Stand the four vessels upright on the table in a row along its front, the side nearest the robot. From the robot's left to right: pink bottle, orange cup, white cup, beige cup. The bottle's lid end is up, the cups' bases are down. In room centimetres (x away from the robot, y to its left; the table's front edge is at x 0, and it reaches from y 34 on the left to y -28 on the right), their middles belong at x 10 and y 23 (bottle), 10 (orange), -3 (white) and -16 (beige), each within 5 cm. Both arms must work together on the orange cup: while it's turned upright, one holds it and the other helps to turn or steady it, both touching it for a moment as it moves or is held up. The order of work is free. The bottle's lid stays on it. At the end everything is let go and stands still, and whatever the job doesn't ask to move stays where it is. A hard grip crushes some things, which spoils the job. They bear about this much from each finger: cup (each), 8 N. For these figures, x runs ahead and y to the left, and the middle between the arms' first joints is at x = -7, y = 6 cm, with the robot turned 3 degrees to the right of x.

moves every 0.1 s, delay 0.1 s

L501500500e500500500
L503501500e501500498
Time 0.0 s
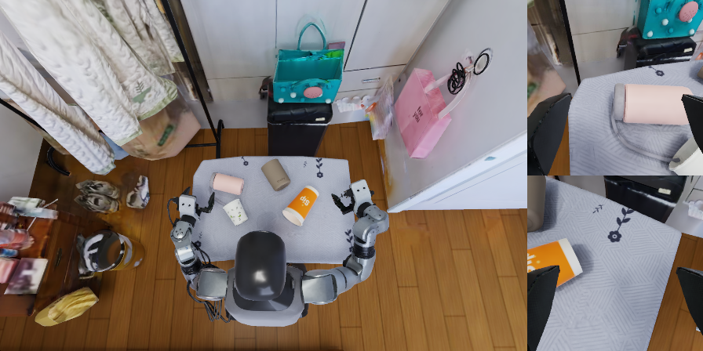C571 R565744325467561572592503539082e570736262 L443746325522531592598495479082e443755253

L506502501e501501496
L511502501501501498500e502501494
L514502501502501497500e503502492
L516502501502501496500e504502490
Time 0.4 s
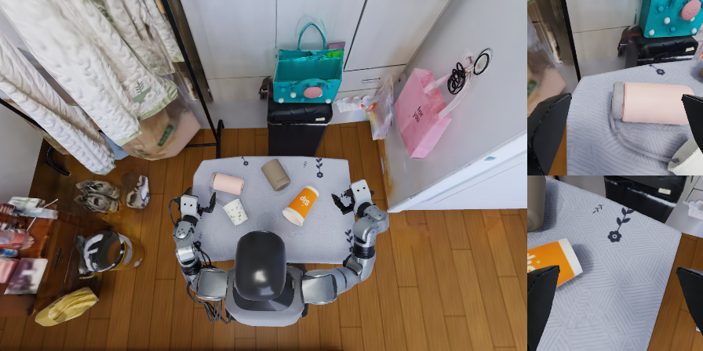C571 R565744325467561572592503539082e570736262 L445747325521532593598495480082e443755252

L518502501503501495500e504502489
L520502500503500493500e504501488
L521502499502498490500e505501487
L521502497501497488500e505501488
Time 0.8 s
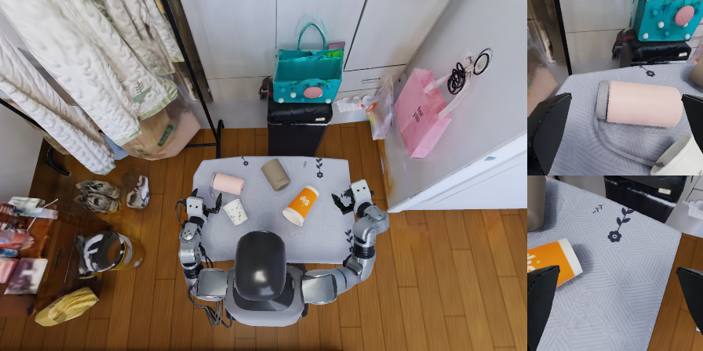C571 R565744325467561572592503539082e570736262 L450749325521529593598489481082e444756248

L521502495499496485500e505501487
L520503493498495484500e505500486
L519505492496494482500e506500486
L517508490494492481500e506499485
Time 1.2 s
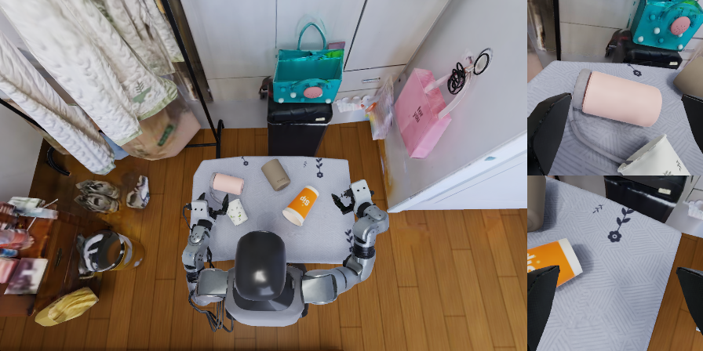C571 R565744325467561572592503539082e570736262 L456752323519530594596473490082e446756243

L515509488492491480500e506499485
L514511486490491480500e506498486
L513513484488491480500e506498487
L513515483486492480500e506498488
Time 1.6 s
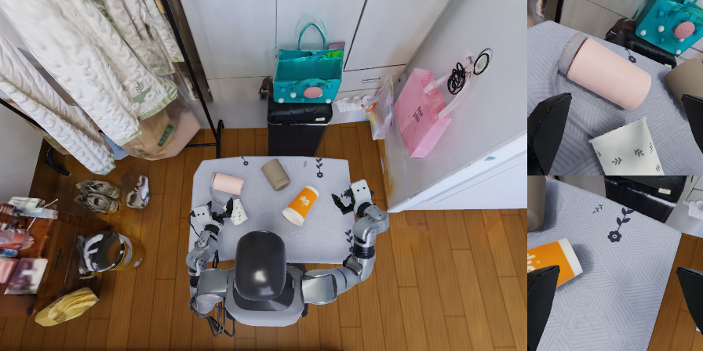C571 R565744325467561572592503539082e570736262 L459757318514537592588452506082e448756237

L513515482486493482500e505498489
L513515482486494483500e505498490
L511514483486495486500e504498491
L511511485488496488500e503498494
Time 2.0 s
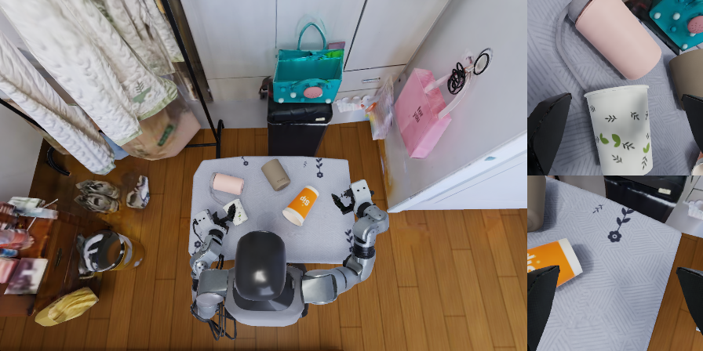C571 R565744325467561572592503539082e570736262 L462762312513551585576439525082e450755233

L509508488491497491500e503498494
L507504492495499494500e503499496
L505501496498500496500e502499498
L504500497
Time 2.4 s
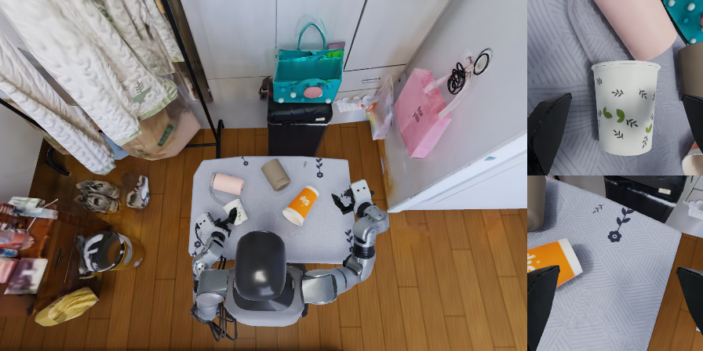C571 R565744325467561572592503539082e570736262 L464765309514558580569436534082e451755232

L504500498
L503499498
L502499499
L502499499
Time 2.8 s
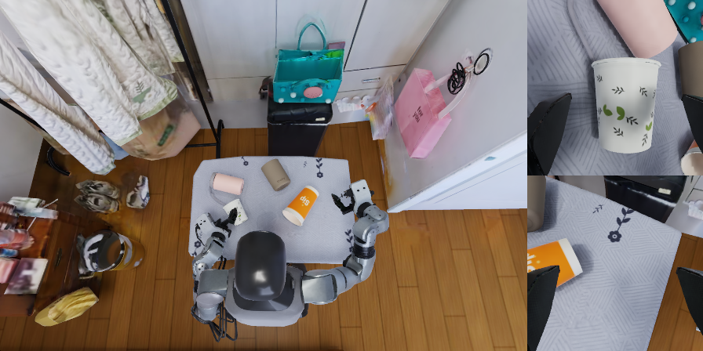C571 R565744325467561572592503539082e570736262 L464765308515559580569436534082e451755232

L502499499
hold
hold
hold
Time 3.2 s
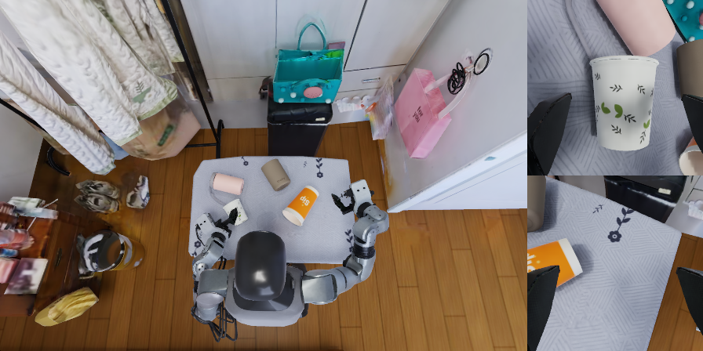C571 R565744325467561572592503539082e570736262 L465765308516558580568435534082e451755232

hold
L503506505494501503500
L505513510487503506500
L507517513484504506500
L507520509483504506500
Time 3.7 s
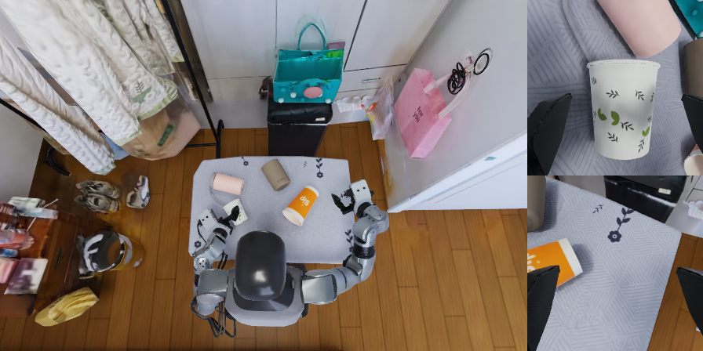C571 R565744325467561572592503539082e570736262 L466767311514565575572441537082e450756238

L506519508484504506500
L504517507486504506500
L503514506488503505500
L502512506489502504500
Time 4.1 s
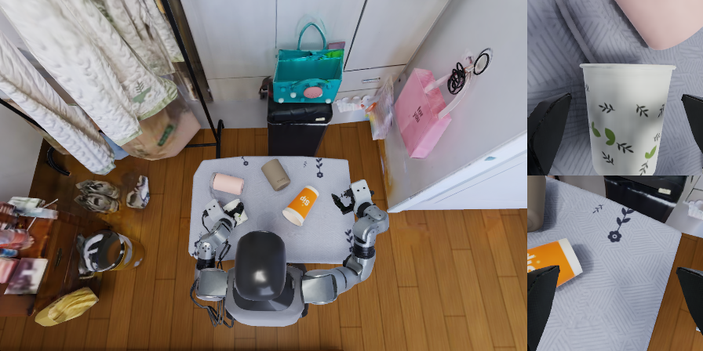C571 R565744325467561572592503539082e570736262 L468772314512578562577453543082e448757250

L502508505492502503500
L501505503494501503500
L499503502497501502481e492496506
L499501503499500501481e491496503
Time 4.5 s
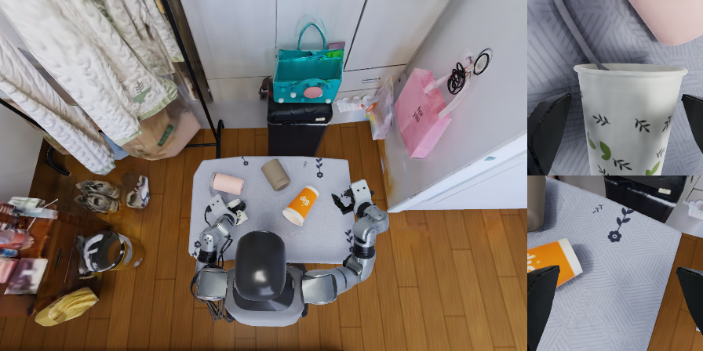C571 R565744325467561572592503539082e570736262 L469775315510584554580461545078e448757255

L499500503500500500490
L501499503
L499499503
L499499503
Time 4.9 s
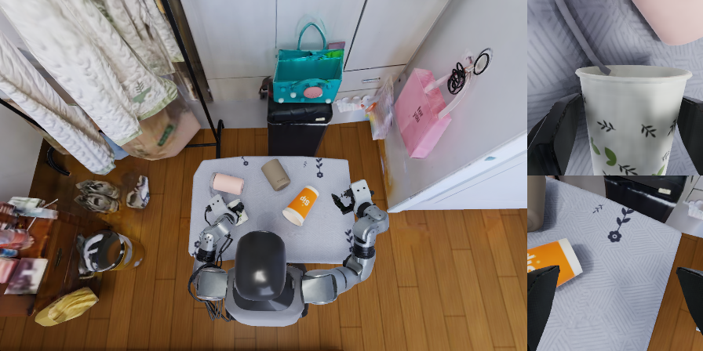C571 R565744325467561572592503539082e570736262 L469775315510584553580461546065e446756255

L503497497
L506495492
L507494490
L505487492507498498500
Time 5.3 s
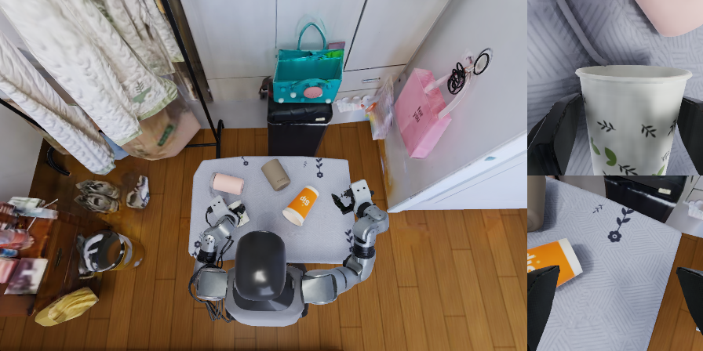C571 R565744325467561572592503539082e570736262 L471775314511584553580461545065e447757254

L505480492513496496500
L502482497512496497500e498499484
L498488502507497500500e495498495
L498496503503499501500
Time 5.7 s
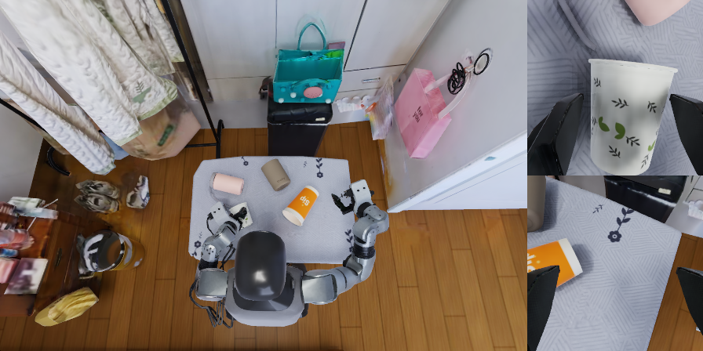C571 R565744325467561572592503539082e570736262 L473770311513578561577453543064e448757249

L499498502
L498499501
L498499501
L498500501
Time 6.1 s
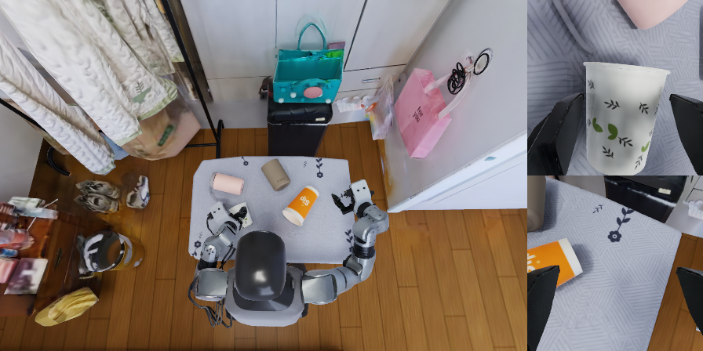C571 R565744325467561572592503539082e570736262 L473769311514577562577452543064e447757249

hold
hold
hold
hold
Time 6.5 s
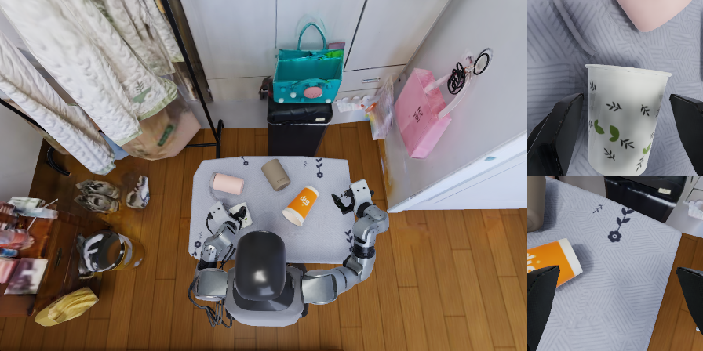C571 R565744325467561572592503539082e570736262 L473769311513577563577453543064e447757249

L500501500499500500514
L500501500499500501514
L502506502497503503507
L504510503495504505500
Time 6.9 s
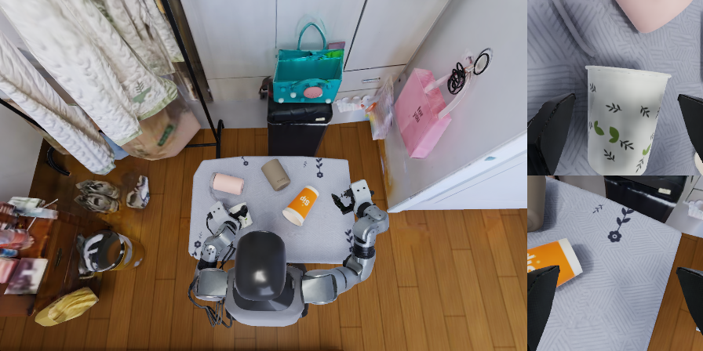C571 R565744325467561572592503539082e570736262 L473769311512577562577453543076e447757250

L504512503494505506500
L503511502494504505500e494497512
L502510502495504505500e492496511
L502509502495503504500
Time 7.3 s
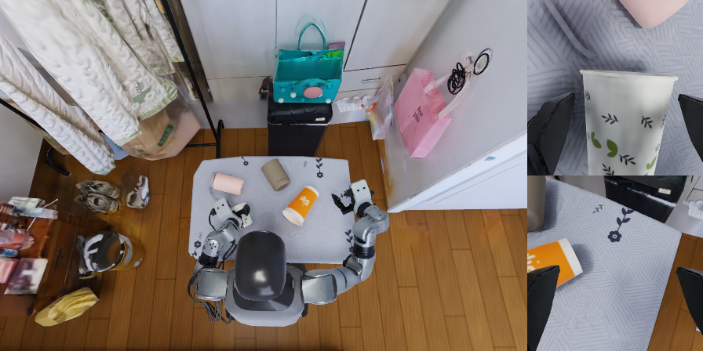C571 R565744325467561572592503539082e570736262 L473773313510581558583461541076e446757254

L504508501496503502500
L503506501496503502500
L502505501497503502500
L502504500498502502485
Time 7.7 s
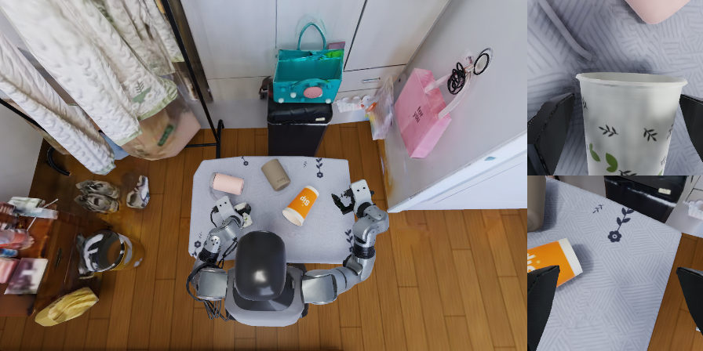C571 R565744325467561572592503539082e570736262 L474775314508584554585466540076e445756256

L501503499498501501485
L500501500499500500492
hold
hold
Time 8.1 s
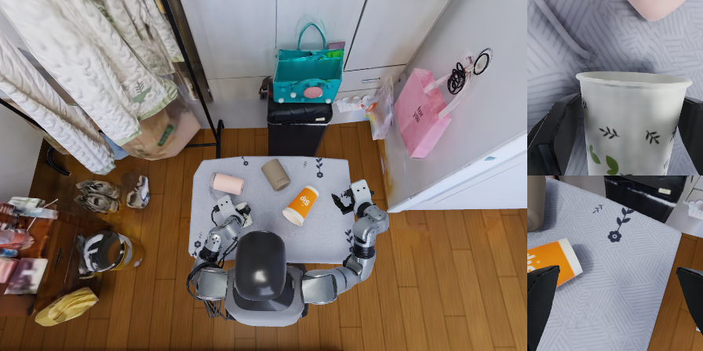C571 R565744325467561572592503539082e570736262 L474776314508584553586467539065e445756257

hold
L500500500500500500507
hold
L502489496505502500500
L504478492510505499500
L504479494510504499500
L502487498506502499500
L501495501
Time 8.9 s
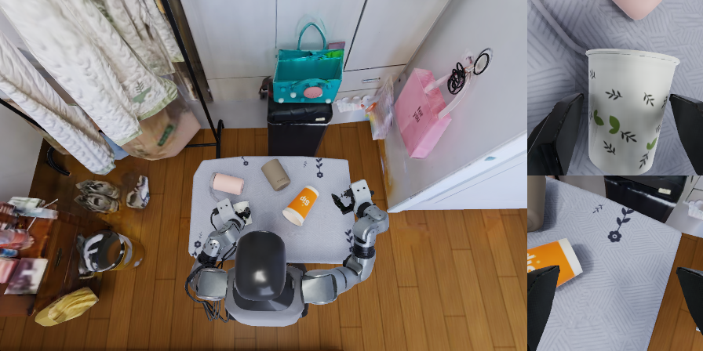C571 R565744325467561572592503539082e570736262 L475771312510580559587464534063e444756255

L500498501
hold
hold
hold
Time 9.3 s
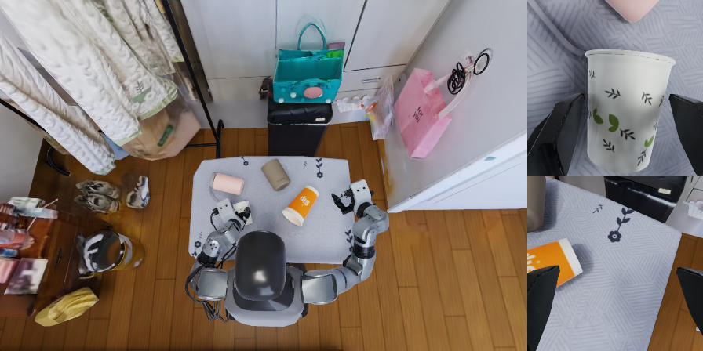C571 R565744325467561572592503539082e570736262 L475770312511580559587463533063e444756255

hold
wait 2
L500500500500500501515
L500501500500500501515
L502507502497503504508
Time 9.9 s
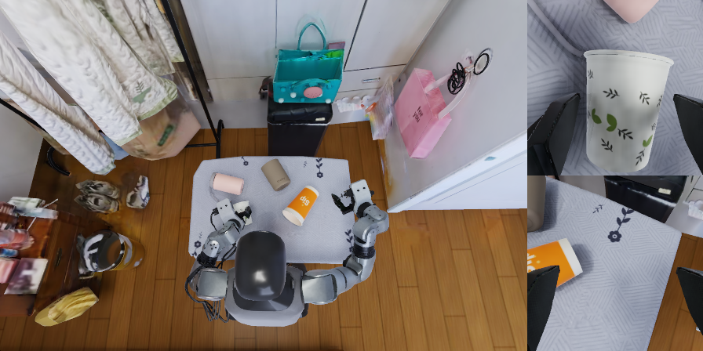C571 R565744325467561572592503539082e570736262 L475770312511579560587463533073e444756255

L503512504494505506500
L502512503494505505500
L503512501494504504500e494495511
L503511501495504504500e494495510
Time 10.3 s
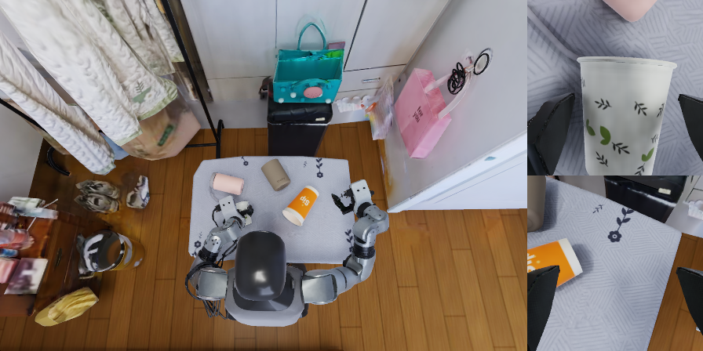C571 R565744325467561572592503539082e570736262 L476773313509582556590470530077e444755258

L504510502495503503500
L504508500496502502500
L502506501497502502500
L502505501497502502500
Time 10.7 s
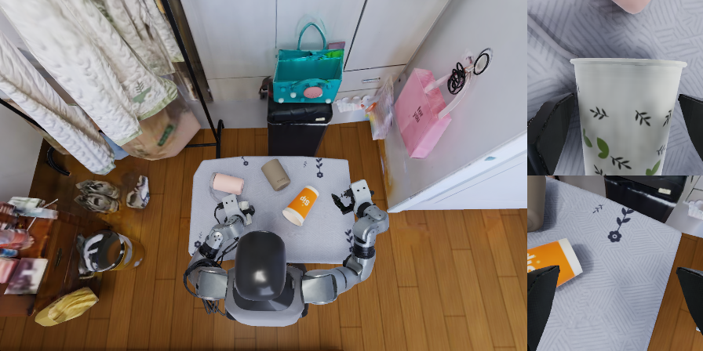C571 R565744325467561572592503539082e570736262 L476776314507585552592475529077e443754261

L502503501498502501483
L501502500498501500483
L501501500499501500490e496497503
Le496497503
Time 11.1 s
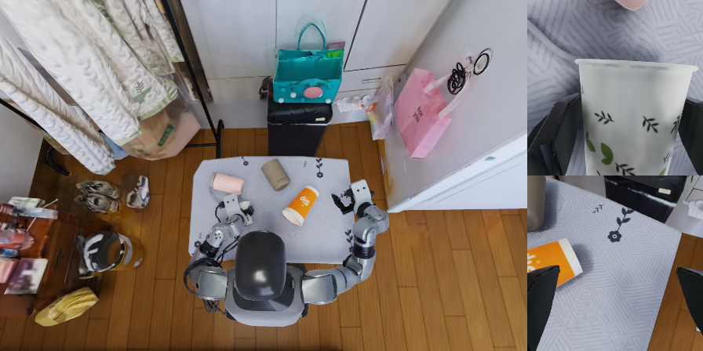C571 R565744325467561572592503539082e570736262 L477777314507586550593477527064e443754262

hold
hold
L501500500500500500506
L501499500
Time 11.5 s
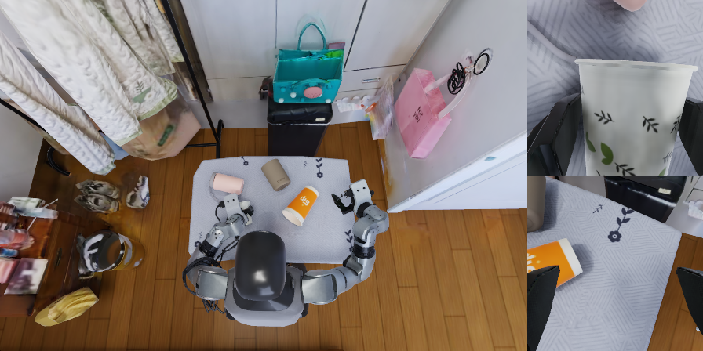C571 R565744325467561572592503539082e570736262 L477777314507586550593477527064e442753263

L500497500
L500496500
L500496500
L499496501
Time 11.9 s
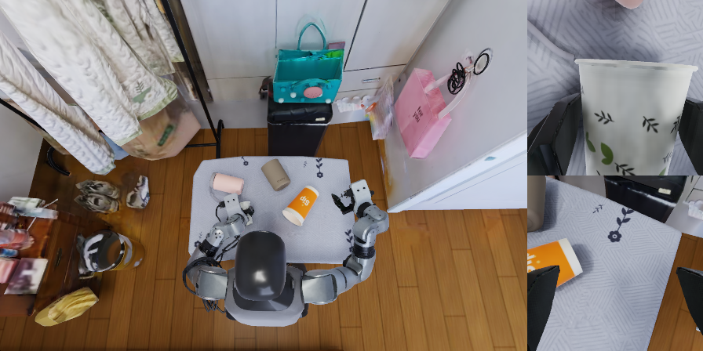C571 R565744325467561572592503539082e570736262 L477777314507587549593477527064e442753263

L499497501
L499497502
L499498502
L499498501
L499498501
L499499501
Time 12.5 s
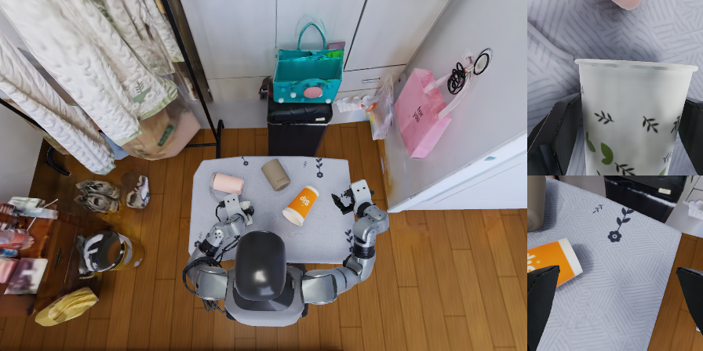C571 R565744325467561572592503539082e570736262 L477776314507586550593477527064e442753263

hold
hold
L499496499502501500500
L499493497504502499500
L499489494507503499500
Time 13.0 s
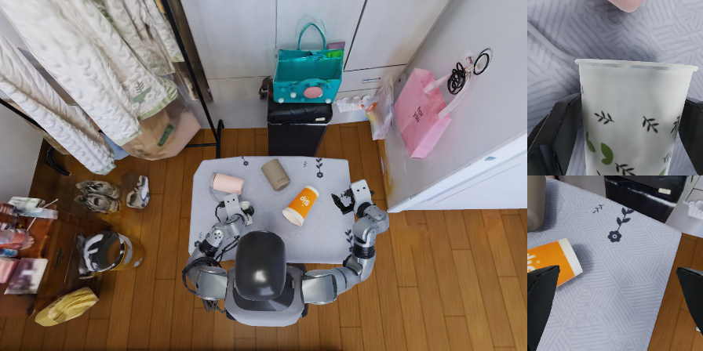C571 R565744325467561572592503539082e570736262 L477775314507586551594477526064e442753263

L499486492509505499500
L499489495507503500500
L500494499504502500500e493496498
Le496497501
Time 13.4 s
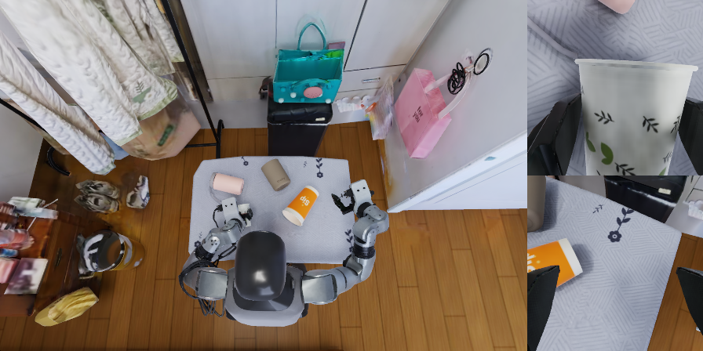C571 R565744325467561572592503539082e570736262 L476772312511582557594473521064e439752259

hold
L502501499
hold
hold
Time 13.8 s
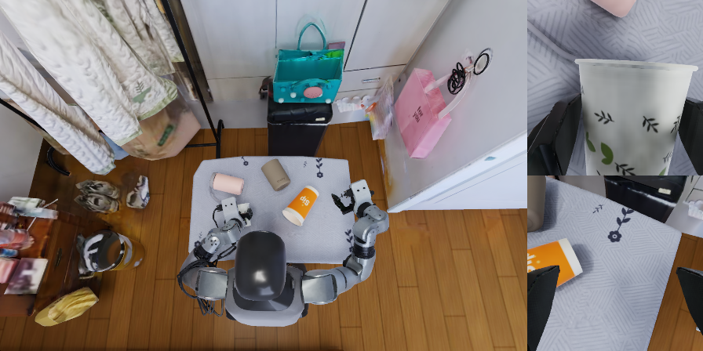C571 R565744325467561572592503539082e570736262 L476771312511581557594473520064e438752260

hold
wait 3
R498501500501493496500 L500497500505505499500
R497502499502487491500 L501494500511510497500
R495503499502482488500 L502492501515513497500
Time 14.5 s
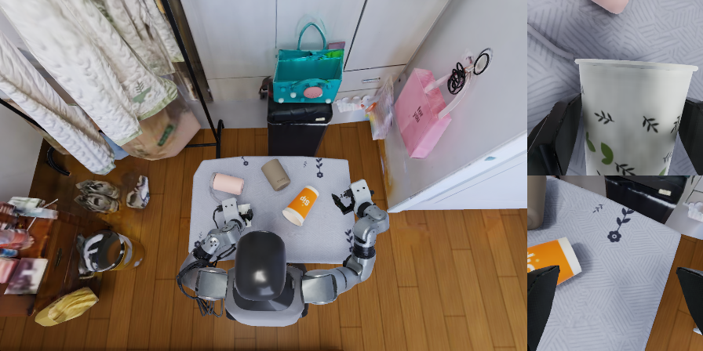C571 R565744325467561571591500542082e570736262 L477771311515580559595471516064e437751258

R494502499502481488500 L504490502517514496500
R494502500502480488500e512485493 L505490502517514496500
R494502500502480488500e513482492 L505491502517514496500
R492502500502480489500 L507491501517514497500
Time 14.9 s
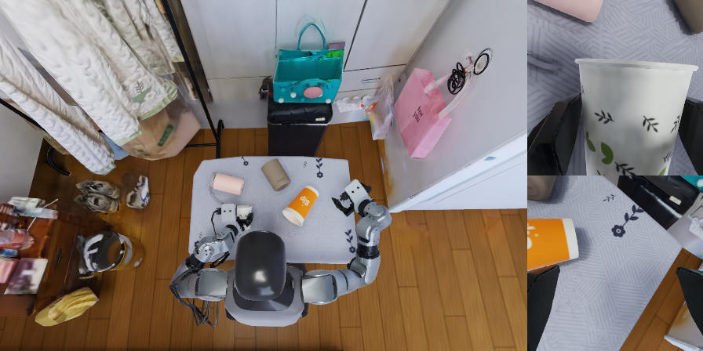C571 R564745325462566564578486561082e573733260 L479770310530567568593464494064e432748250

R492501501503480490500 L508492500517514497500
R494501500502481489500 L510492499517514497500
R495500500502481489500e507483500 L510493499517513497500
R495500500503481489500e507481500 L513494497517513497500
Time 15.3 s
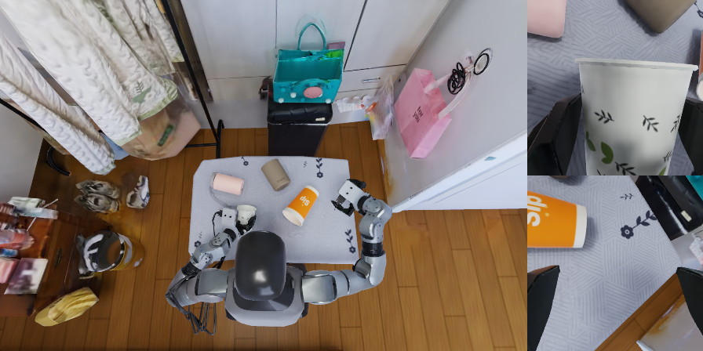C571 R562746325457571555558475577082e575728259 L482768309546551572588462470064e431746243

R494500500503480490500 L515497495516514497500
R493501500503480490500 L518497494516514496500
R494499500503481489500 L520498492516514496500
R496500500503482488500e503484505 L523498490516514496500
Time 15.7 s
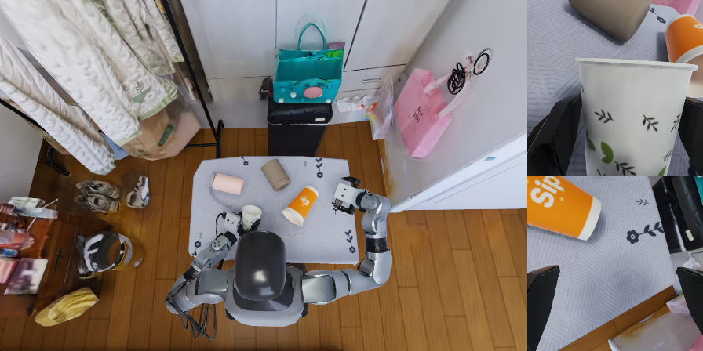C571 R560746325454576547534467588082e577723260 L487767307561535571579466449064e431746239

R497500501503482487500e503482505 L525498489516515496500
R495501500503481489500 L528498487515515496500
R492502500503481491500 L530499486515515497500
R494502499502481489500 L534498485515514497500
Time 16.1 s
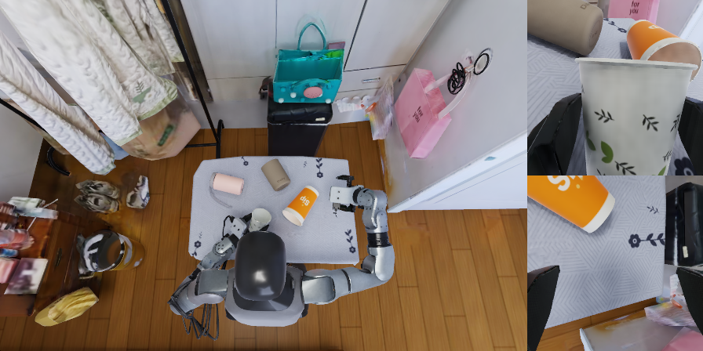C571 R558746326456581538507461592082e578718262 L496766303575518564566473430064e434748238

R495502500503482488500e499487508 L537498483515514497500
R495504499503483489500e500486506 L540498482514514497500
R494506498502484490500 L540498481514514497500
R493504499501487494500 L531499485510511498500
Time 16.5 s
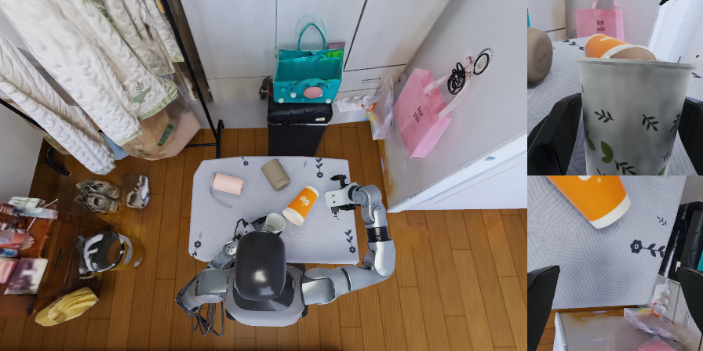C571 R556747325461587531481459589082e577715265 L509765298585503553552485416064e440753241

R495503500502489493500 L531501484509510499500
R495504499502488493500 L535501484509510499500
R494504500503488493500e499492504 L537501483509510498500
R491506499504486492500e499492505 L523510488505506499508
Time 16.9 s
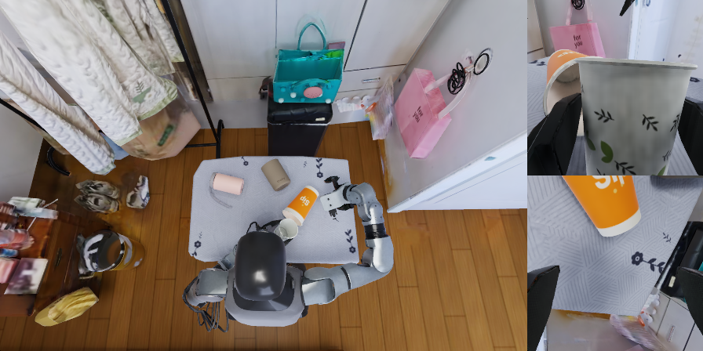C571 R553749325463589526463460584082e577715267 L520765294591496542542496409064e445756244

R489510497503484491500 L511517492501503500500
R483516496503481490500 L500514494
R483517497504481490500 L495507494
R489511499503487493500 L495505494
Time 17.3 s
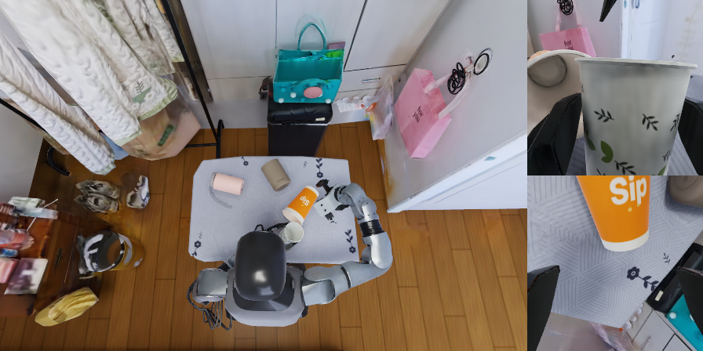C571 R549753323469593521443464574082e576714269 L523768292592493538538500408064e449757245

R491509501503491496500 L496505495
R491509501503494498500e498498504 L497505495
R490510501503494498500e499498503 L497505495
R492508501502495498500 L498505496
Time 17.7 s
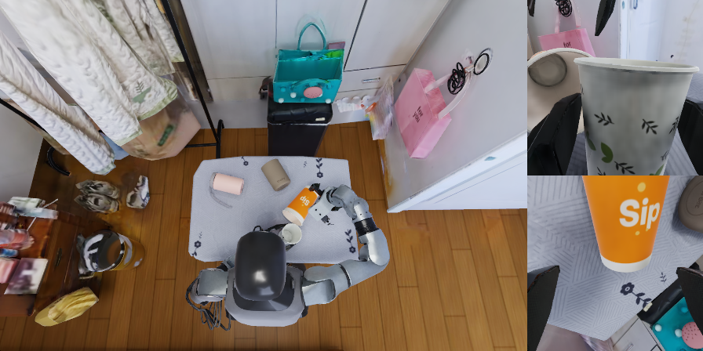C571 R545758323472594520432466565082e575716270 L522768291592492538538501408064e447757245

R493507501501496499500 L498505496
R494504502502497499500 L498505496
R494503503502497499500 L498505497
R494503503502497500500 L498505497
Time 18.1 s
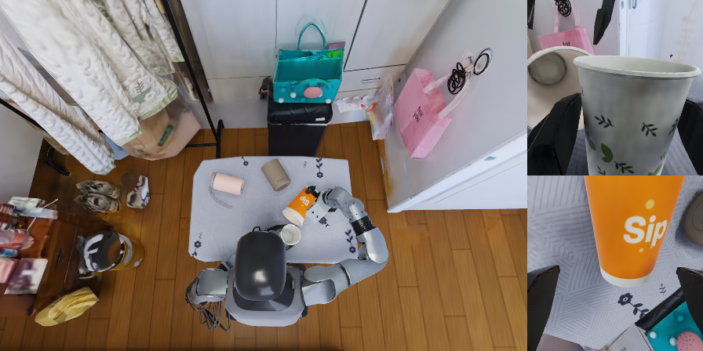C571 R543761322473594519428467561082e574716271 L521768291592492537538501407064e447757245

R494504503502497500500 L498505497
R496501503 L499505497
R498499503 L499504498
R499498503 L500504498
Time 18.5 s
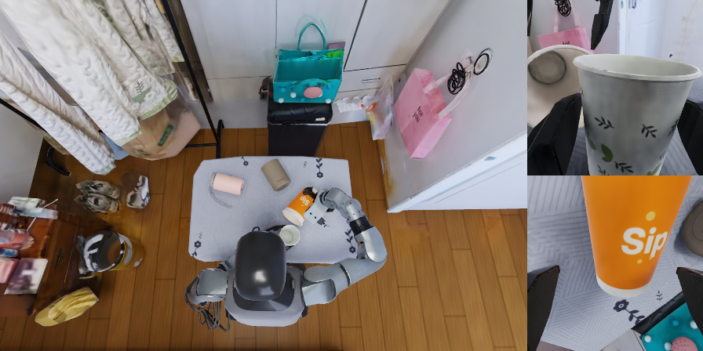C571 R541763322473594518426467559082e574717272 L521768290592492537537501407064e446756244

R499498503 L500504498
R499497503 L500504498
R499497503 L500504498
R499497503 L500504498
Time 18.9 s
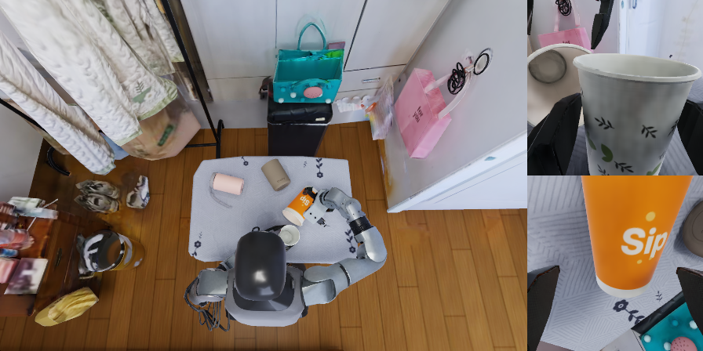C571 R541763322473594518426467559082e574717272 L520768290592492538538500407064e446756244

R499497503 L500503499
R500498502 L500503499
L500502499
hold
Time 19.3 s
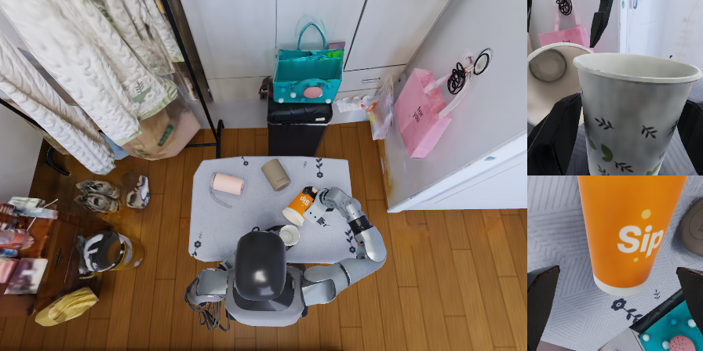C571 R541763323472594519426466558082e574717272 L520769290592492538538499408064e446756244

hold
hold
R496511504497500498500 L500501500500500500518
R493520506494500496500 L500501500500500500518
R493525506493500494500 L500492501503500498510
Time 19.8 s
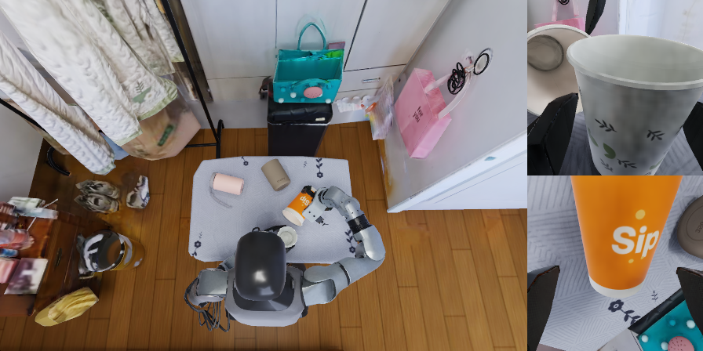C571 R539764324472594518426467558082e573718273 L520772290593497538538497407076e446756244

R499519502495500495500 L501490502503500497500
R501516501495500496500 L501492502502500498500
R500514501496499496500 L501495502
R498514501496499496500 L500497501
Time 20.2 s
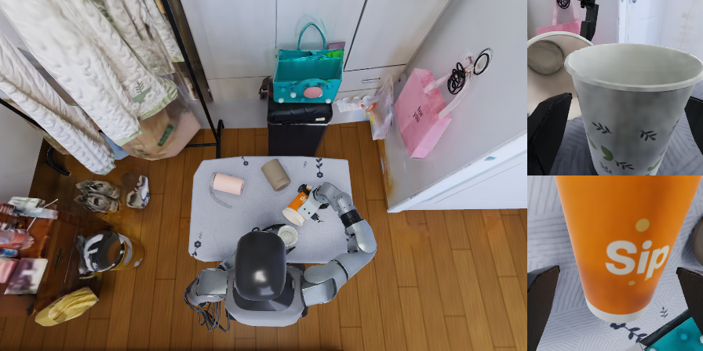C571 R538770326476596512425474561082e569722278 L520770290593495537537498407081e446756244

R499513500496499497500
R499511500497499497500
R500507499498499498500
R499506499498499498500
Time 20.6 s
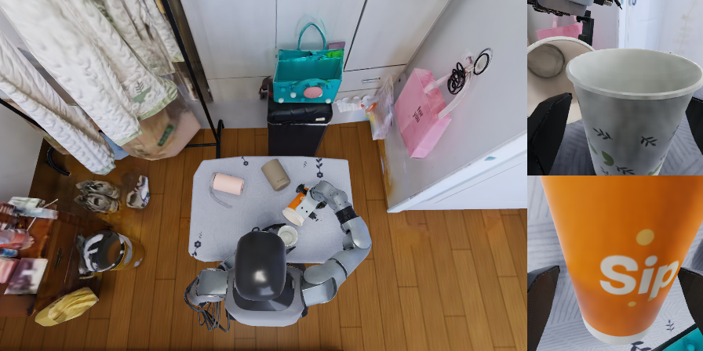C571 R537774326479597509424478561082e566723281 L520769290593494537537499407081e446756244

R498507500497498498500e495496506
R498508500497498498500e494496507
R499508498498499498489
R497506497498500500489
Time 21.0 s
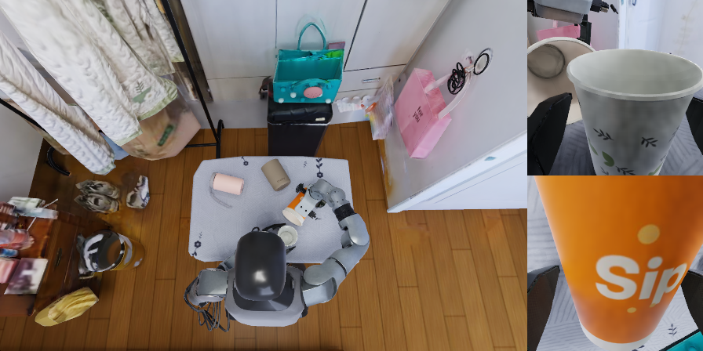C571 R537776327482598507422481560079e565723282 L520769290593494537537498407081e446756244

R497502498499500500494
R498502498
R498501499
R498501498
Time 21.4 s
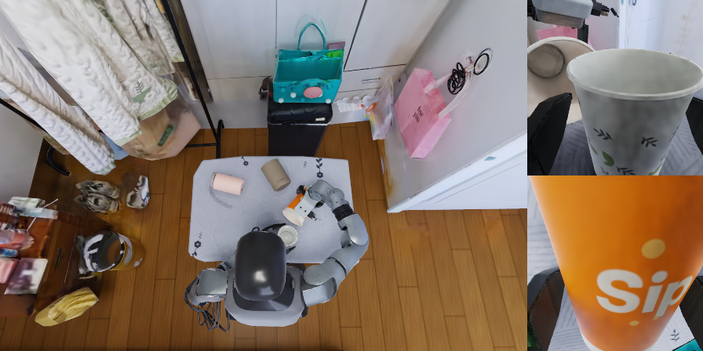C571 R537777327482598506422482560071e564723282 L520769290593494537537498407081e446756244

R498500499
hold
hold
hold
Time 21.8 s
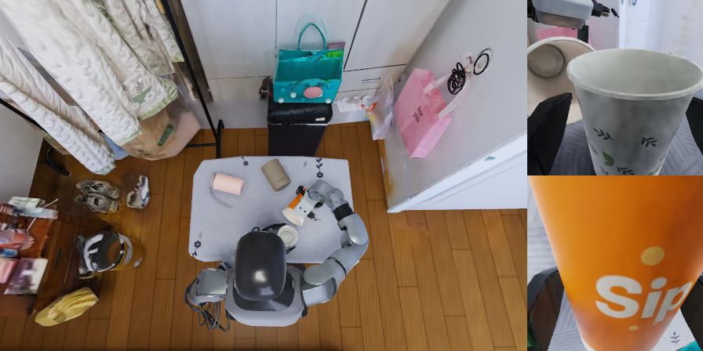C571 R537777326482598505422482560071e564723283 L520769290593494537537498407081e446756244

R500500500500500501493
R500500500500500501493
hold
hold
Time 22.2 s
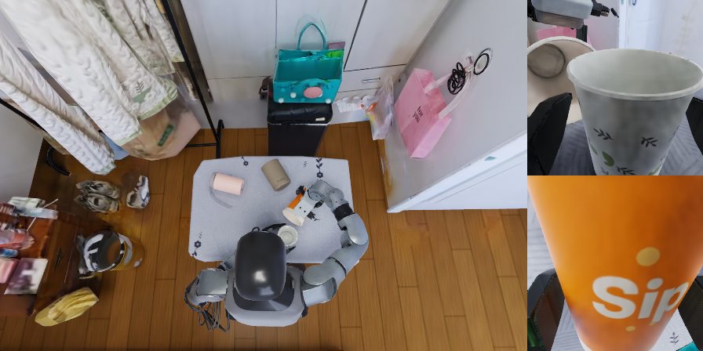C571 R536777326481598505422482560068e564723283 L520769290593494537537498407081e446756244

hold
R501500500500500500507
hold
R501497500
R502493499501500501500
R502486499503500502500
R501481498505501503500
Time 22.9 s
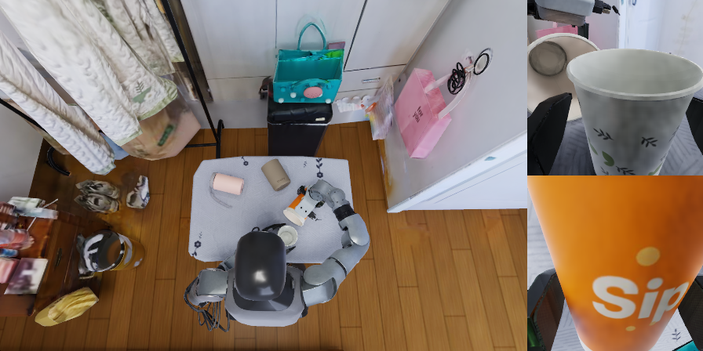C571 R537776326481598506423481560068e565722282 L520769290593494537537498407081e446756244

R499486498503500502500
R497493499
R497498500
R498498501
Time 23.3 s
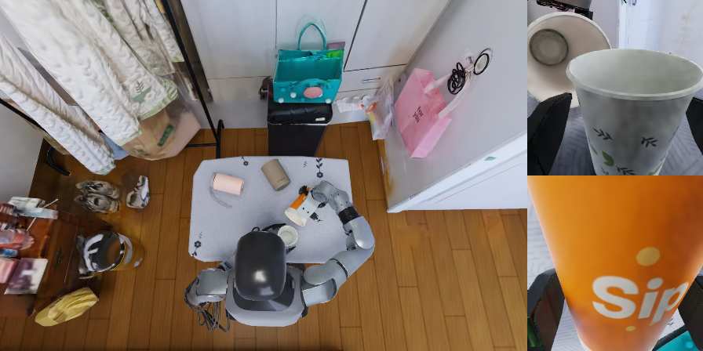C571 R538772325480598509423479560068e568720280 L520769290593494537537498407081e446756244

R498498501
R498499501
hold
hold
hold
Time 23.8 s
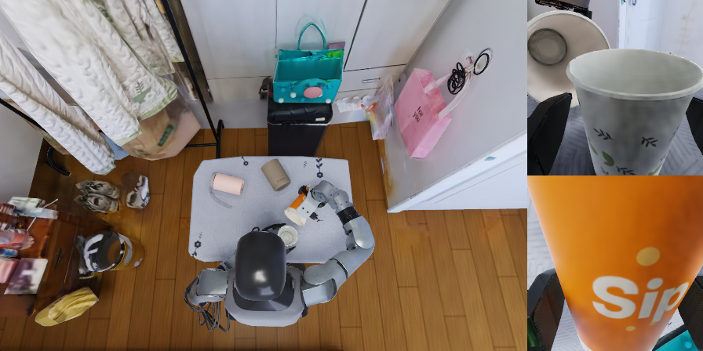C571 R538772326479597509423478560068e567720280 L520769290593494537537498407081e445756244

hold
R498493501497504506500 L488495495502500499500
R497487501494507512500 L475490490503501498500
R493482501492509516500 L468484488505502496500
R491481502492510517500 L469480492506502494500
R486480500491510517500 L471477498508502493500
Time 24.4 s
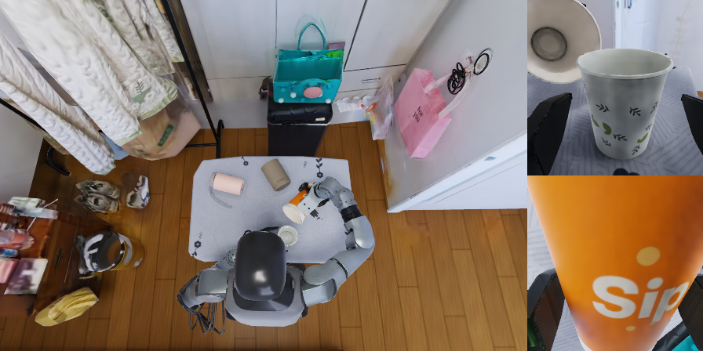C571 R536767326467594505432472568068e567720280 L512767286593492535535500406081e440753242

R481479497491509517500 L472477502509502493500
R473479492491509518500 L476477511510501492500
R468480488491509518500e505494496 L480478518510501492500
R466483483491508516500e507494495 L482481523509499493500
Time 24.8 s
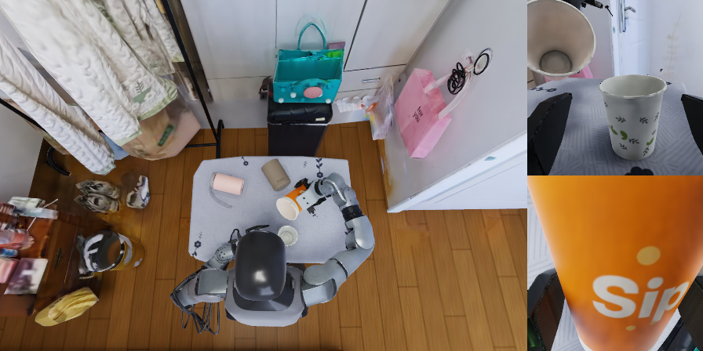C571 R529760325448586502447466578068e568720280 L504759287593479530532507405081e435750243

R465488478490506514500 L482484523508498494500
R469491479492505512500 L485488520507498495500
R471492479492505511500 L483490518506497495500
R473492480493505510500 L482490515505497496500
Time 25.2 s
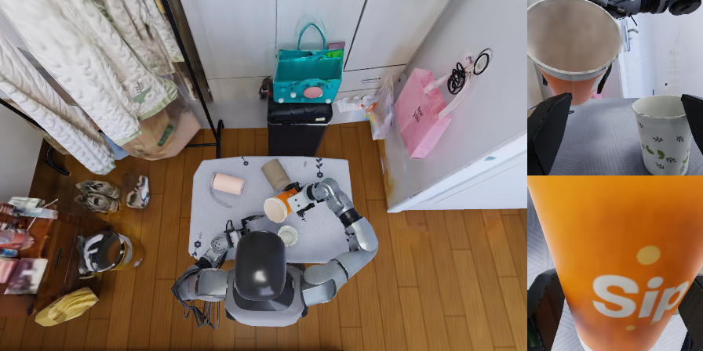C571 R517756319435576499459466584068e569719278 L500753294591469527532513406081e435751249

R474493481494504510500 L482491514505497496500
R480495484496503508500 L485492512505497497500
R484495487496503507500 L487493510504496498500
R487496489496502506500 L489493508504496498500
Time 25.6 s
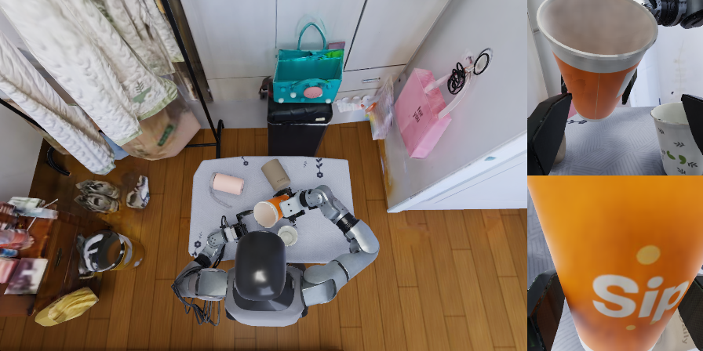C571 R509754314426568498466467588068e570720277 L495751298589463527535515407081e435751251

R489497491496502506500 L490494507504497498500
R491498493497502505500 L491495507504497499500
R492498493498501504500 L493496506503497499500
R492498494498501504500 L493496505503497499500
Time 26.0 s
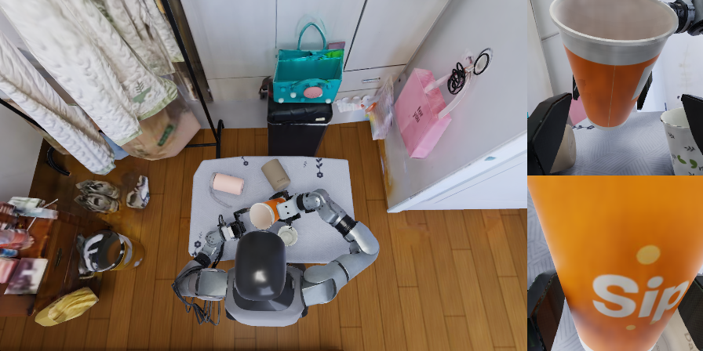C571 R505752311422563497470468590068e570721276 L493749300587460528537517409081e435751251

R492498494497501504500 L493496505503497499500
R493498494497501504500 L493496506503497499500
R495499495498501503500 L494497505502498499500
R497500496 L495498504
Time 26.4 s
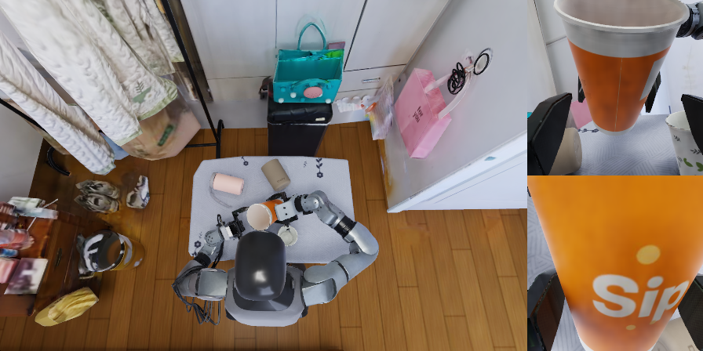C571 R502752310420560497473468591068e570721276 L492748300586458529539518410081e436751252

R498501497 L496498504
R499501498 L497499503
L497499503
L498500502
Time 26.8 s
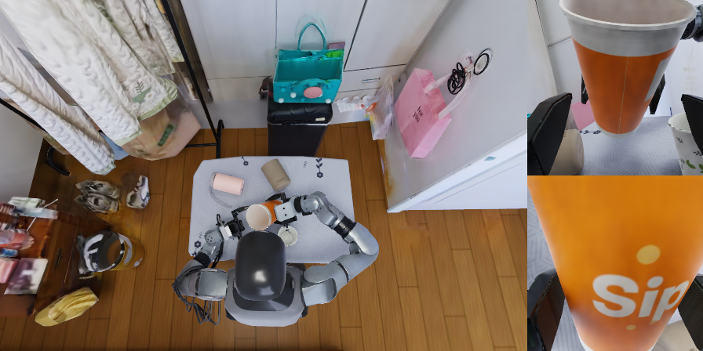C571 R502751309419559497473468591068e570721276 L491747301586457529540518410081e436751252

L498500501
L499500501
hold
hold
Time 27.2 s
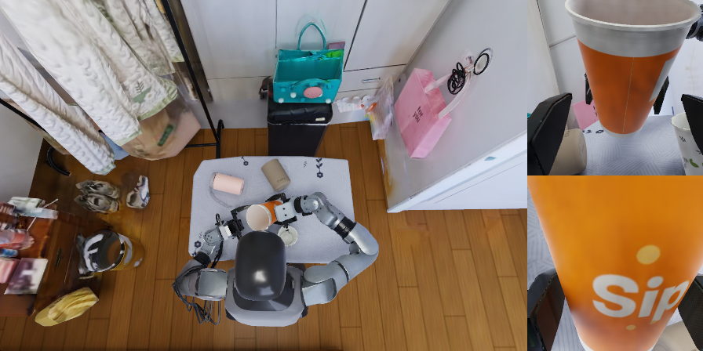C571 R502752309419559497474469591068e570722276 L491747301585457529540519410081e436751252

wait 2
L508496503501500498500
L516492505503500496500
L523490506502501498500
L524492505
L520494502
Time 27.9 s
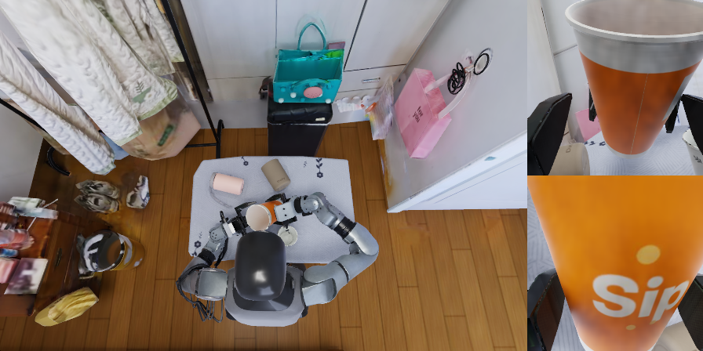C571 R502752309419559497474469591068e570722276 L495744304583453529542519411081e439753254

L517495501
L515495501
L511497500
L508498499
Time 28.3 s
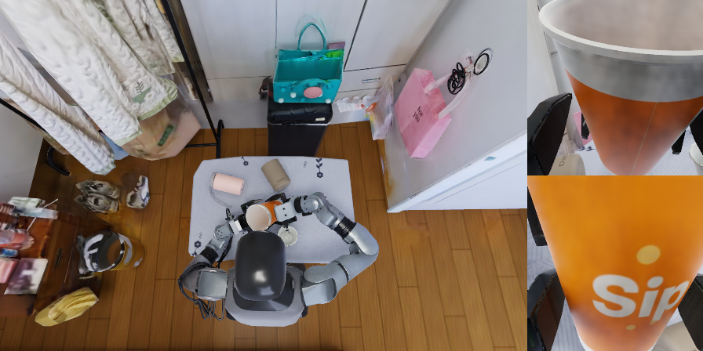C571 R502752309419559497474469591068e570722276 L500742305584454529541519411081e440753256

L506499498
L506499498500501500491
L506499498500501500491
L504499499500501500495
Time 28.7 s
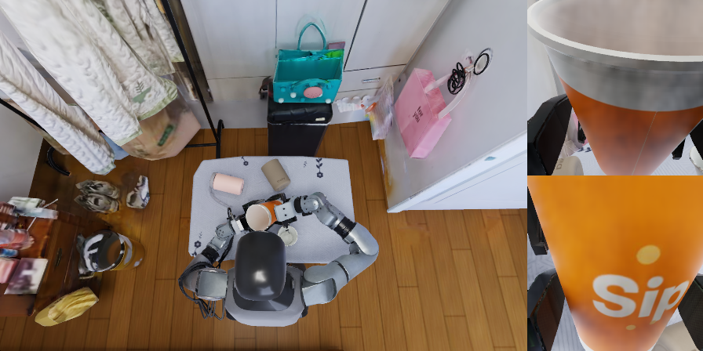C571 R502752309419558497474469591068e570722276 L501742305584454529541520411077e440753256

L504499499
R499499499497499503500 L504497499497500503500
R499497498494500507500 L505496500494500506500
R497495497490500512500 L505494500490501511500
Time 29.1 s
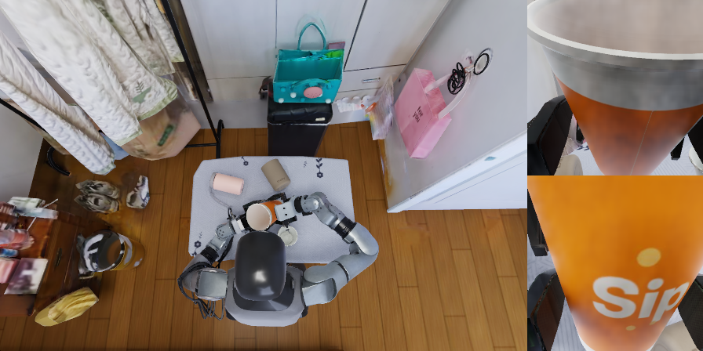C571 R502752309418557496475470592068e570722276 L502742305585457530541519411075e438752256

R496493497487500514500 L505493501488501513500
R496492497486499515500 L505492501487500513500
R497491497487499515500 L505492501487500512500
R497492498490500512500 L504493501490501510500
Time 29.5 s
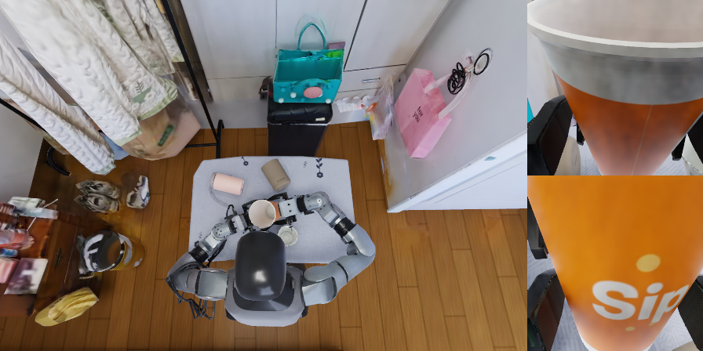C571 R501750308410542489479480596068e569726275 L502740306591477534538513409075e430746257

R497493499493500510500 L503494500492501507500
R498496500496500506500 L502496500495500503500
R498497500499500503500 L501497500
R499497500 L501497500
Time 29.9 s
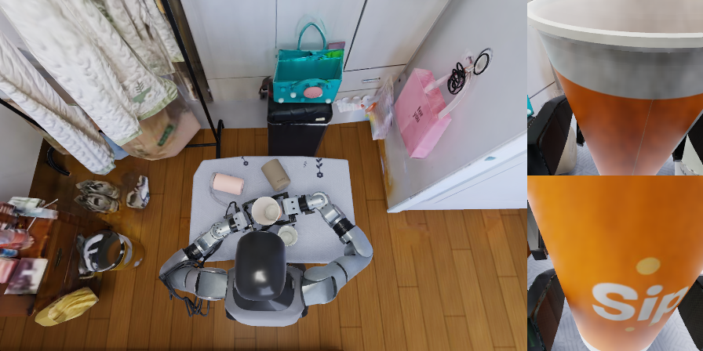C571 R500749307406531486480486597068e568728274 L503739306593488536537509408075e426741259

R499497500 L500497500
R499498500 L500497500
R499498501 L500498500
R499498501
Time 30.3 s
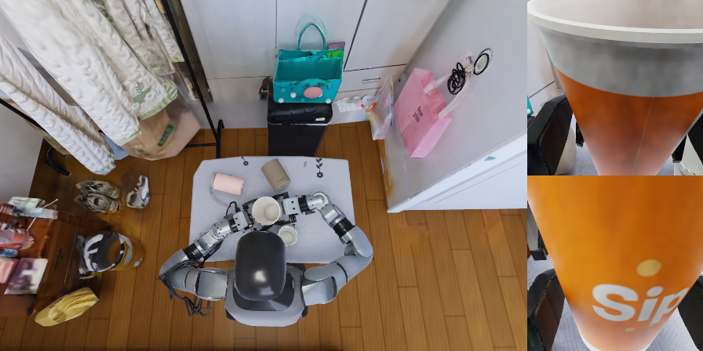C571 R500749307406531486481486597068e568728274 L503739306593488536537508407075e427741259

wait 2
L500499500501500500504
hold
L502499501
L504500502
L503501501500500501494
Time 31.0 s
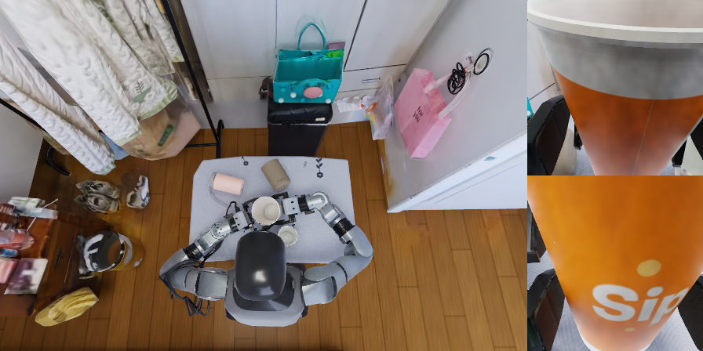C571 R500748307406530486481485597068e568728274 L504738306592487536537509408078e427741259

L502504500499500501494
L501504500
L501504500
L501504500
L500504500500500502506
L500504500
L500503500
L500503500
L500503500
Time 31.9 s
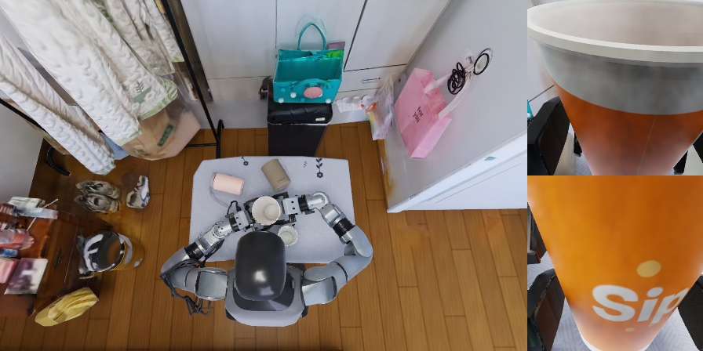C571 R500748307406531486481486597068e568728274 L504737307592486536537509408076e427742260

L500503500
L500502500
L500502500
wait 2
R500500500500500500514
R500500500500500500514
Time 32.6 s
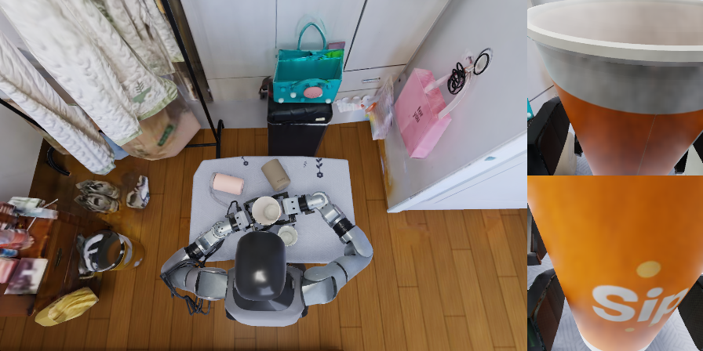C571 R500748307406531486481486597071e568728274 L504738307593488536537509408076e427742260

R508498501500500500508 L499495500
R514495502 L499493500501500497500
R526491505 L499495500
R533489507 L500496500
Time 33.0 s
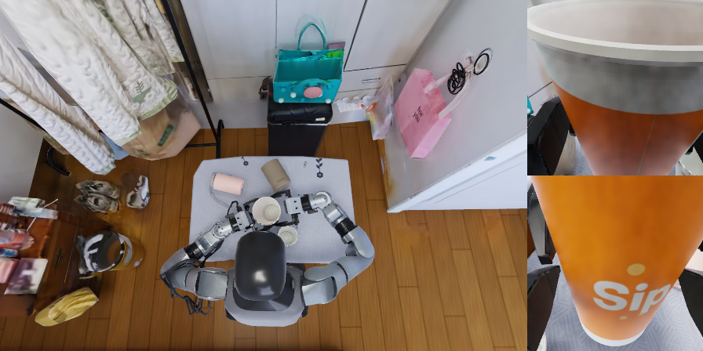C571 R503747308406531486480485597081e570727273 L504739306593489536537509408076e427741259

R526492507496507496500 L496505497499500500500
R515496507494514492500 L492513493497500502500
R507501506491517489500 L488519489496500504500
R504503507491518489500 L487519488497500504500
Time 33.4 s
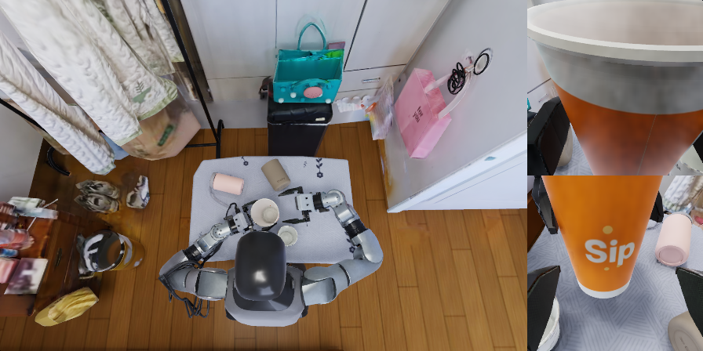C571 R512744310407536494490490599081e573722271 L502742305593491536537506407076e426741257

R503506511490519488500 L486518486497500504500
R502507513491519488500 L486517485497500504500
R502509516491520488500 L486517485497500505500
R503513516490520487500 L487517485497500504500
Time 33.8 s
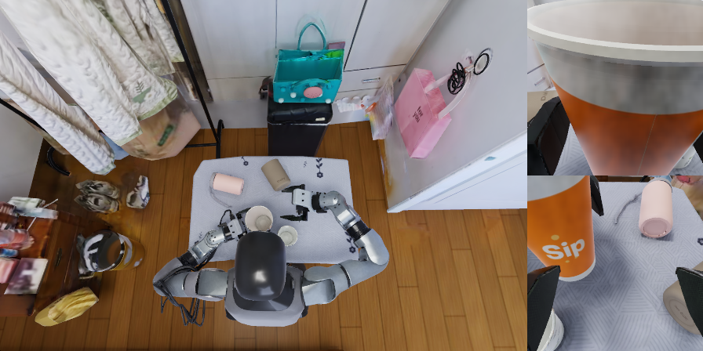C571 R512745314413549510512499599081e575716271 L497748300593497537537503407076e423737251

R502515518489520487500 L488518485497500505500
R502516520489520488500 L488520485496500505500
R502518521489521488500 L491523488495500506500
R504518524490522487500 L493526491494500507500
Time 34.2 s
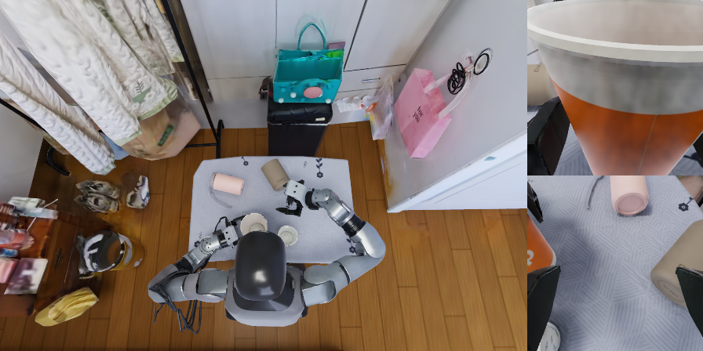C571 R511748321424561523534506594081e572715276 L493755295593504537537500407076e421734247

R504518526490522487500 L497524494495501505500
R505518527490522488500 L499522495497501503500
R505518527491522488500e472509523 L500516497
R506516528492523488500e469507522 L500511497
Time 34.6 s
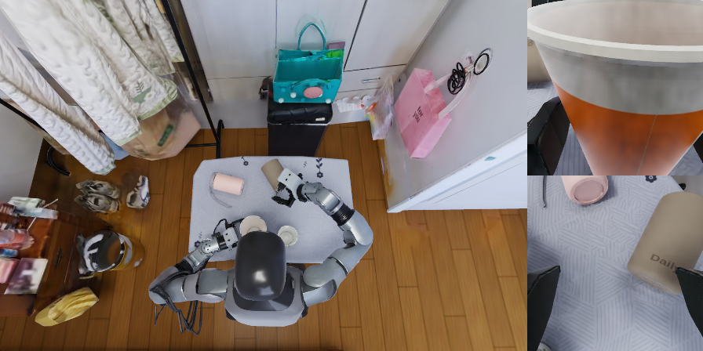C571 R511753330440573533557510582081e564716285 L491761294592510537538499407076e422735246

R506513528493522489500 L500506497
R508510526495520491500 L501504497
R507510520495516493500 L501503497
R505508515497513495500 L501503497
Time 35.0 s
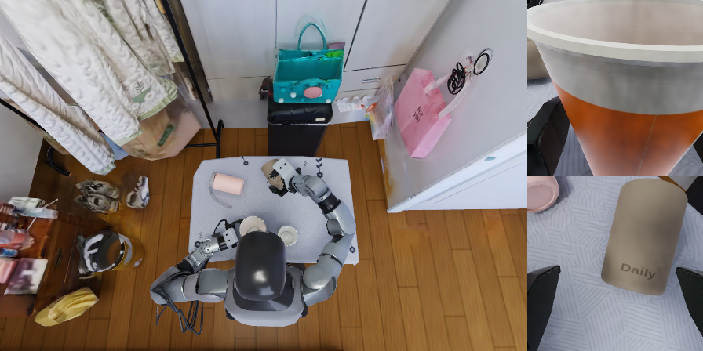C571 R511757339457582539575508565081e554718292 L491763293592510537538499407076e422736246

R504507512498511496500 L501503497
R503506510499508497500 L501503498
R502505509500507497500 L500503498
R501505509500506497500 L500503499
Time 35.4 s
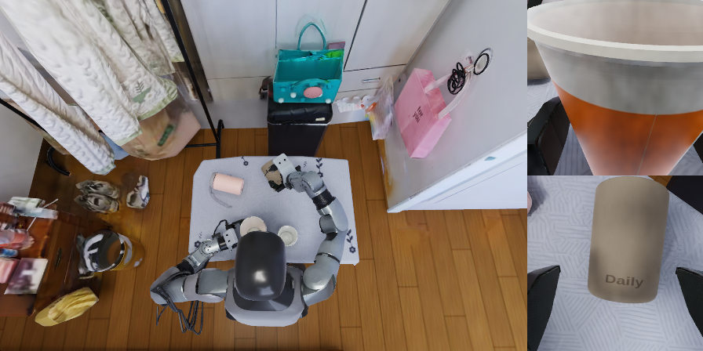C571 R512759342465584541583507555081e549718294 L491763293592510537537499407076e422736246

R501504509500506497500e494494503 L500502499
R502504509500506497500e495493503 L500502499
R501504504500504498500 L500502499
R501504502 L500502499
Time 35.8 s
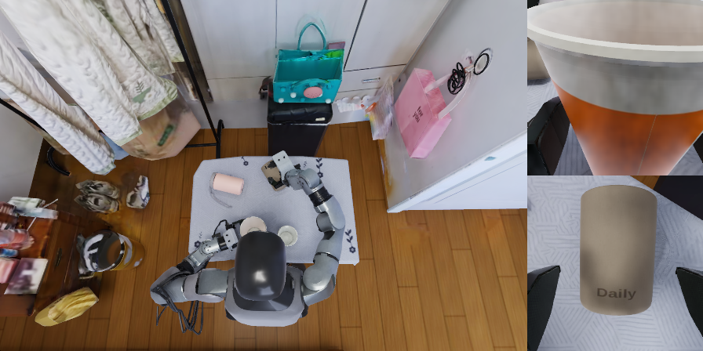C571 R512760345470585544587505549081e547717295 L491763293592510537537499407076e423736246

hold
hold
R501502500
R501502499
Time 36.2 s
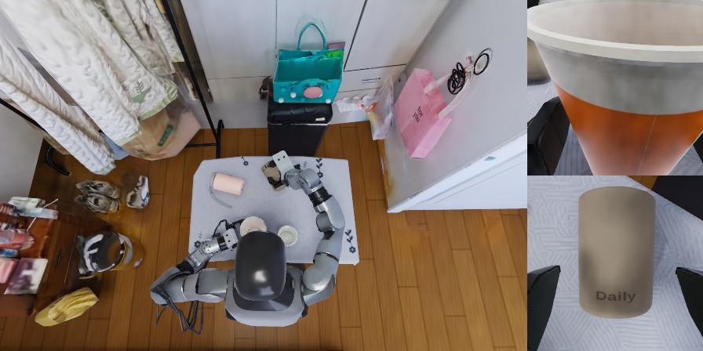C571 R512761345471585544587505548081e547717295 L491763293592510537537499407076e423736246

hold
hold
hold
hold
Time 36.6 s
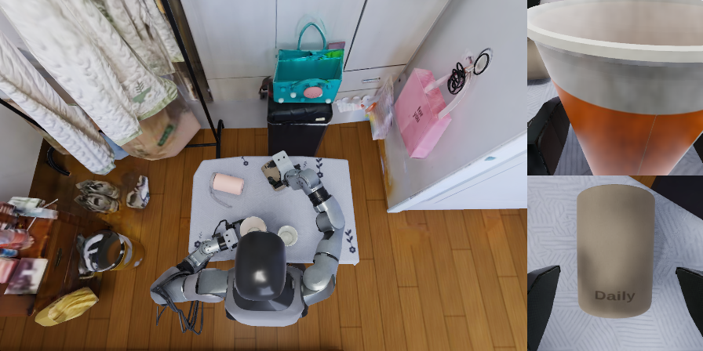C571 R512761345471585544588504548081e546717295 L491763293592510537537499407076e423736246

R497510505499499496500 L500499500500500500514
R494520509499498494500 L500499500500500500506
R498517511500500494500 L500497501
R504517510501501494500 L500494503
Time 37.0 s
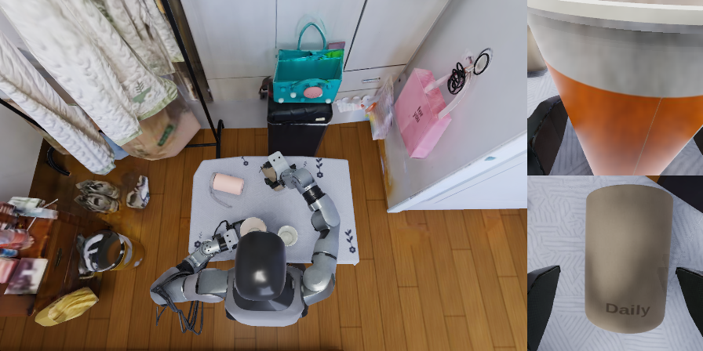C571 R509765346473587541586503550081e543717296 L491765292592513536537497407081e422736246

R502515508501501494500 L500494502
R500515508501501494500 L500496502
R503509507501501496500 L500497502
R504507506501501497500 L499499502
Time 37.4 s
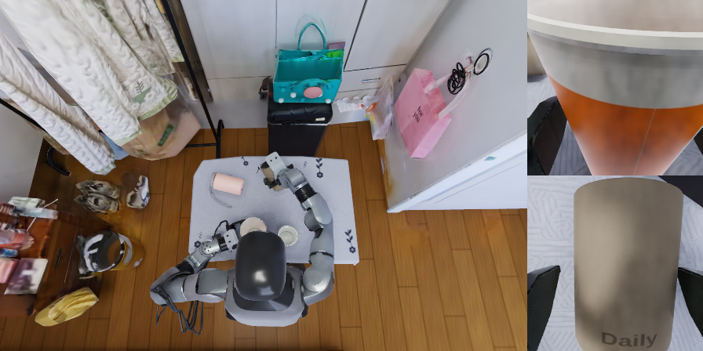C571 R508771348478588541587499550081e537718297 L491764292593511536536498407081e422736246

R502507505501500497500
R502507505501500496500
R502506506501500496500
R503504505501501497500
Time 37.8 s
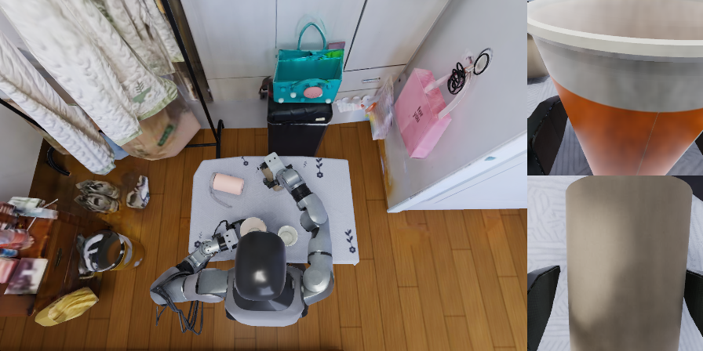C571 R508774348480589540587497550081e534718297 L491763292593511536536499407081e422736246

R503504505501501497500
R503505504501500497500
R503504504501500497490
R504501504502500497490
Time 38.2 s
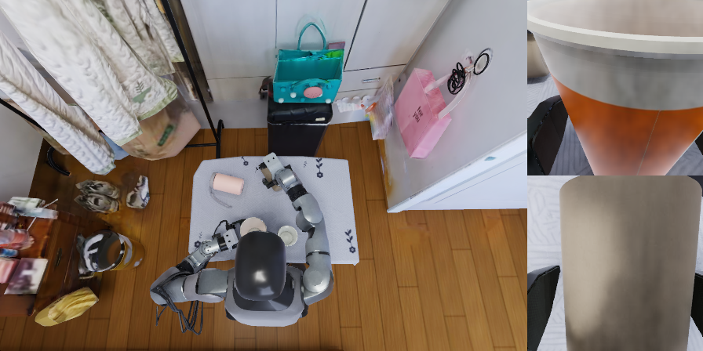C571 R507776349481590540587496550079e531718297 L491763293593511536536499407081e422736246

R503499503501500498494
R502499503
R503499503
R503499503
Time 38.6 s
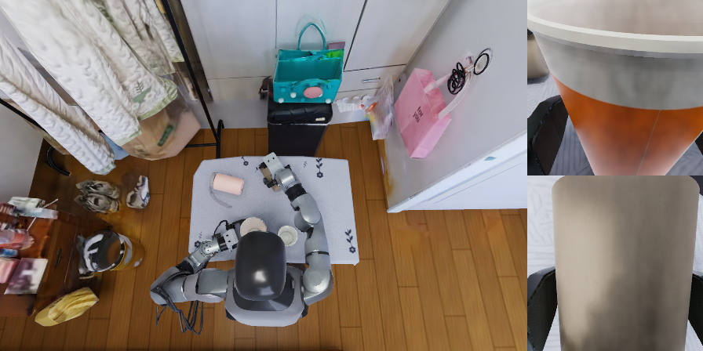C571 R507776349482590540587496549076e530718297 L491764293593511536537499407081e422736246

R503499502502500498506
R502499502
hold
hold
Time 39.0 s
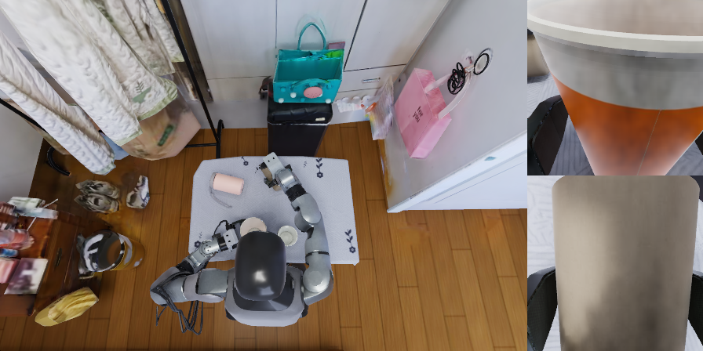C571 R508776350484590541587493550076e530718297 L491764293593511536537499407081e422736246

hold
R500495500500500502500
R500491499
R500486497500500504500
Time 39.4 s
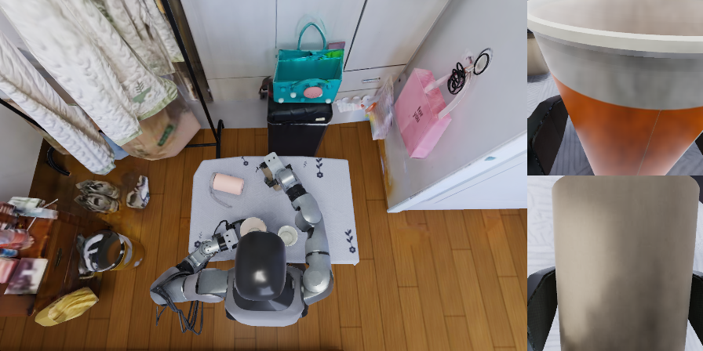C571 R509775350484590542587493549076e531718297 L491764293593511536537499407081e422736246

R498483495500499505500
R498488496500499504500
R495494496499499503500
R496499497
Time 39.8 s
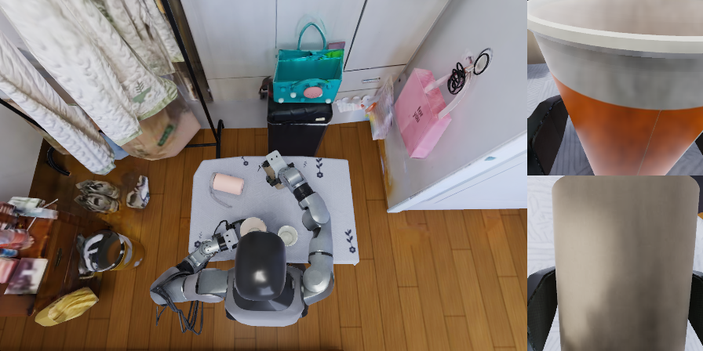C571 R510771349481589542587494550076e536717297 L491764293593511536537499407081e422736246

R498499499
R498499499
R498499500
R497498500
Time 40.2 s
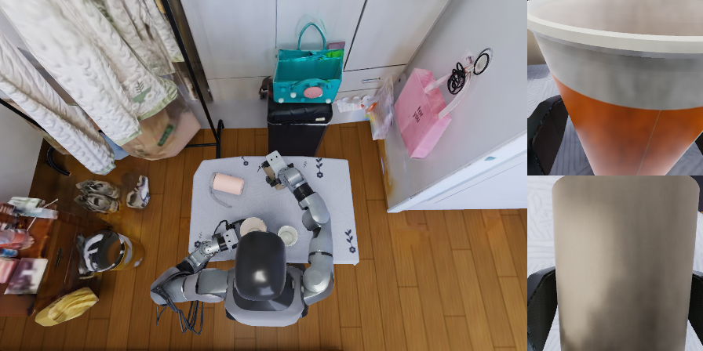C571 R510771349481589541587496550076e536717297 L491764293593511536537499407081e422736246

hold
hold
R500498500504500503500 L487499494500497499500
R500498500507499505500 L473499487499494499500
R498497499509498506500 L463498484500492498500
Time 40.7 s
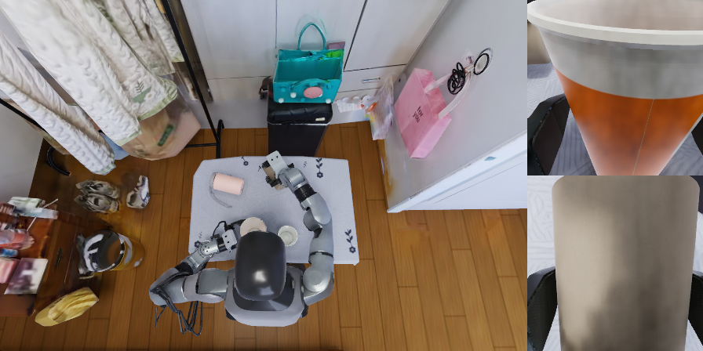C571 R510771349479588543587496549076e538718297 L489764291592511538538498408081e422735245

R495495500507498505500 L475495492502495498500
R496495499507499506500 L475498492501493497500
R500496498508499507500 L471504487498490497500
R502496497509499507500 L466507483497488497500
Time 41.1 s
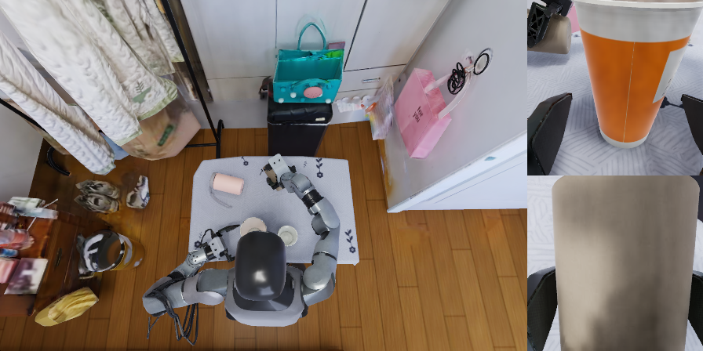C571 R511771348474583550587497550076e545722294 L478764287588509546546496412081e420729239

R502493496512498508500 L467507487496486496500
R503491493514498510500 L468510490494483494500
R507490491515498511500 L473511496491481492500
R506488490516498512500 L478512499489481492500
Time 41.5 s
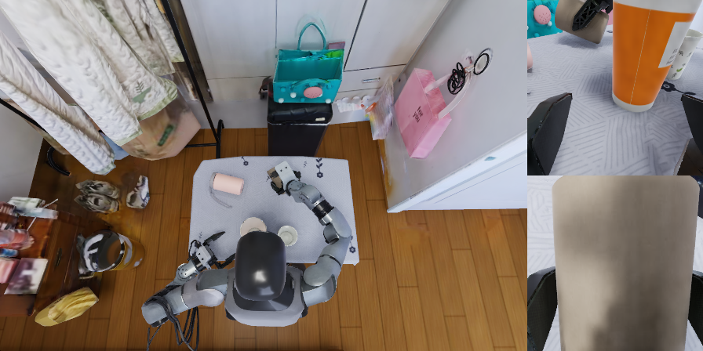C571 R514772345467574559586498550076e555728287 L467766283579507561561488422081e421728234

R509487489517498511500 L484510504488482492500
R512486488518499511500 L488509507487482491500
R515487485517498510500 L492507512487483490500
R517488483517498510500 L494506514486483490500
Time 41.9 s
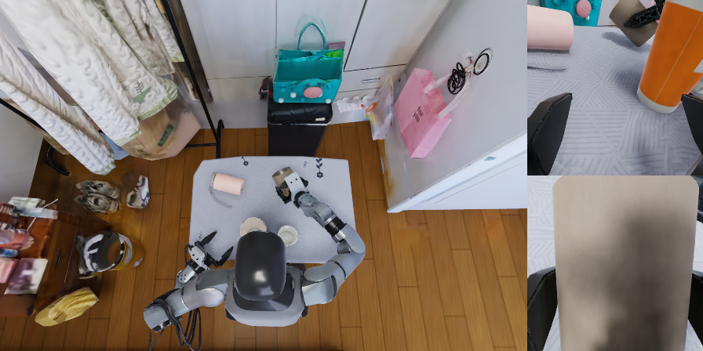C571 R518770340459557571586500551076e565732275 L461768286564508577575473440081e423728231

R520489480516498510500 L495505517485483490500
R522489478516499509500 L497503518485484490500
R524489475517499509500 L498502520485484490500
R525489473517498509500e508503455 L499501521486484489500e500501501
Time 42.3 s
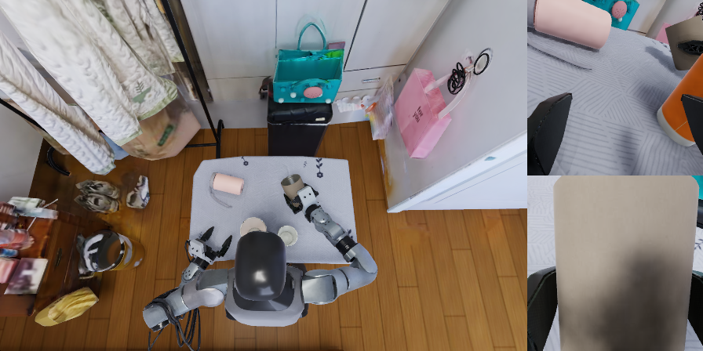C571 R526768332453539579586502551075e572733260 L460768294547514587582456462081e422728232

R526489472517498508500 L500500522486485490500e500503502
R528489473516499507500 L499499523487485490500
R519490481512499505500 L501499516491490493500
R518489479512499506500 L500500515491491493500
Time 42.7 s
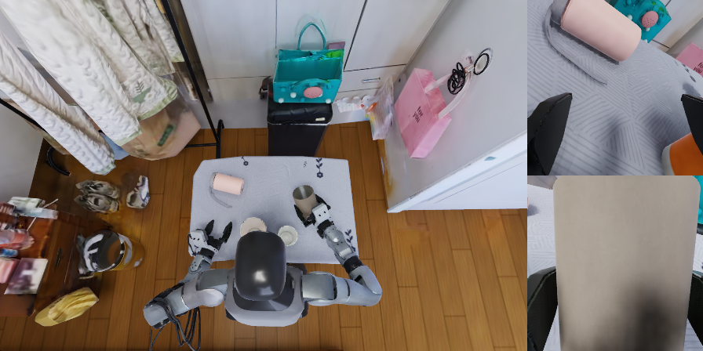C571 R535767322449521584586502552075e573734246 L459767303532522592581443486081e422729233

R520491473513499506500 L500499517490489493500
R519496474510500505500 L501499514491491494500
R519494473511500505500 L501499514490490493500
R520494469511500506500 L499500517489489492500
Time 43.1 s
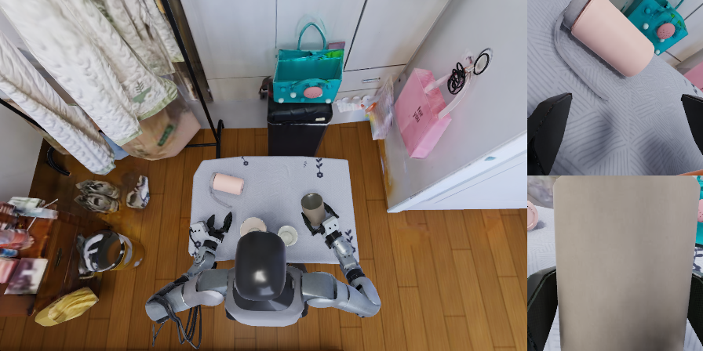C571 R541764315448506585585501552075e572735239 L459766309522529593577436502081e422732236

R518497472508501505500 L500498514492491493500
R518499471509502505500 L500500514490490493500
R518502465510503506500 L499499517489488493500
R515504471507503505500 L501499513492491494500
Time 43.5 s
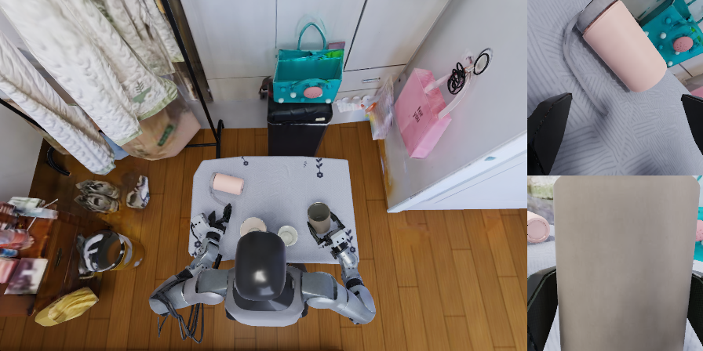C571 R545762306448490585585500553075e568737234 L459765316512538592570431520081e423736241

R510511483503503501500 L499501512490491494500
R505519491 L498500516489488492500
R505518489 L498498520488486490500
R508513484497501499500 L497501518487485491500
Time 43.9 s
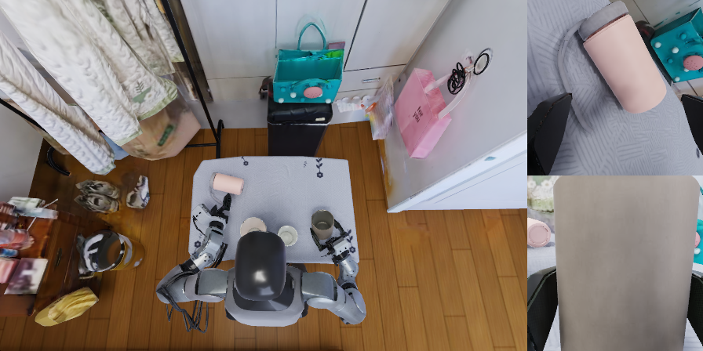C571 R548765302450483585586499551075e564742234 L459763322503547588558428537081e426741248

R508508482497500500500 L495503516486484491500
R508507483 L494504514487485492500
R507506486497501500500 L494504509491489495500e515512515
R505505489497501500500 L494504507492490495500e515511512
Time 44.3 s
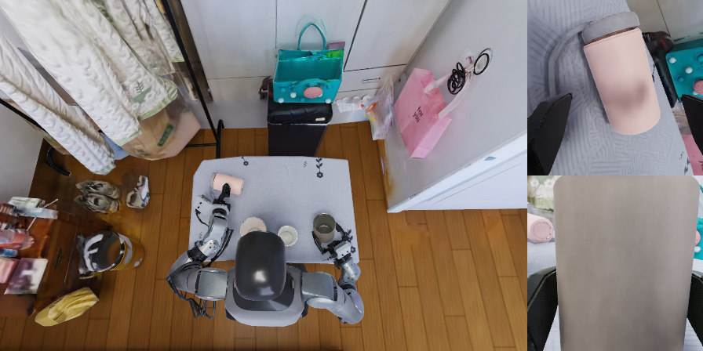C571 R549767299449482584586499552075e562743234 L458764329494560579542429557081e431747258

R503505491497501500500 L495501508493491496500
R503505492497501500500 L493498510494491497500
R502505492497501500500 L495500507495493497500
R502505492497501500500 L496502506495492496500
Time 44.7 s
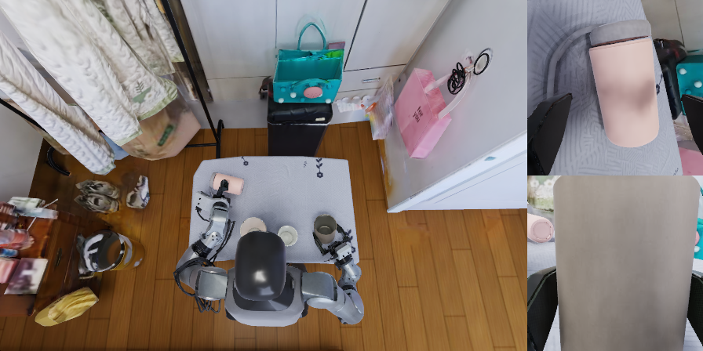C571 R550767298449482584586499551075e562743233 L457764331490568573531433567081e436749263

R501505495 L497502506494491495500
R500504497 L496502507493490495500
R500504497 L496501505495493496500e512504510
R500503497 L497501503498496498500e508504504
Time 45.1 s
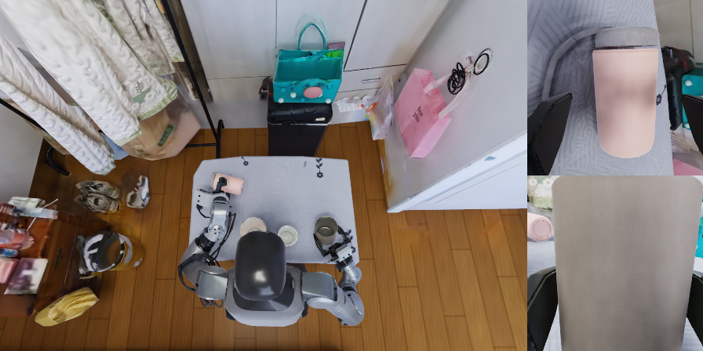C571 R550767297450483585586499551075e562743232 L457765333487574566519437575081e439750267

R499503498 L497499502
R499502499 L496497502
R499502499 L497496502
R499502500 L497497502
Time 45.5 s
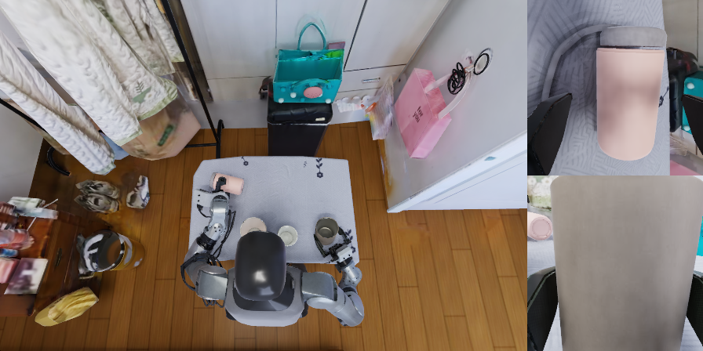C571 R551767297450483585586499550075e562742232 L456766333488576564516438577081e441751267

R499502500 L498497501
R499502499 L499498501
L500498501
hold
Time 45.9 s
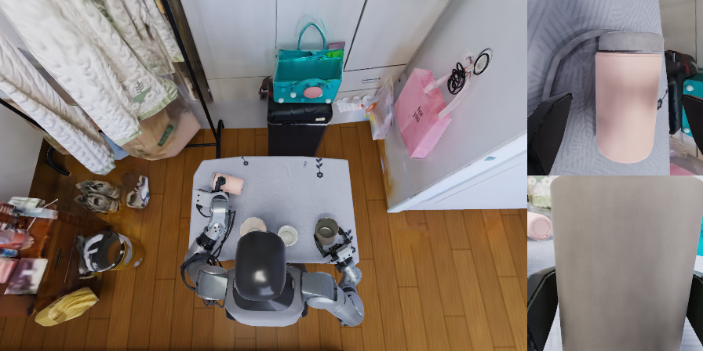C571 R551767297450484585586499550075e562742232 L456766334486575564516438576081e441751267

hold
hold
hold
R499499501500500500514 L501509506493501501500
R500499501500500500507 L501518512486502501500
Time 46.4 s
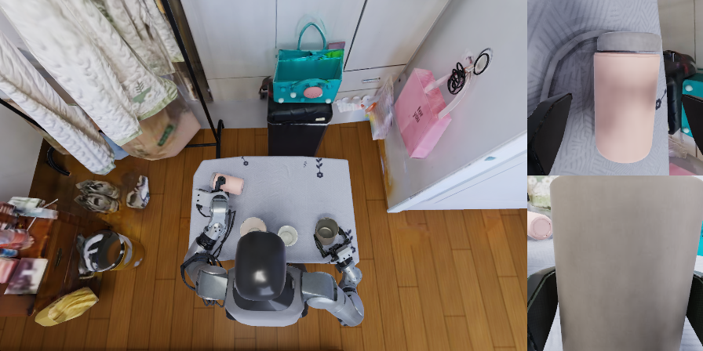C571 R550768296450485585586501551076e562742232 L456765334486575564517438576081e441750269

R503495498503501499505 L502525513482502501494
R506495495503501499500 L503529510481502500494
R514490484503502499500 L502525508484502500491e516498516
R523486476503503499500 L502521506486502500494e517500514
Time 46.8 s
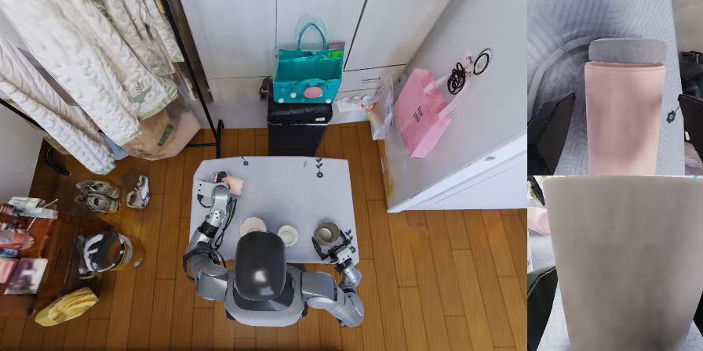C571 R550769294448487585585503553081e562742231 L456771340484584551520452585075e443747276

R520485481504503499500 L500513504491501500500
R519482485504503498500 L496506504495500501500
R518481484503503498500 L500505502496500500500
R518481484503503498500 L502504502497500499500e510502504
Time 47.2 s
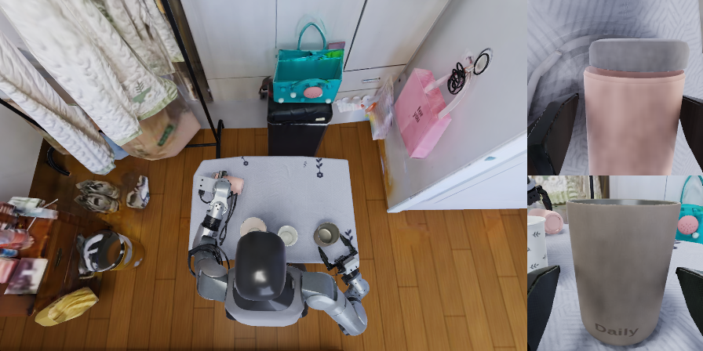C571 R555767285449488585586504552081e563738226 L455775341484589542521461590071e447747279

R514484491504502498500 L503503501e511503502
R511484494503502498500 L501501501499500500483
R509484495502503497500 L498501500499500500483
R507484496502503497500 L501502500499501500492
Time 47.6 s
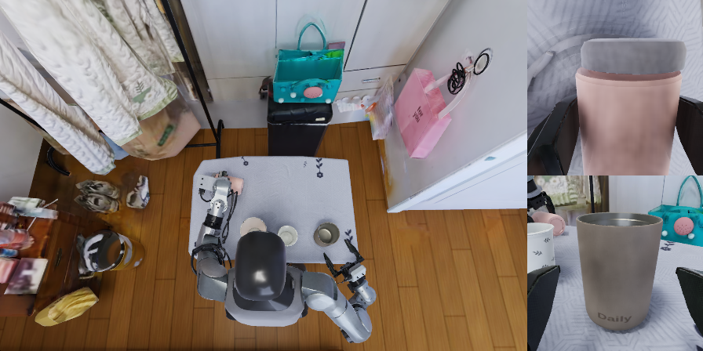C571 R558763280449488586586504551081e564734222 L456776342484590541521463590062e450748280

R506485498503503497500 L502502500499501500493
R505487499502502498500 L502502500499500499493e508503500
R505487499502502498500 L502502499499500499493e509504499
R505487498502502497500
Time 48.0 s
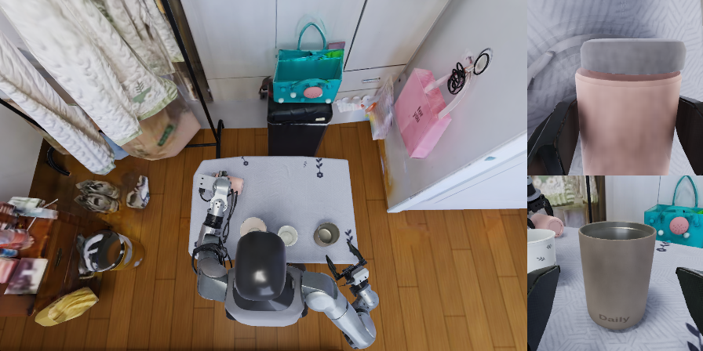C571 R560760278451490587587504549081e565730220 L456776342485590541521463590062e451748280

R505488498502502497500 L499502499
R504490500503501497500 L499502499
R503493501503501497500 L500502499
R503494502503501498500 L500502499
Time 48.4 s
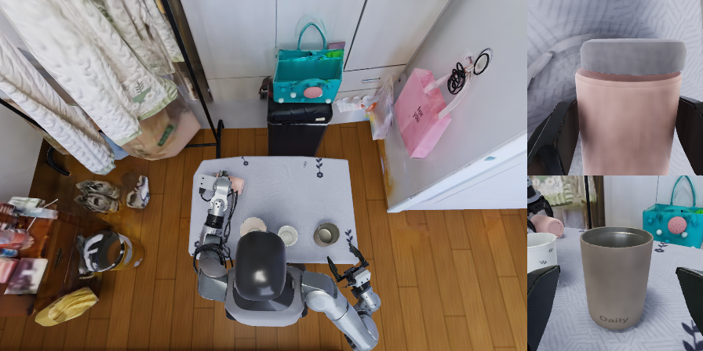C571 R560758277452491587587504549081e566727219 L456776343485590541521463590062e452748280

R503494502503501498500 L500502499
R503495502503501498500
R503495502503501498500
R502496501
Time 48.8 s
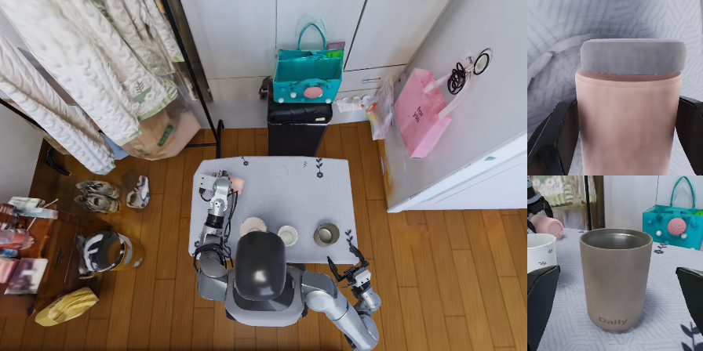C571 R560757277452490587587503548081e566727219 L456776343485590541521463590062e452748280

R501497501
hold
hold
hold
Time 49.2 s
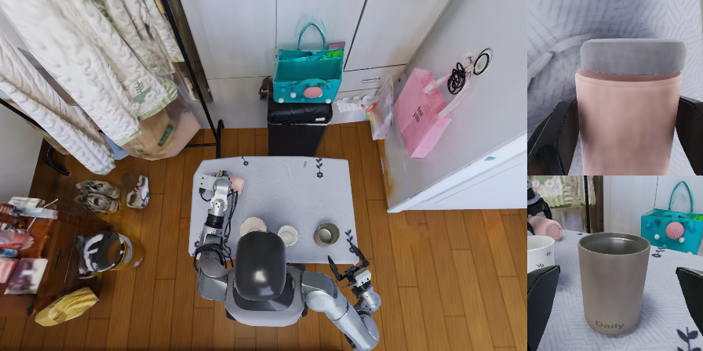C571 R561756278452489587588501548081e566727219 L456776343485590541521463590062e452749280

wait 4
L500497497501500500490
L500493496503500500490
L500494497
L500494500
L500494503
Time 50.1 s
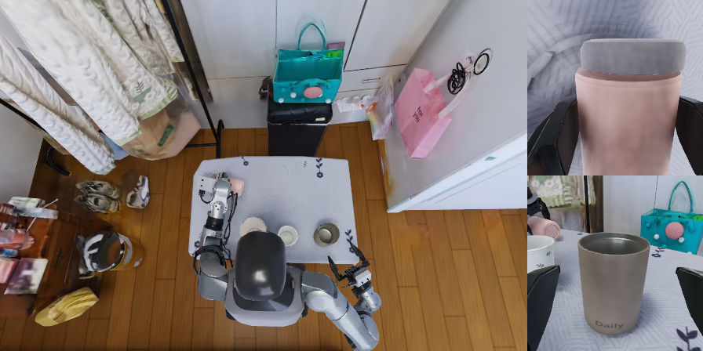C571 R561756277452489587588501548081e566727219 L456776341485590541521462590062e452749278

L500494503
L500495503
L500494503
L500495503
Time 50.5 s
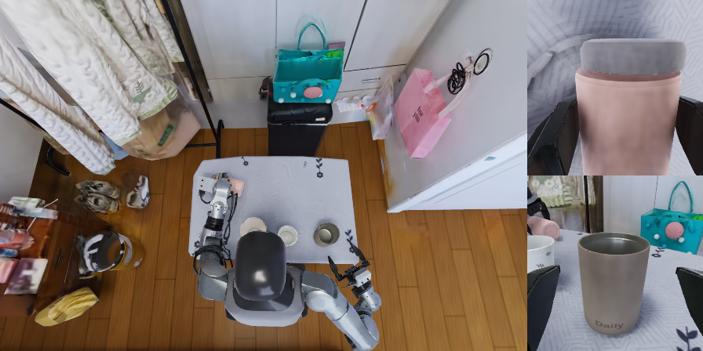C571 R561756277452489587588501548081e566727219 L456776341485590541521463590062e452749278

L501495503
L501496503
L500497502
L500498502
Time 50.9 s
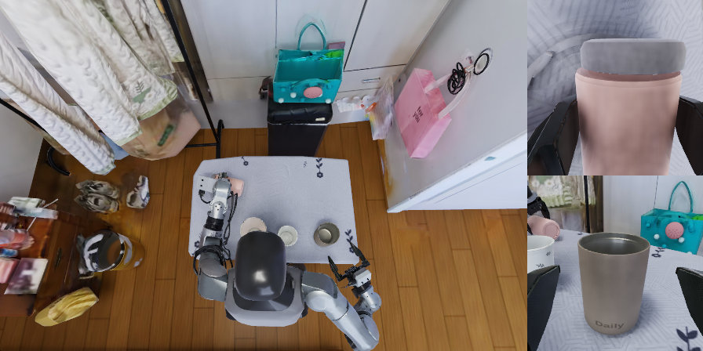C571 R561756277452489587588501548081e566727219 L456775341485590542521462590062e452749278

hold
hold
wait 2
L500493497503500500490
L501486494507499499490
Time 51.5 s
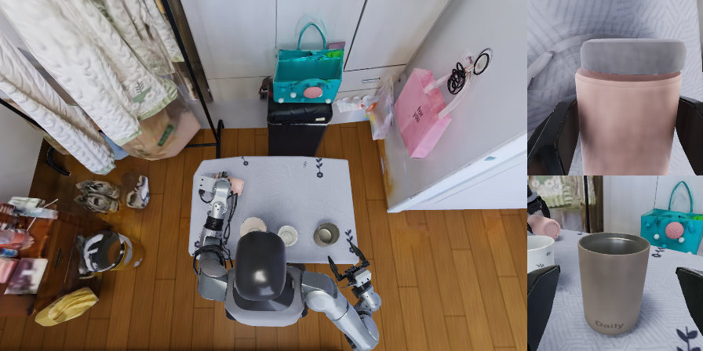C571 R561756277452489587588501548081e566727219 L456774341485589543522461589062e451749278

L499483495510503505490
L498485498511506512490
L497488500512509517490
L498490499512510518490
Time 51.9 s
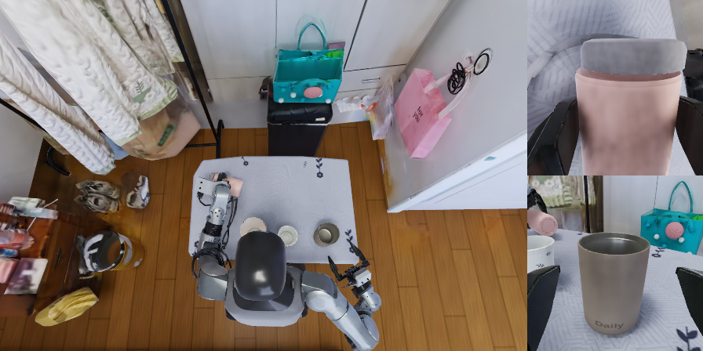C571 R561756277452489587588501548081e566727219 L455769340480582554528452583062e450751275

L496490498512510518490
L496490498512511517490
L495490497512511517490
L494491495512510517490
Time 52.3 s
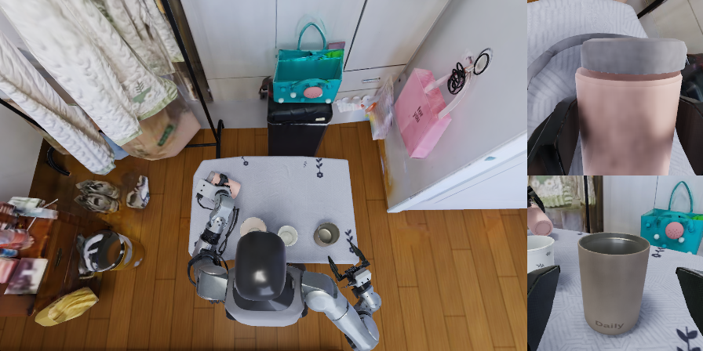C571 R561756277452489587588501548081e566727219 L453766339472568568548449571062e446752269

L494491493512509518490
L493491492512509518490
L493491490512509517490
L492491488513509517490
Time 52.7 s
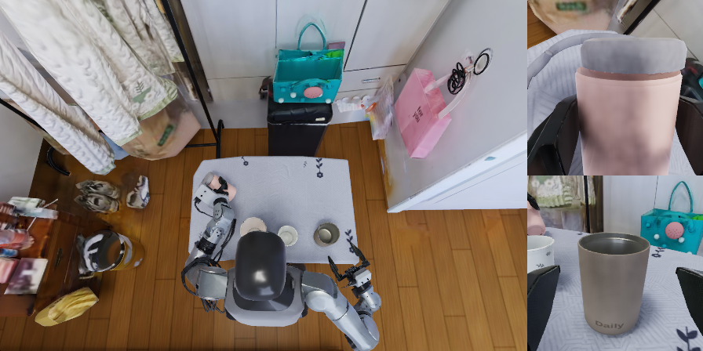C571 R561756277452489587588501548081e566727219 L451764337468551580567452557062e440752261

L493491485513509517490
L493491483514509517490e493498467
L495491480514508517490e495497465
L495490477514507517490
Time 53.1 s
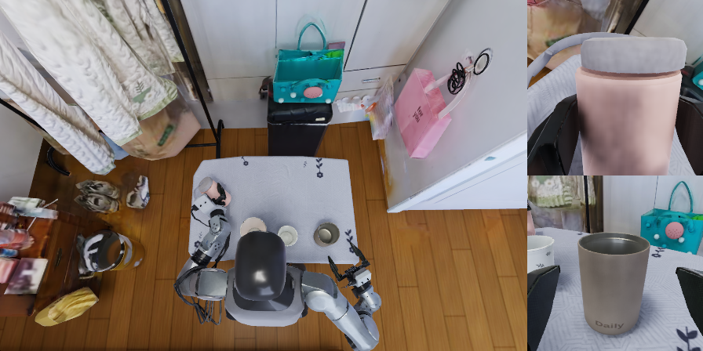C571 R561756277452489587588501548081e566727219 L448763331471533590582460541062e436751251

L496488473515507518490
L500490469515508518490
L504491464515508517490
L507492461514507517490
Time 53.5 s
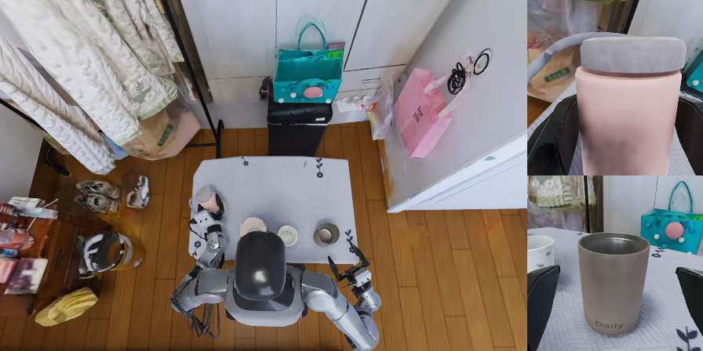C571 R561756277452489587588501548081e566727219 L447761321475512596592472527062e434748238

L506493471510505512490
L509494471509504510490
L511497466509503511490
L513500461509503511490
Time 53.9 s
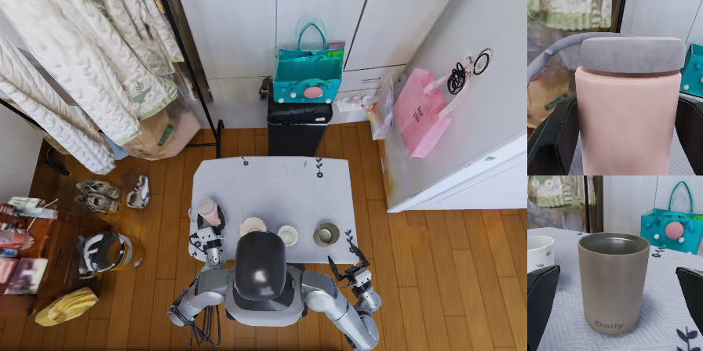C571 R561756277452489587588501548081e566727219 L449759311481495598597484518062e436746230

L514500465509503510490
L513502470508502509490
L511504474506501507490
L509504477504500506490
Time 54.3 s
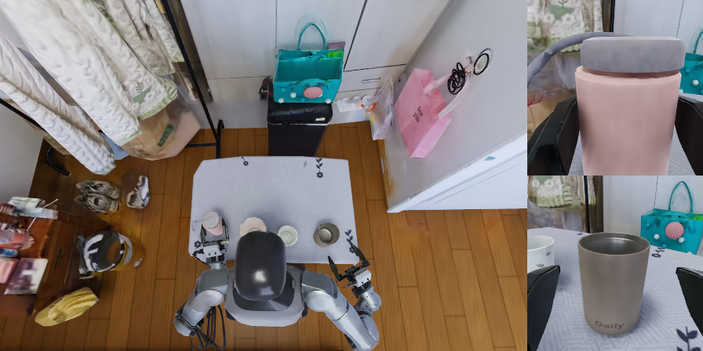C571 R561756277452489587588501548081e566727219 L453759301485481597599494514062e441745224

L506503480503500504490
L504503483502500503490
L502506487
L500509491
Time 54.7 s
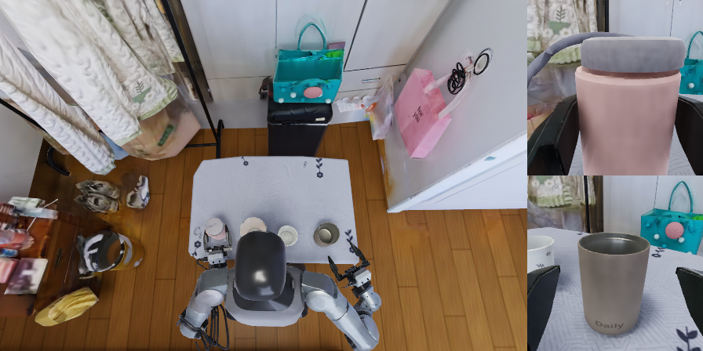C571 R561756277452489587588501548081e566727219 L455759296488475596599499512062e444746222

L499512493
L498511494
L498510493498498499490
L498508493498498499490
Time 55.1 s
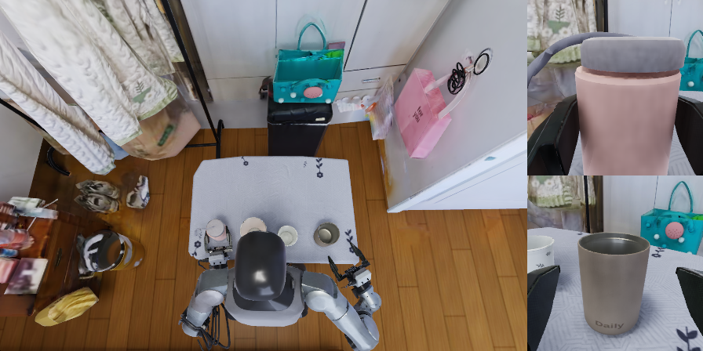C571 R561756277452489587588501548081e566727219 L456762296488474596599499512062e445747223

L499506493
L499504494
L499503494
L498503494
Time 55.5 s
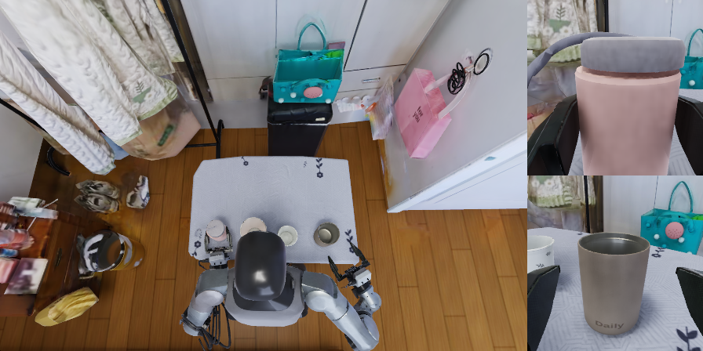C571 R561756277452489587588501548081e566727219 L456763296488474596599500512062e445748224

L499503494
L499502495
L500502497
L500502498
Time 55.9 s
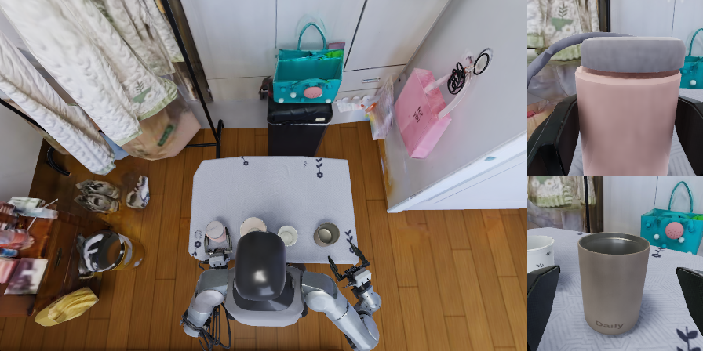C571 R561756277452489587588501548081e566727219 L455763295487475596599499513062e446748223

L500502499
L500502499
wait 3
L500501500499500500521
L500500500499500500521
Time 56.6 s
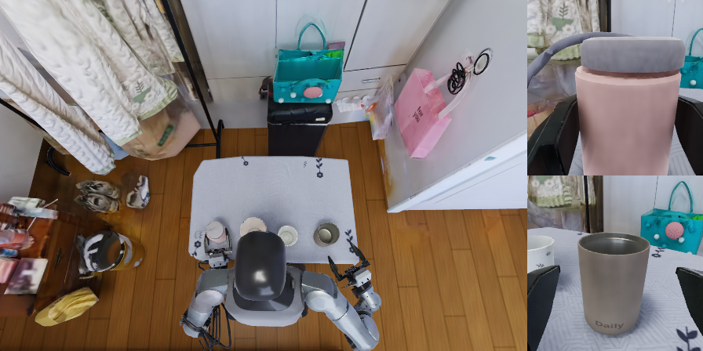C571 R561756277452489587588501548081e566727219 L455763294487475596599499514065e446747223

L500500496500500500514
L501501491
L503490475501503501500
L505478463501506502500
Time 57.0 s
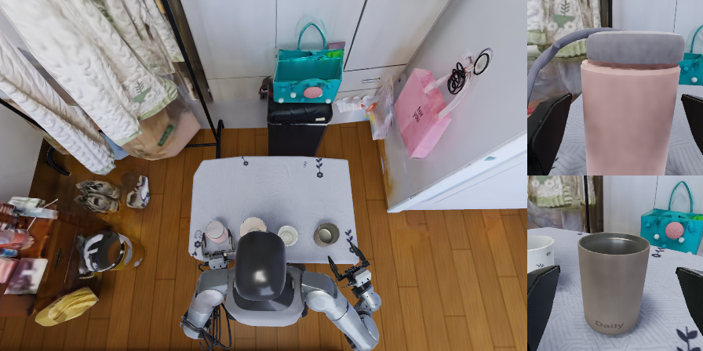C571 R561756277452489587588501548081e566727219 L455764291486477596599499514081e446745221

L503462461502508503500
L502454467504510504500
L502466482504507503500
L502482495504504501500
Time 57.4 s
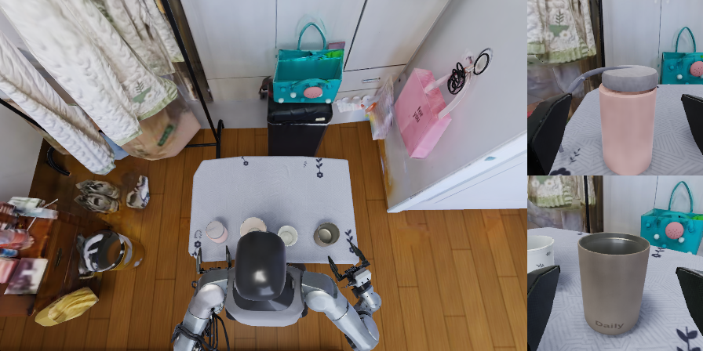C571 R561756277452489587588501548081e566727219 L455754278495478597600503506081e443734212

L501494501503502500500
L501498500
hold
hold
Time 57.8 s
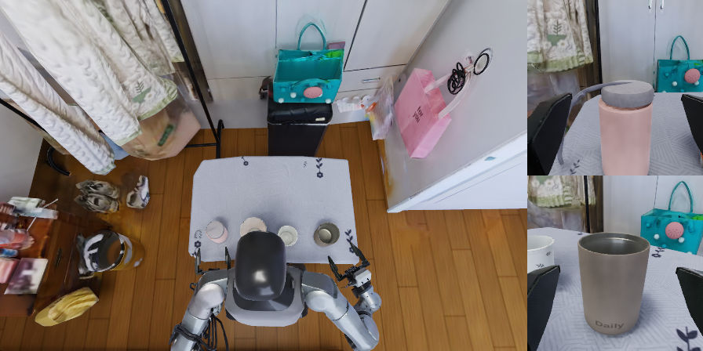C571 R561756277452489587588501548081e566727219 L455751277497475597600502504081e442732211

hold
hold
hold
hold
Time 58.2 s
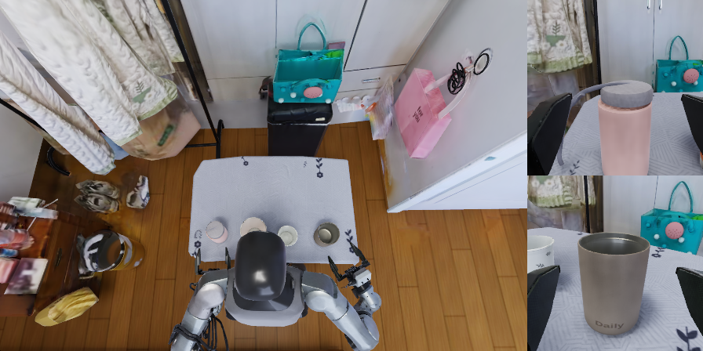C571 R561756277452489587588501548081e566727219 L455751277497475597600503503081e442732211

hold
hold
hold
hold
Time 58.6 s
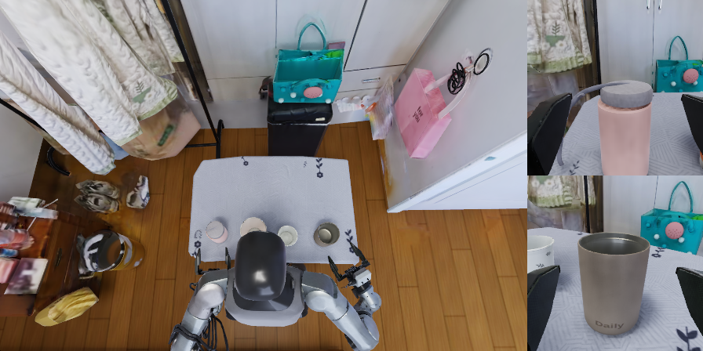C571 R561756277452489587588501548081e566727219 L455751277498475597600503503081e442732211

hold
hold
hold
hold
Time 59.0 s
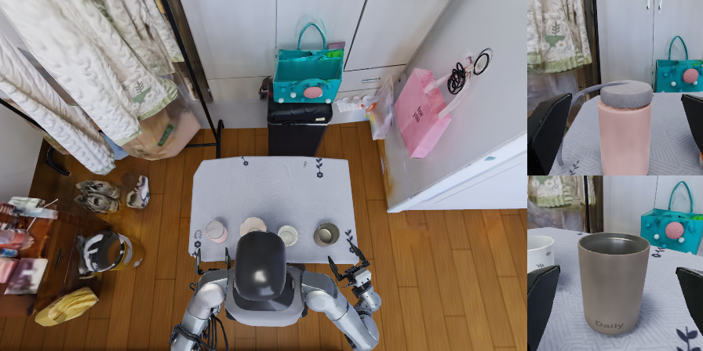C571 R561756277452489587588501548081e566727219 L455751277498475597600503503081e442732211

hold
hold
hold
hold
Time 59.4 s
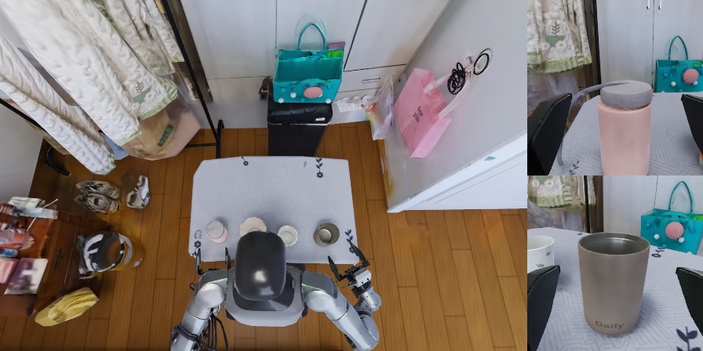C571 R561756277452489587588501548081e566727219 L455751277498475597600503503081e442732211

done
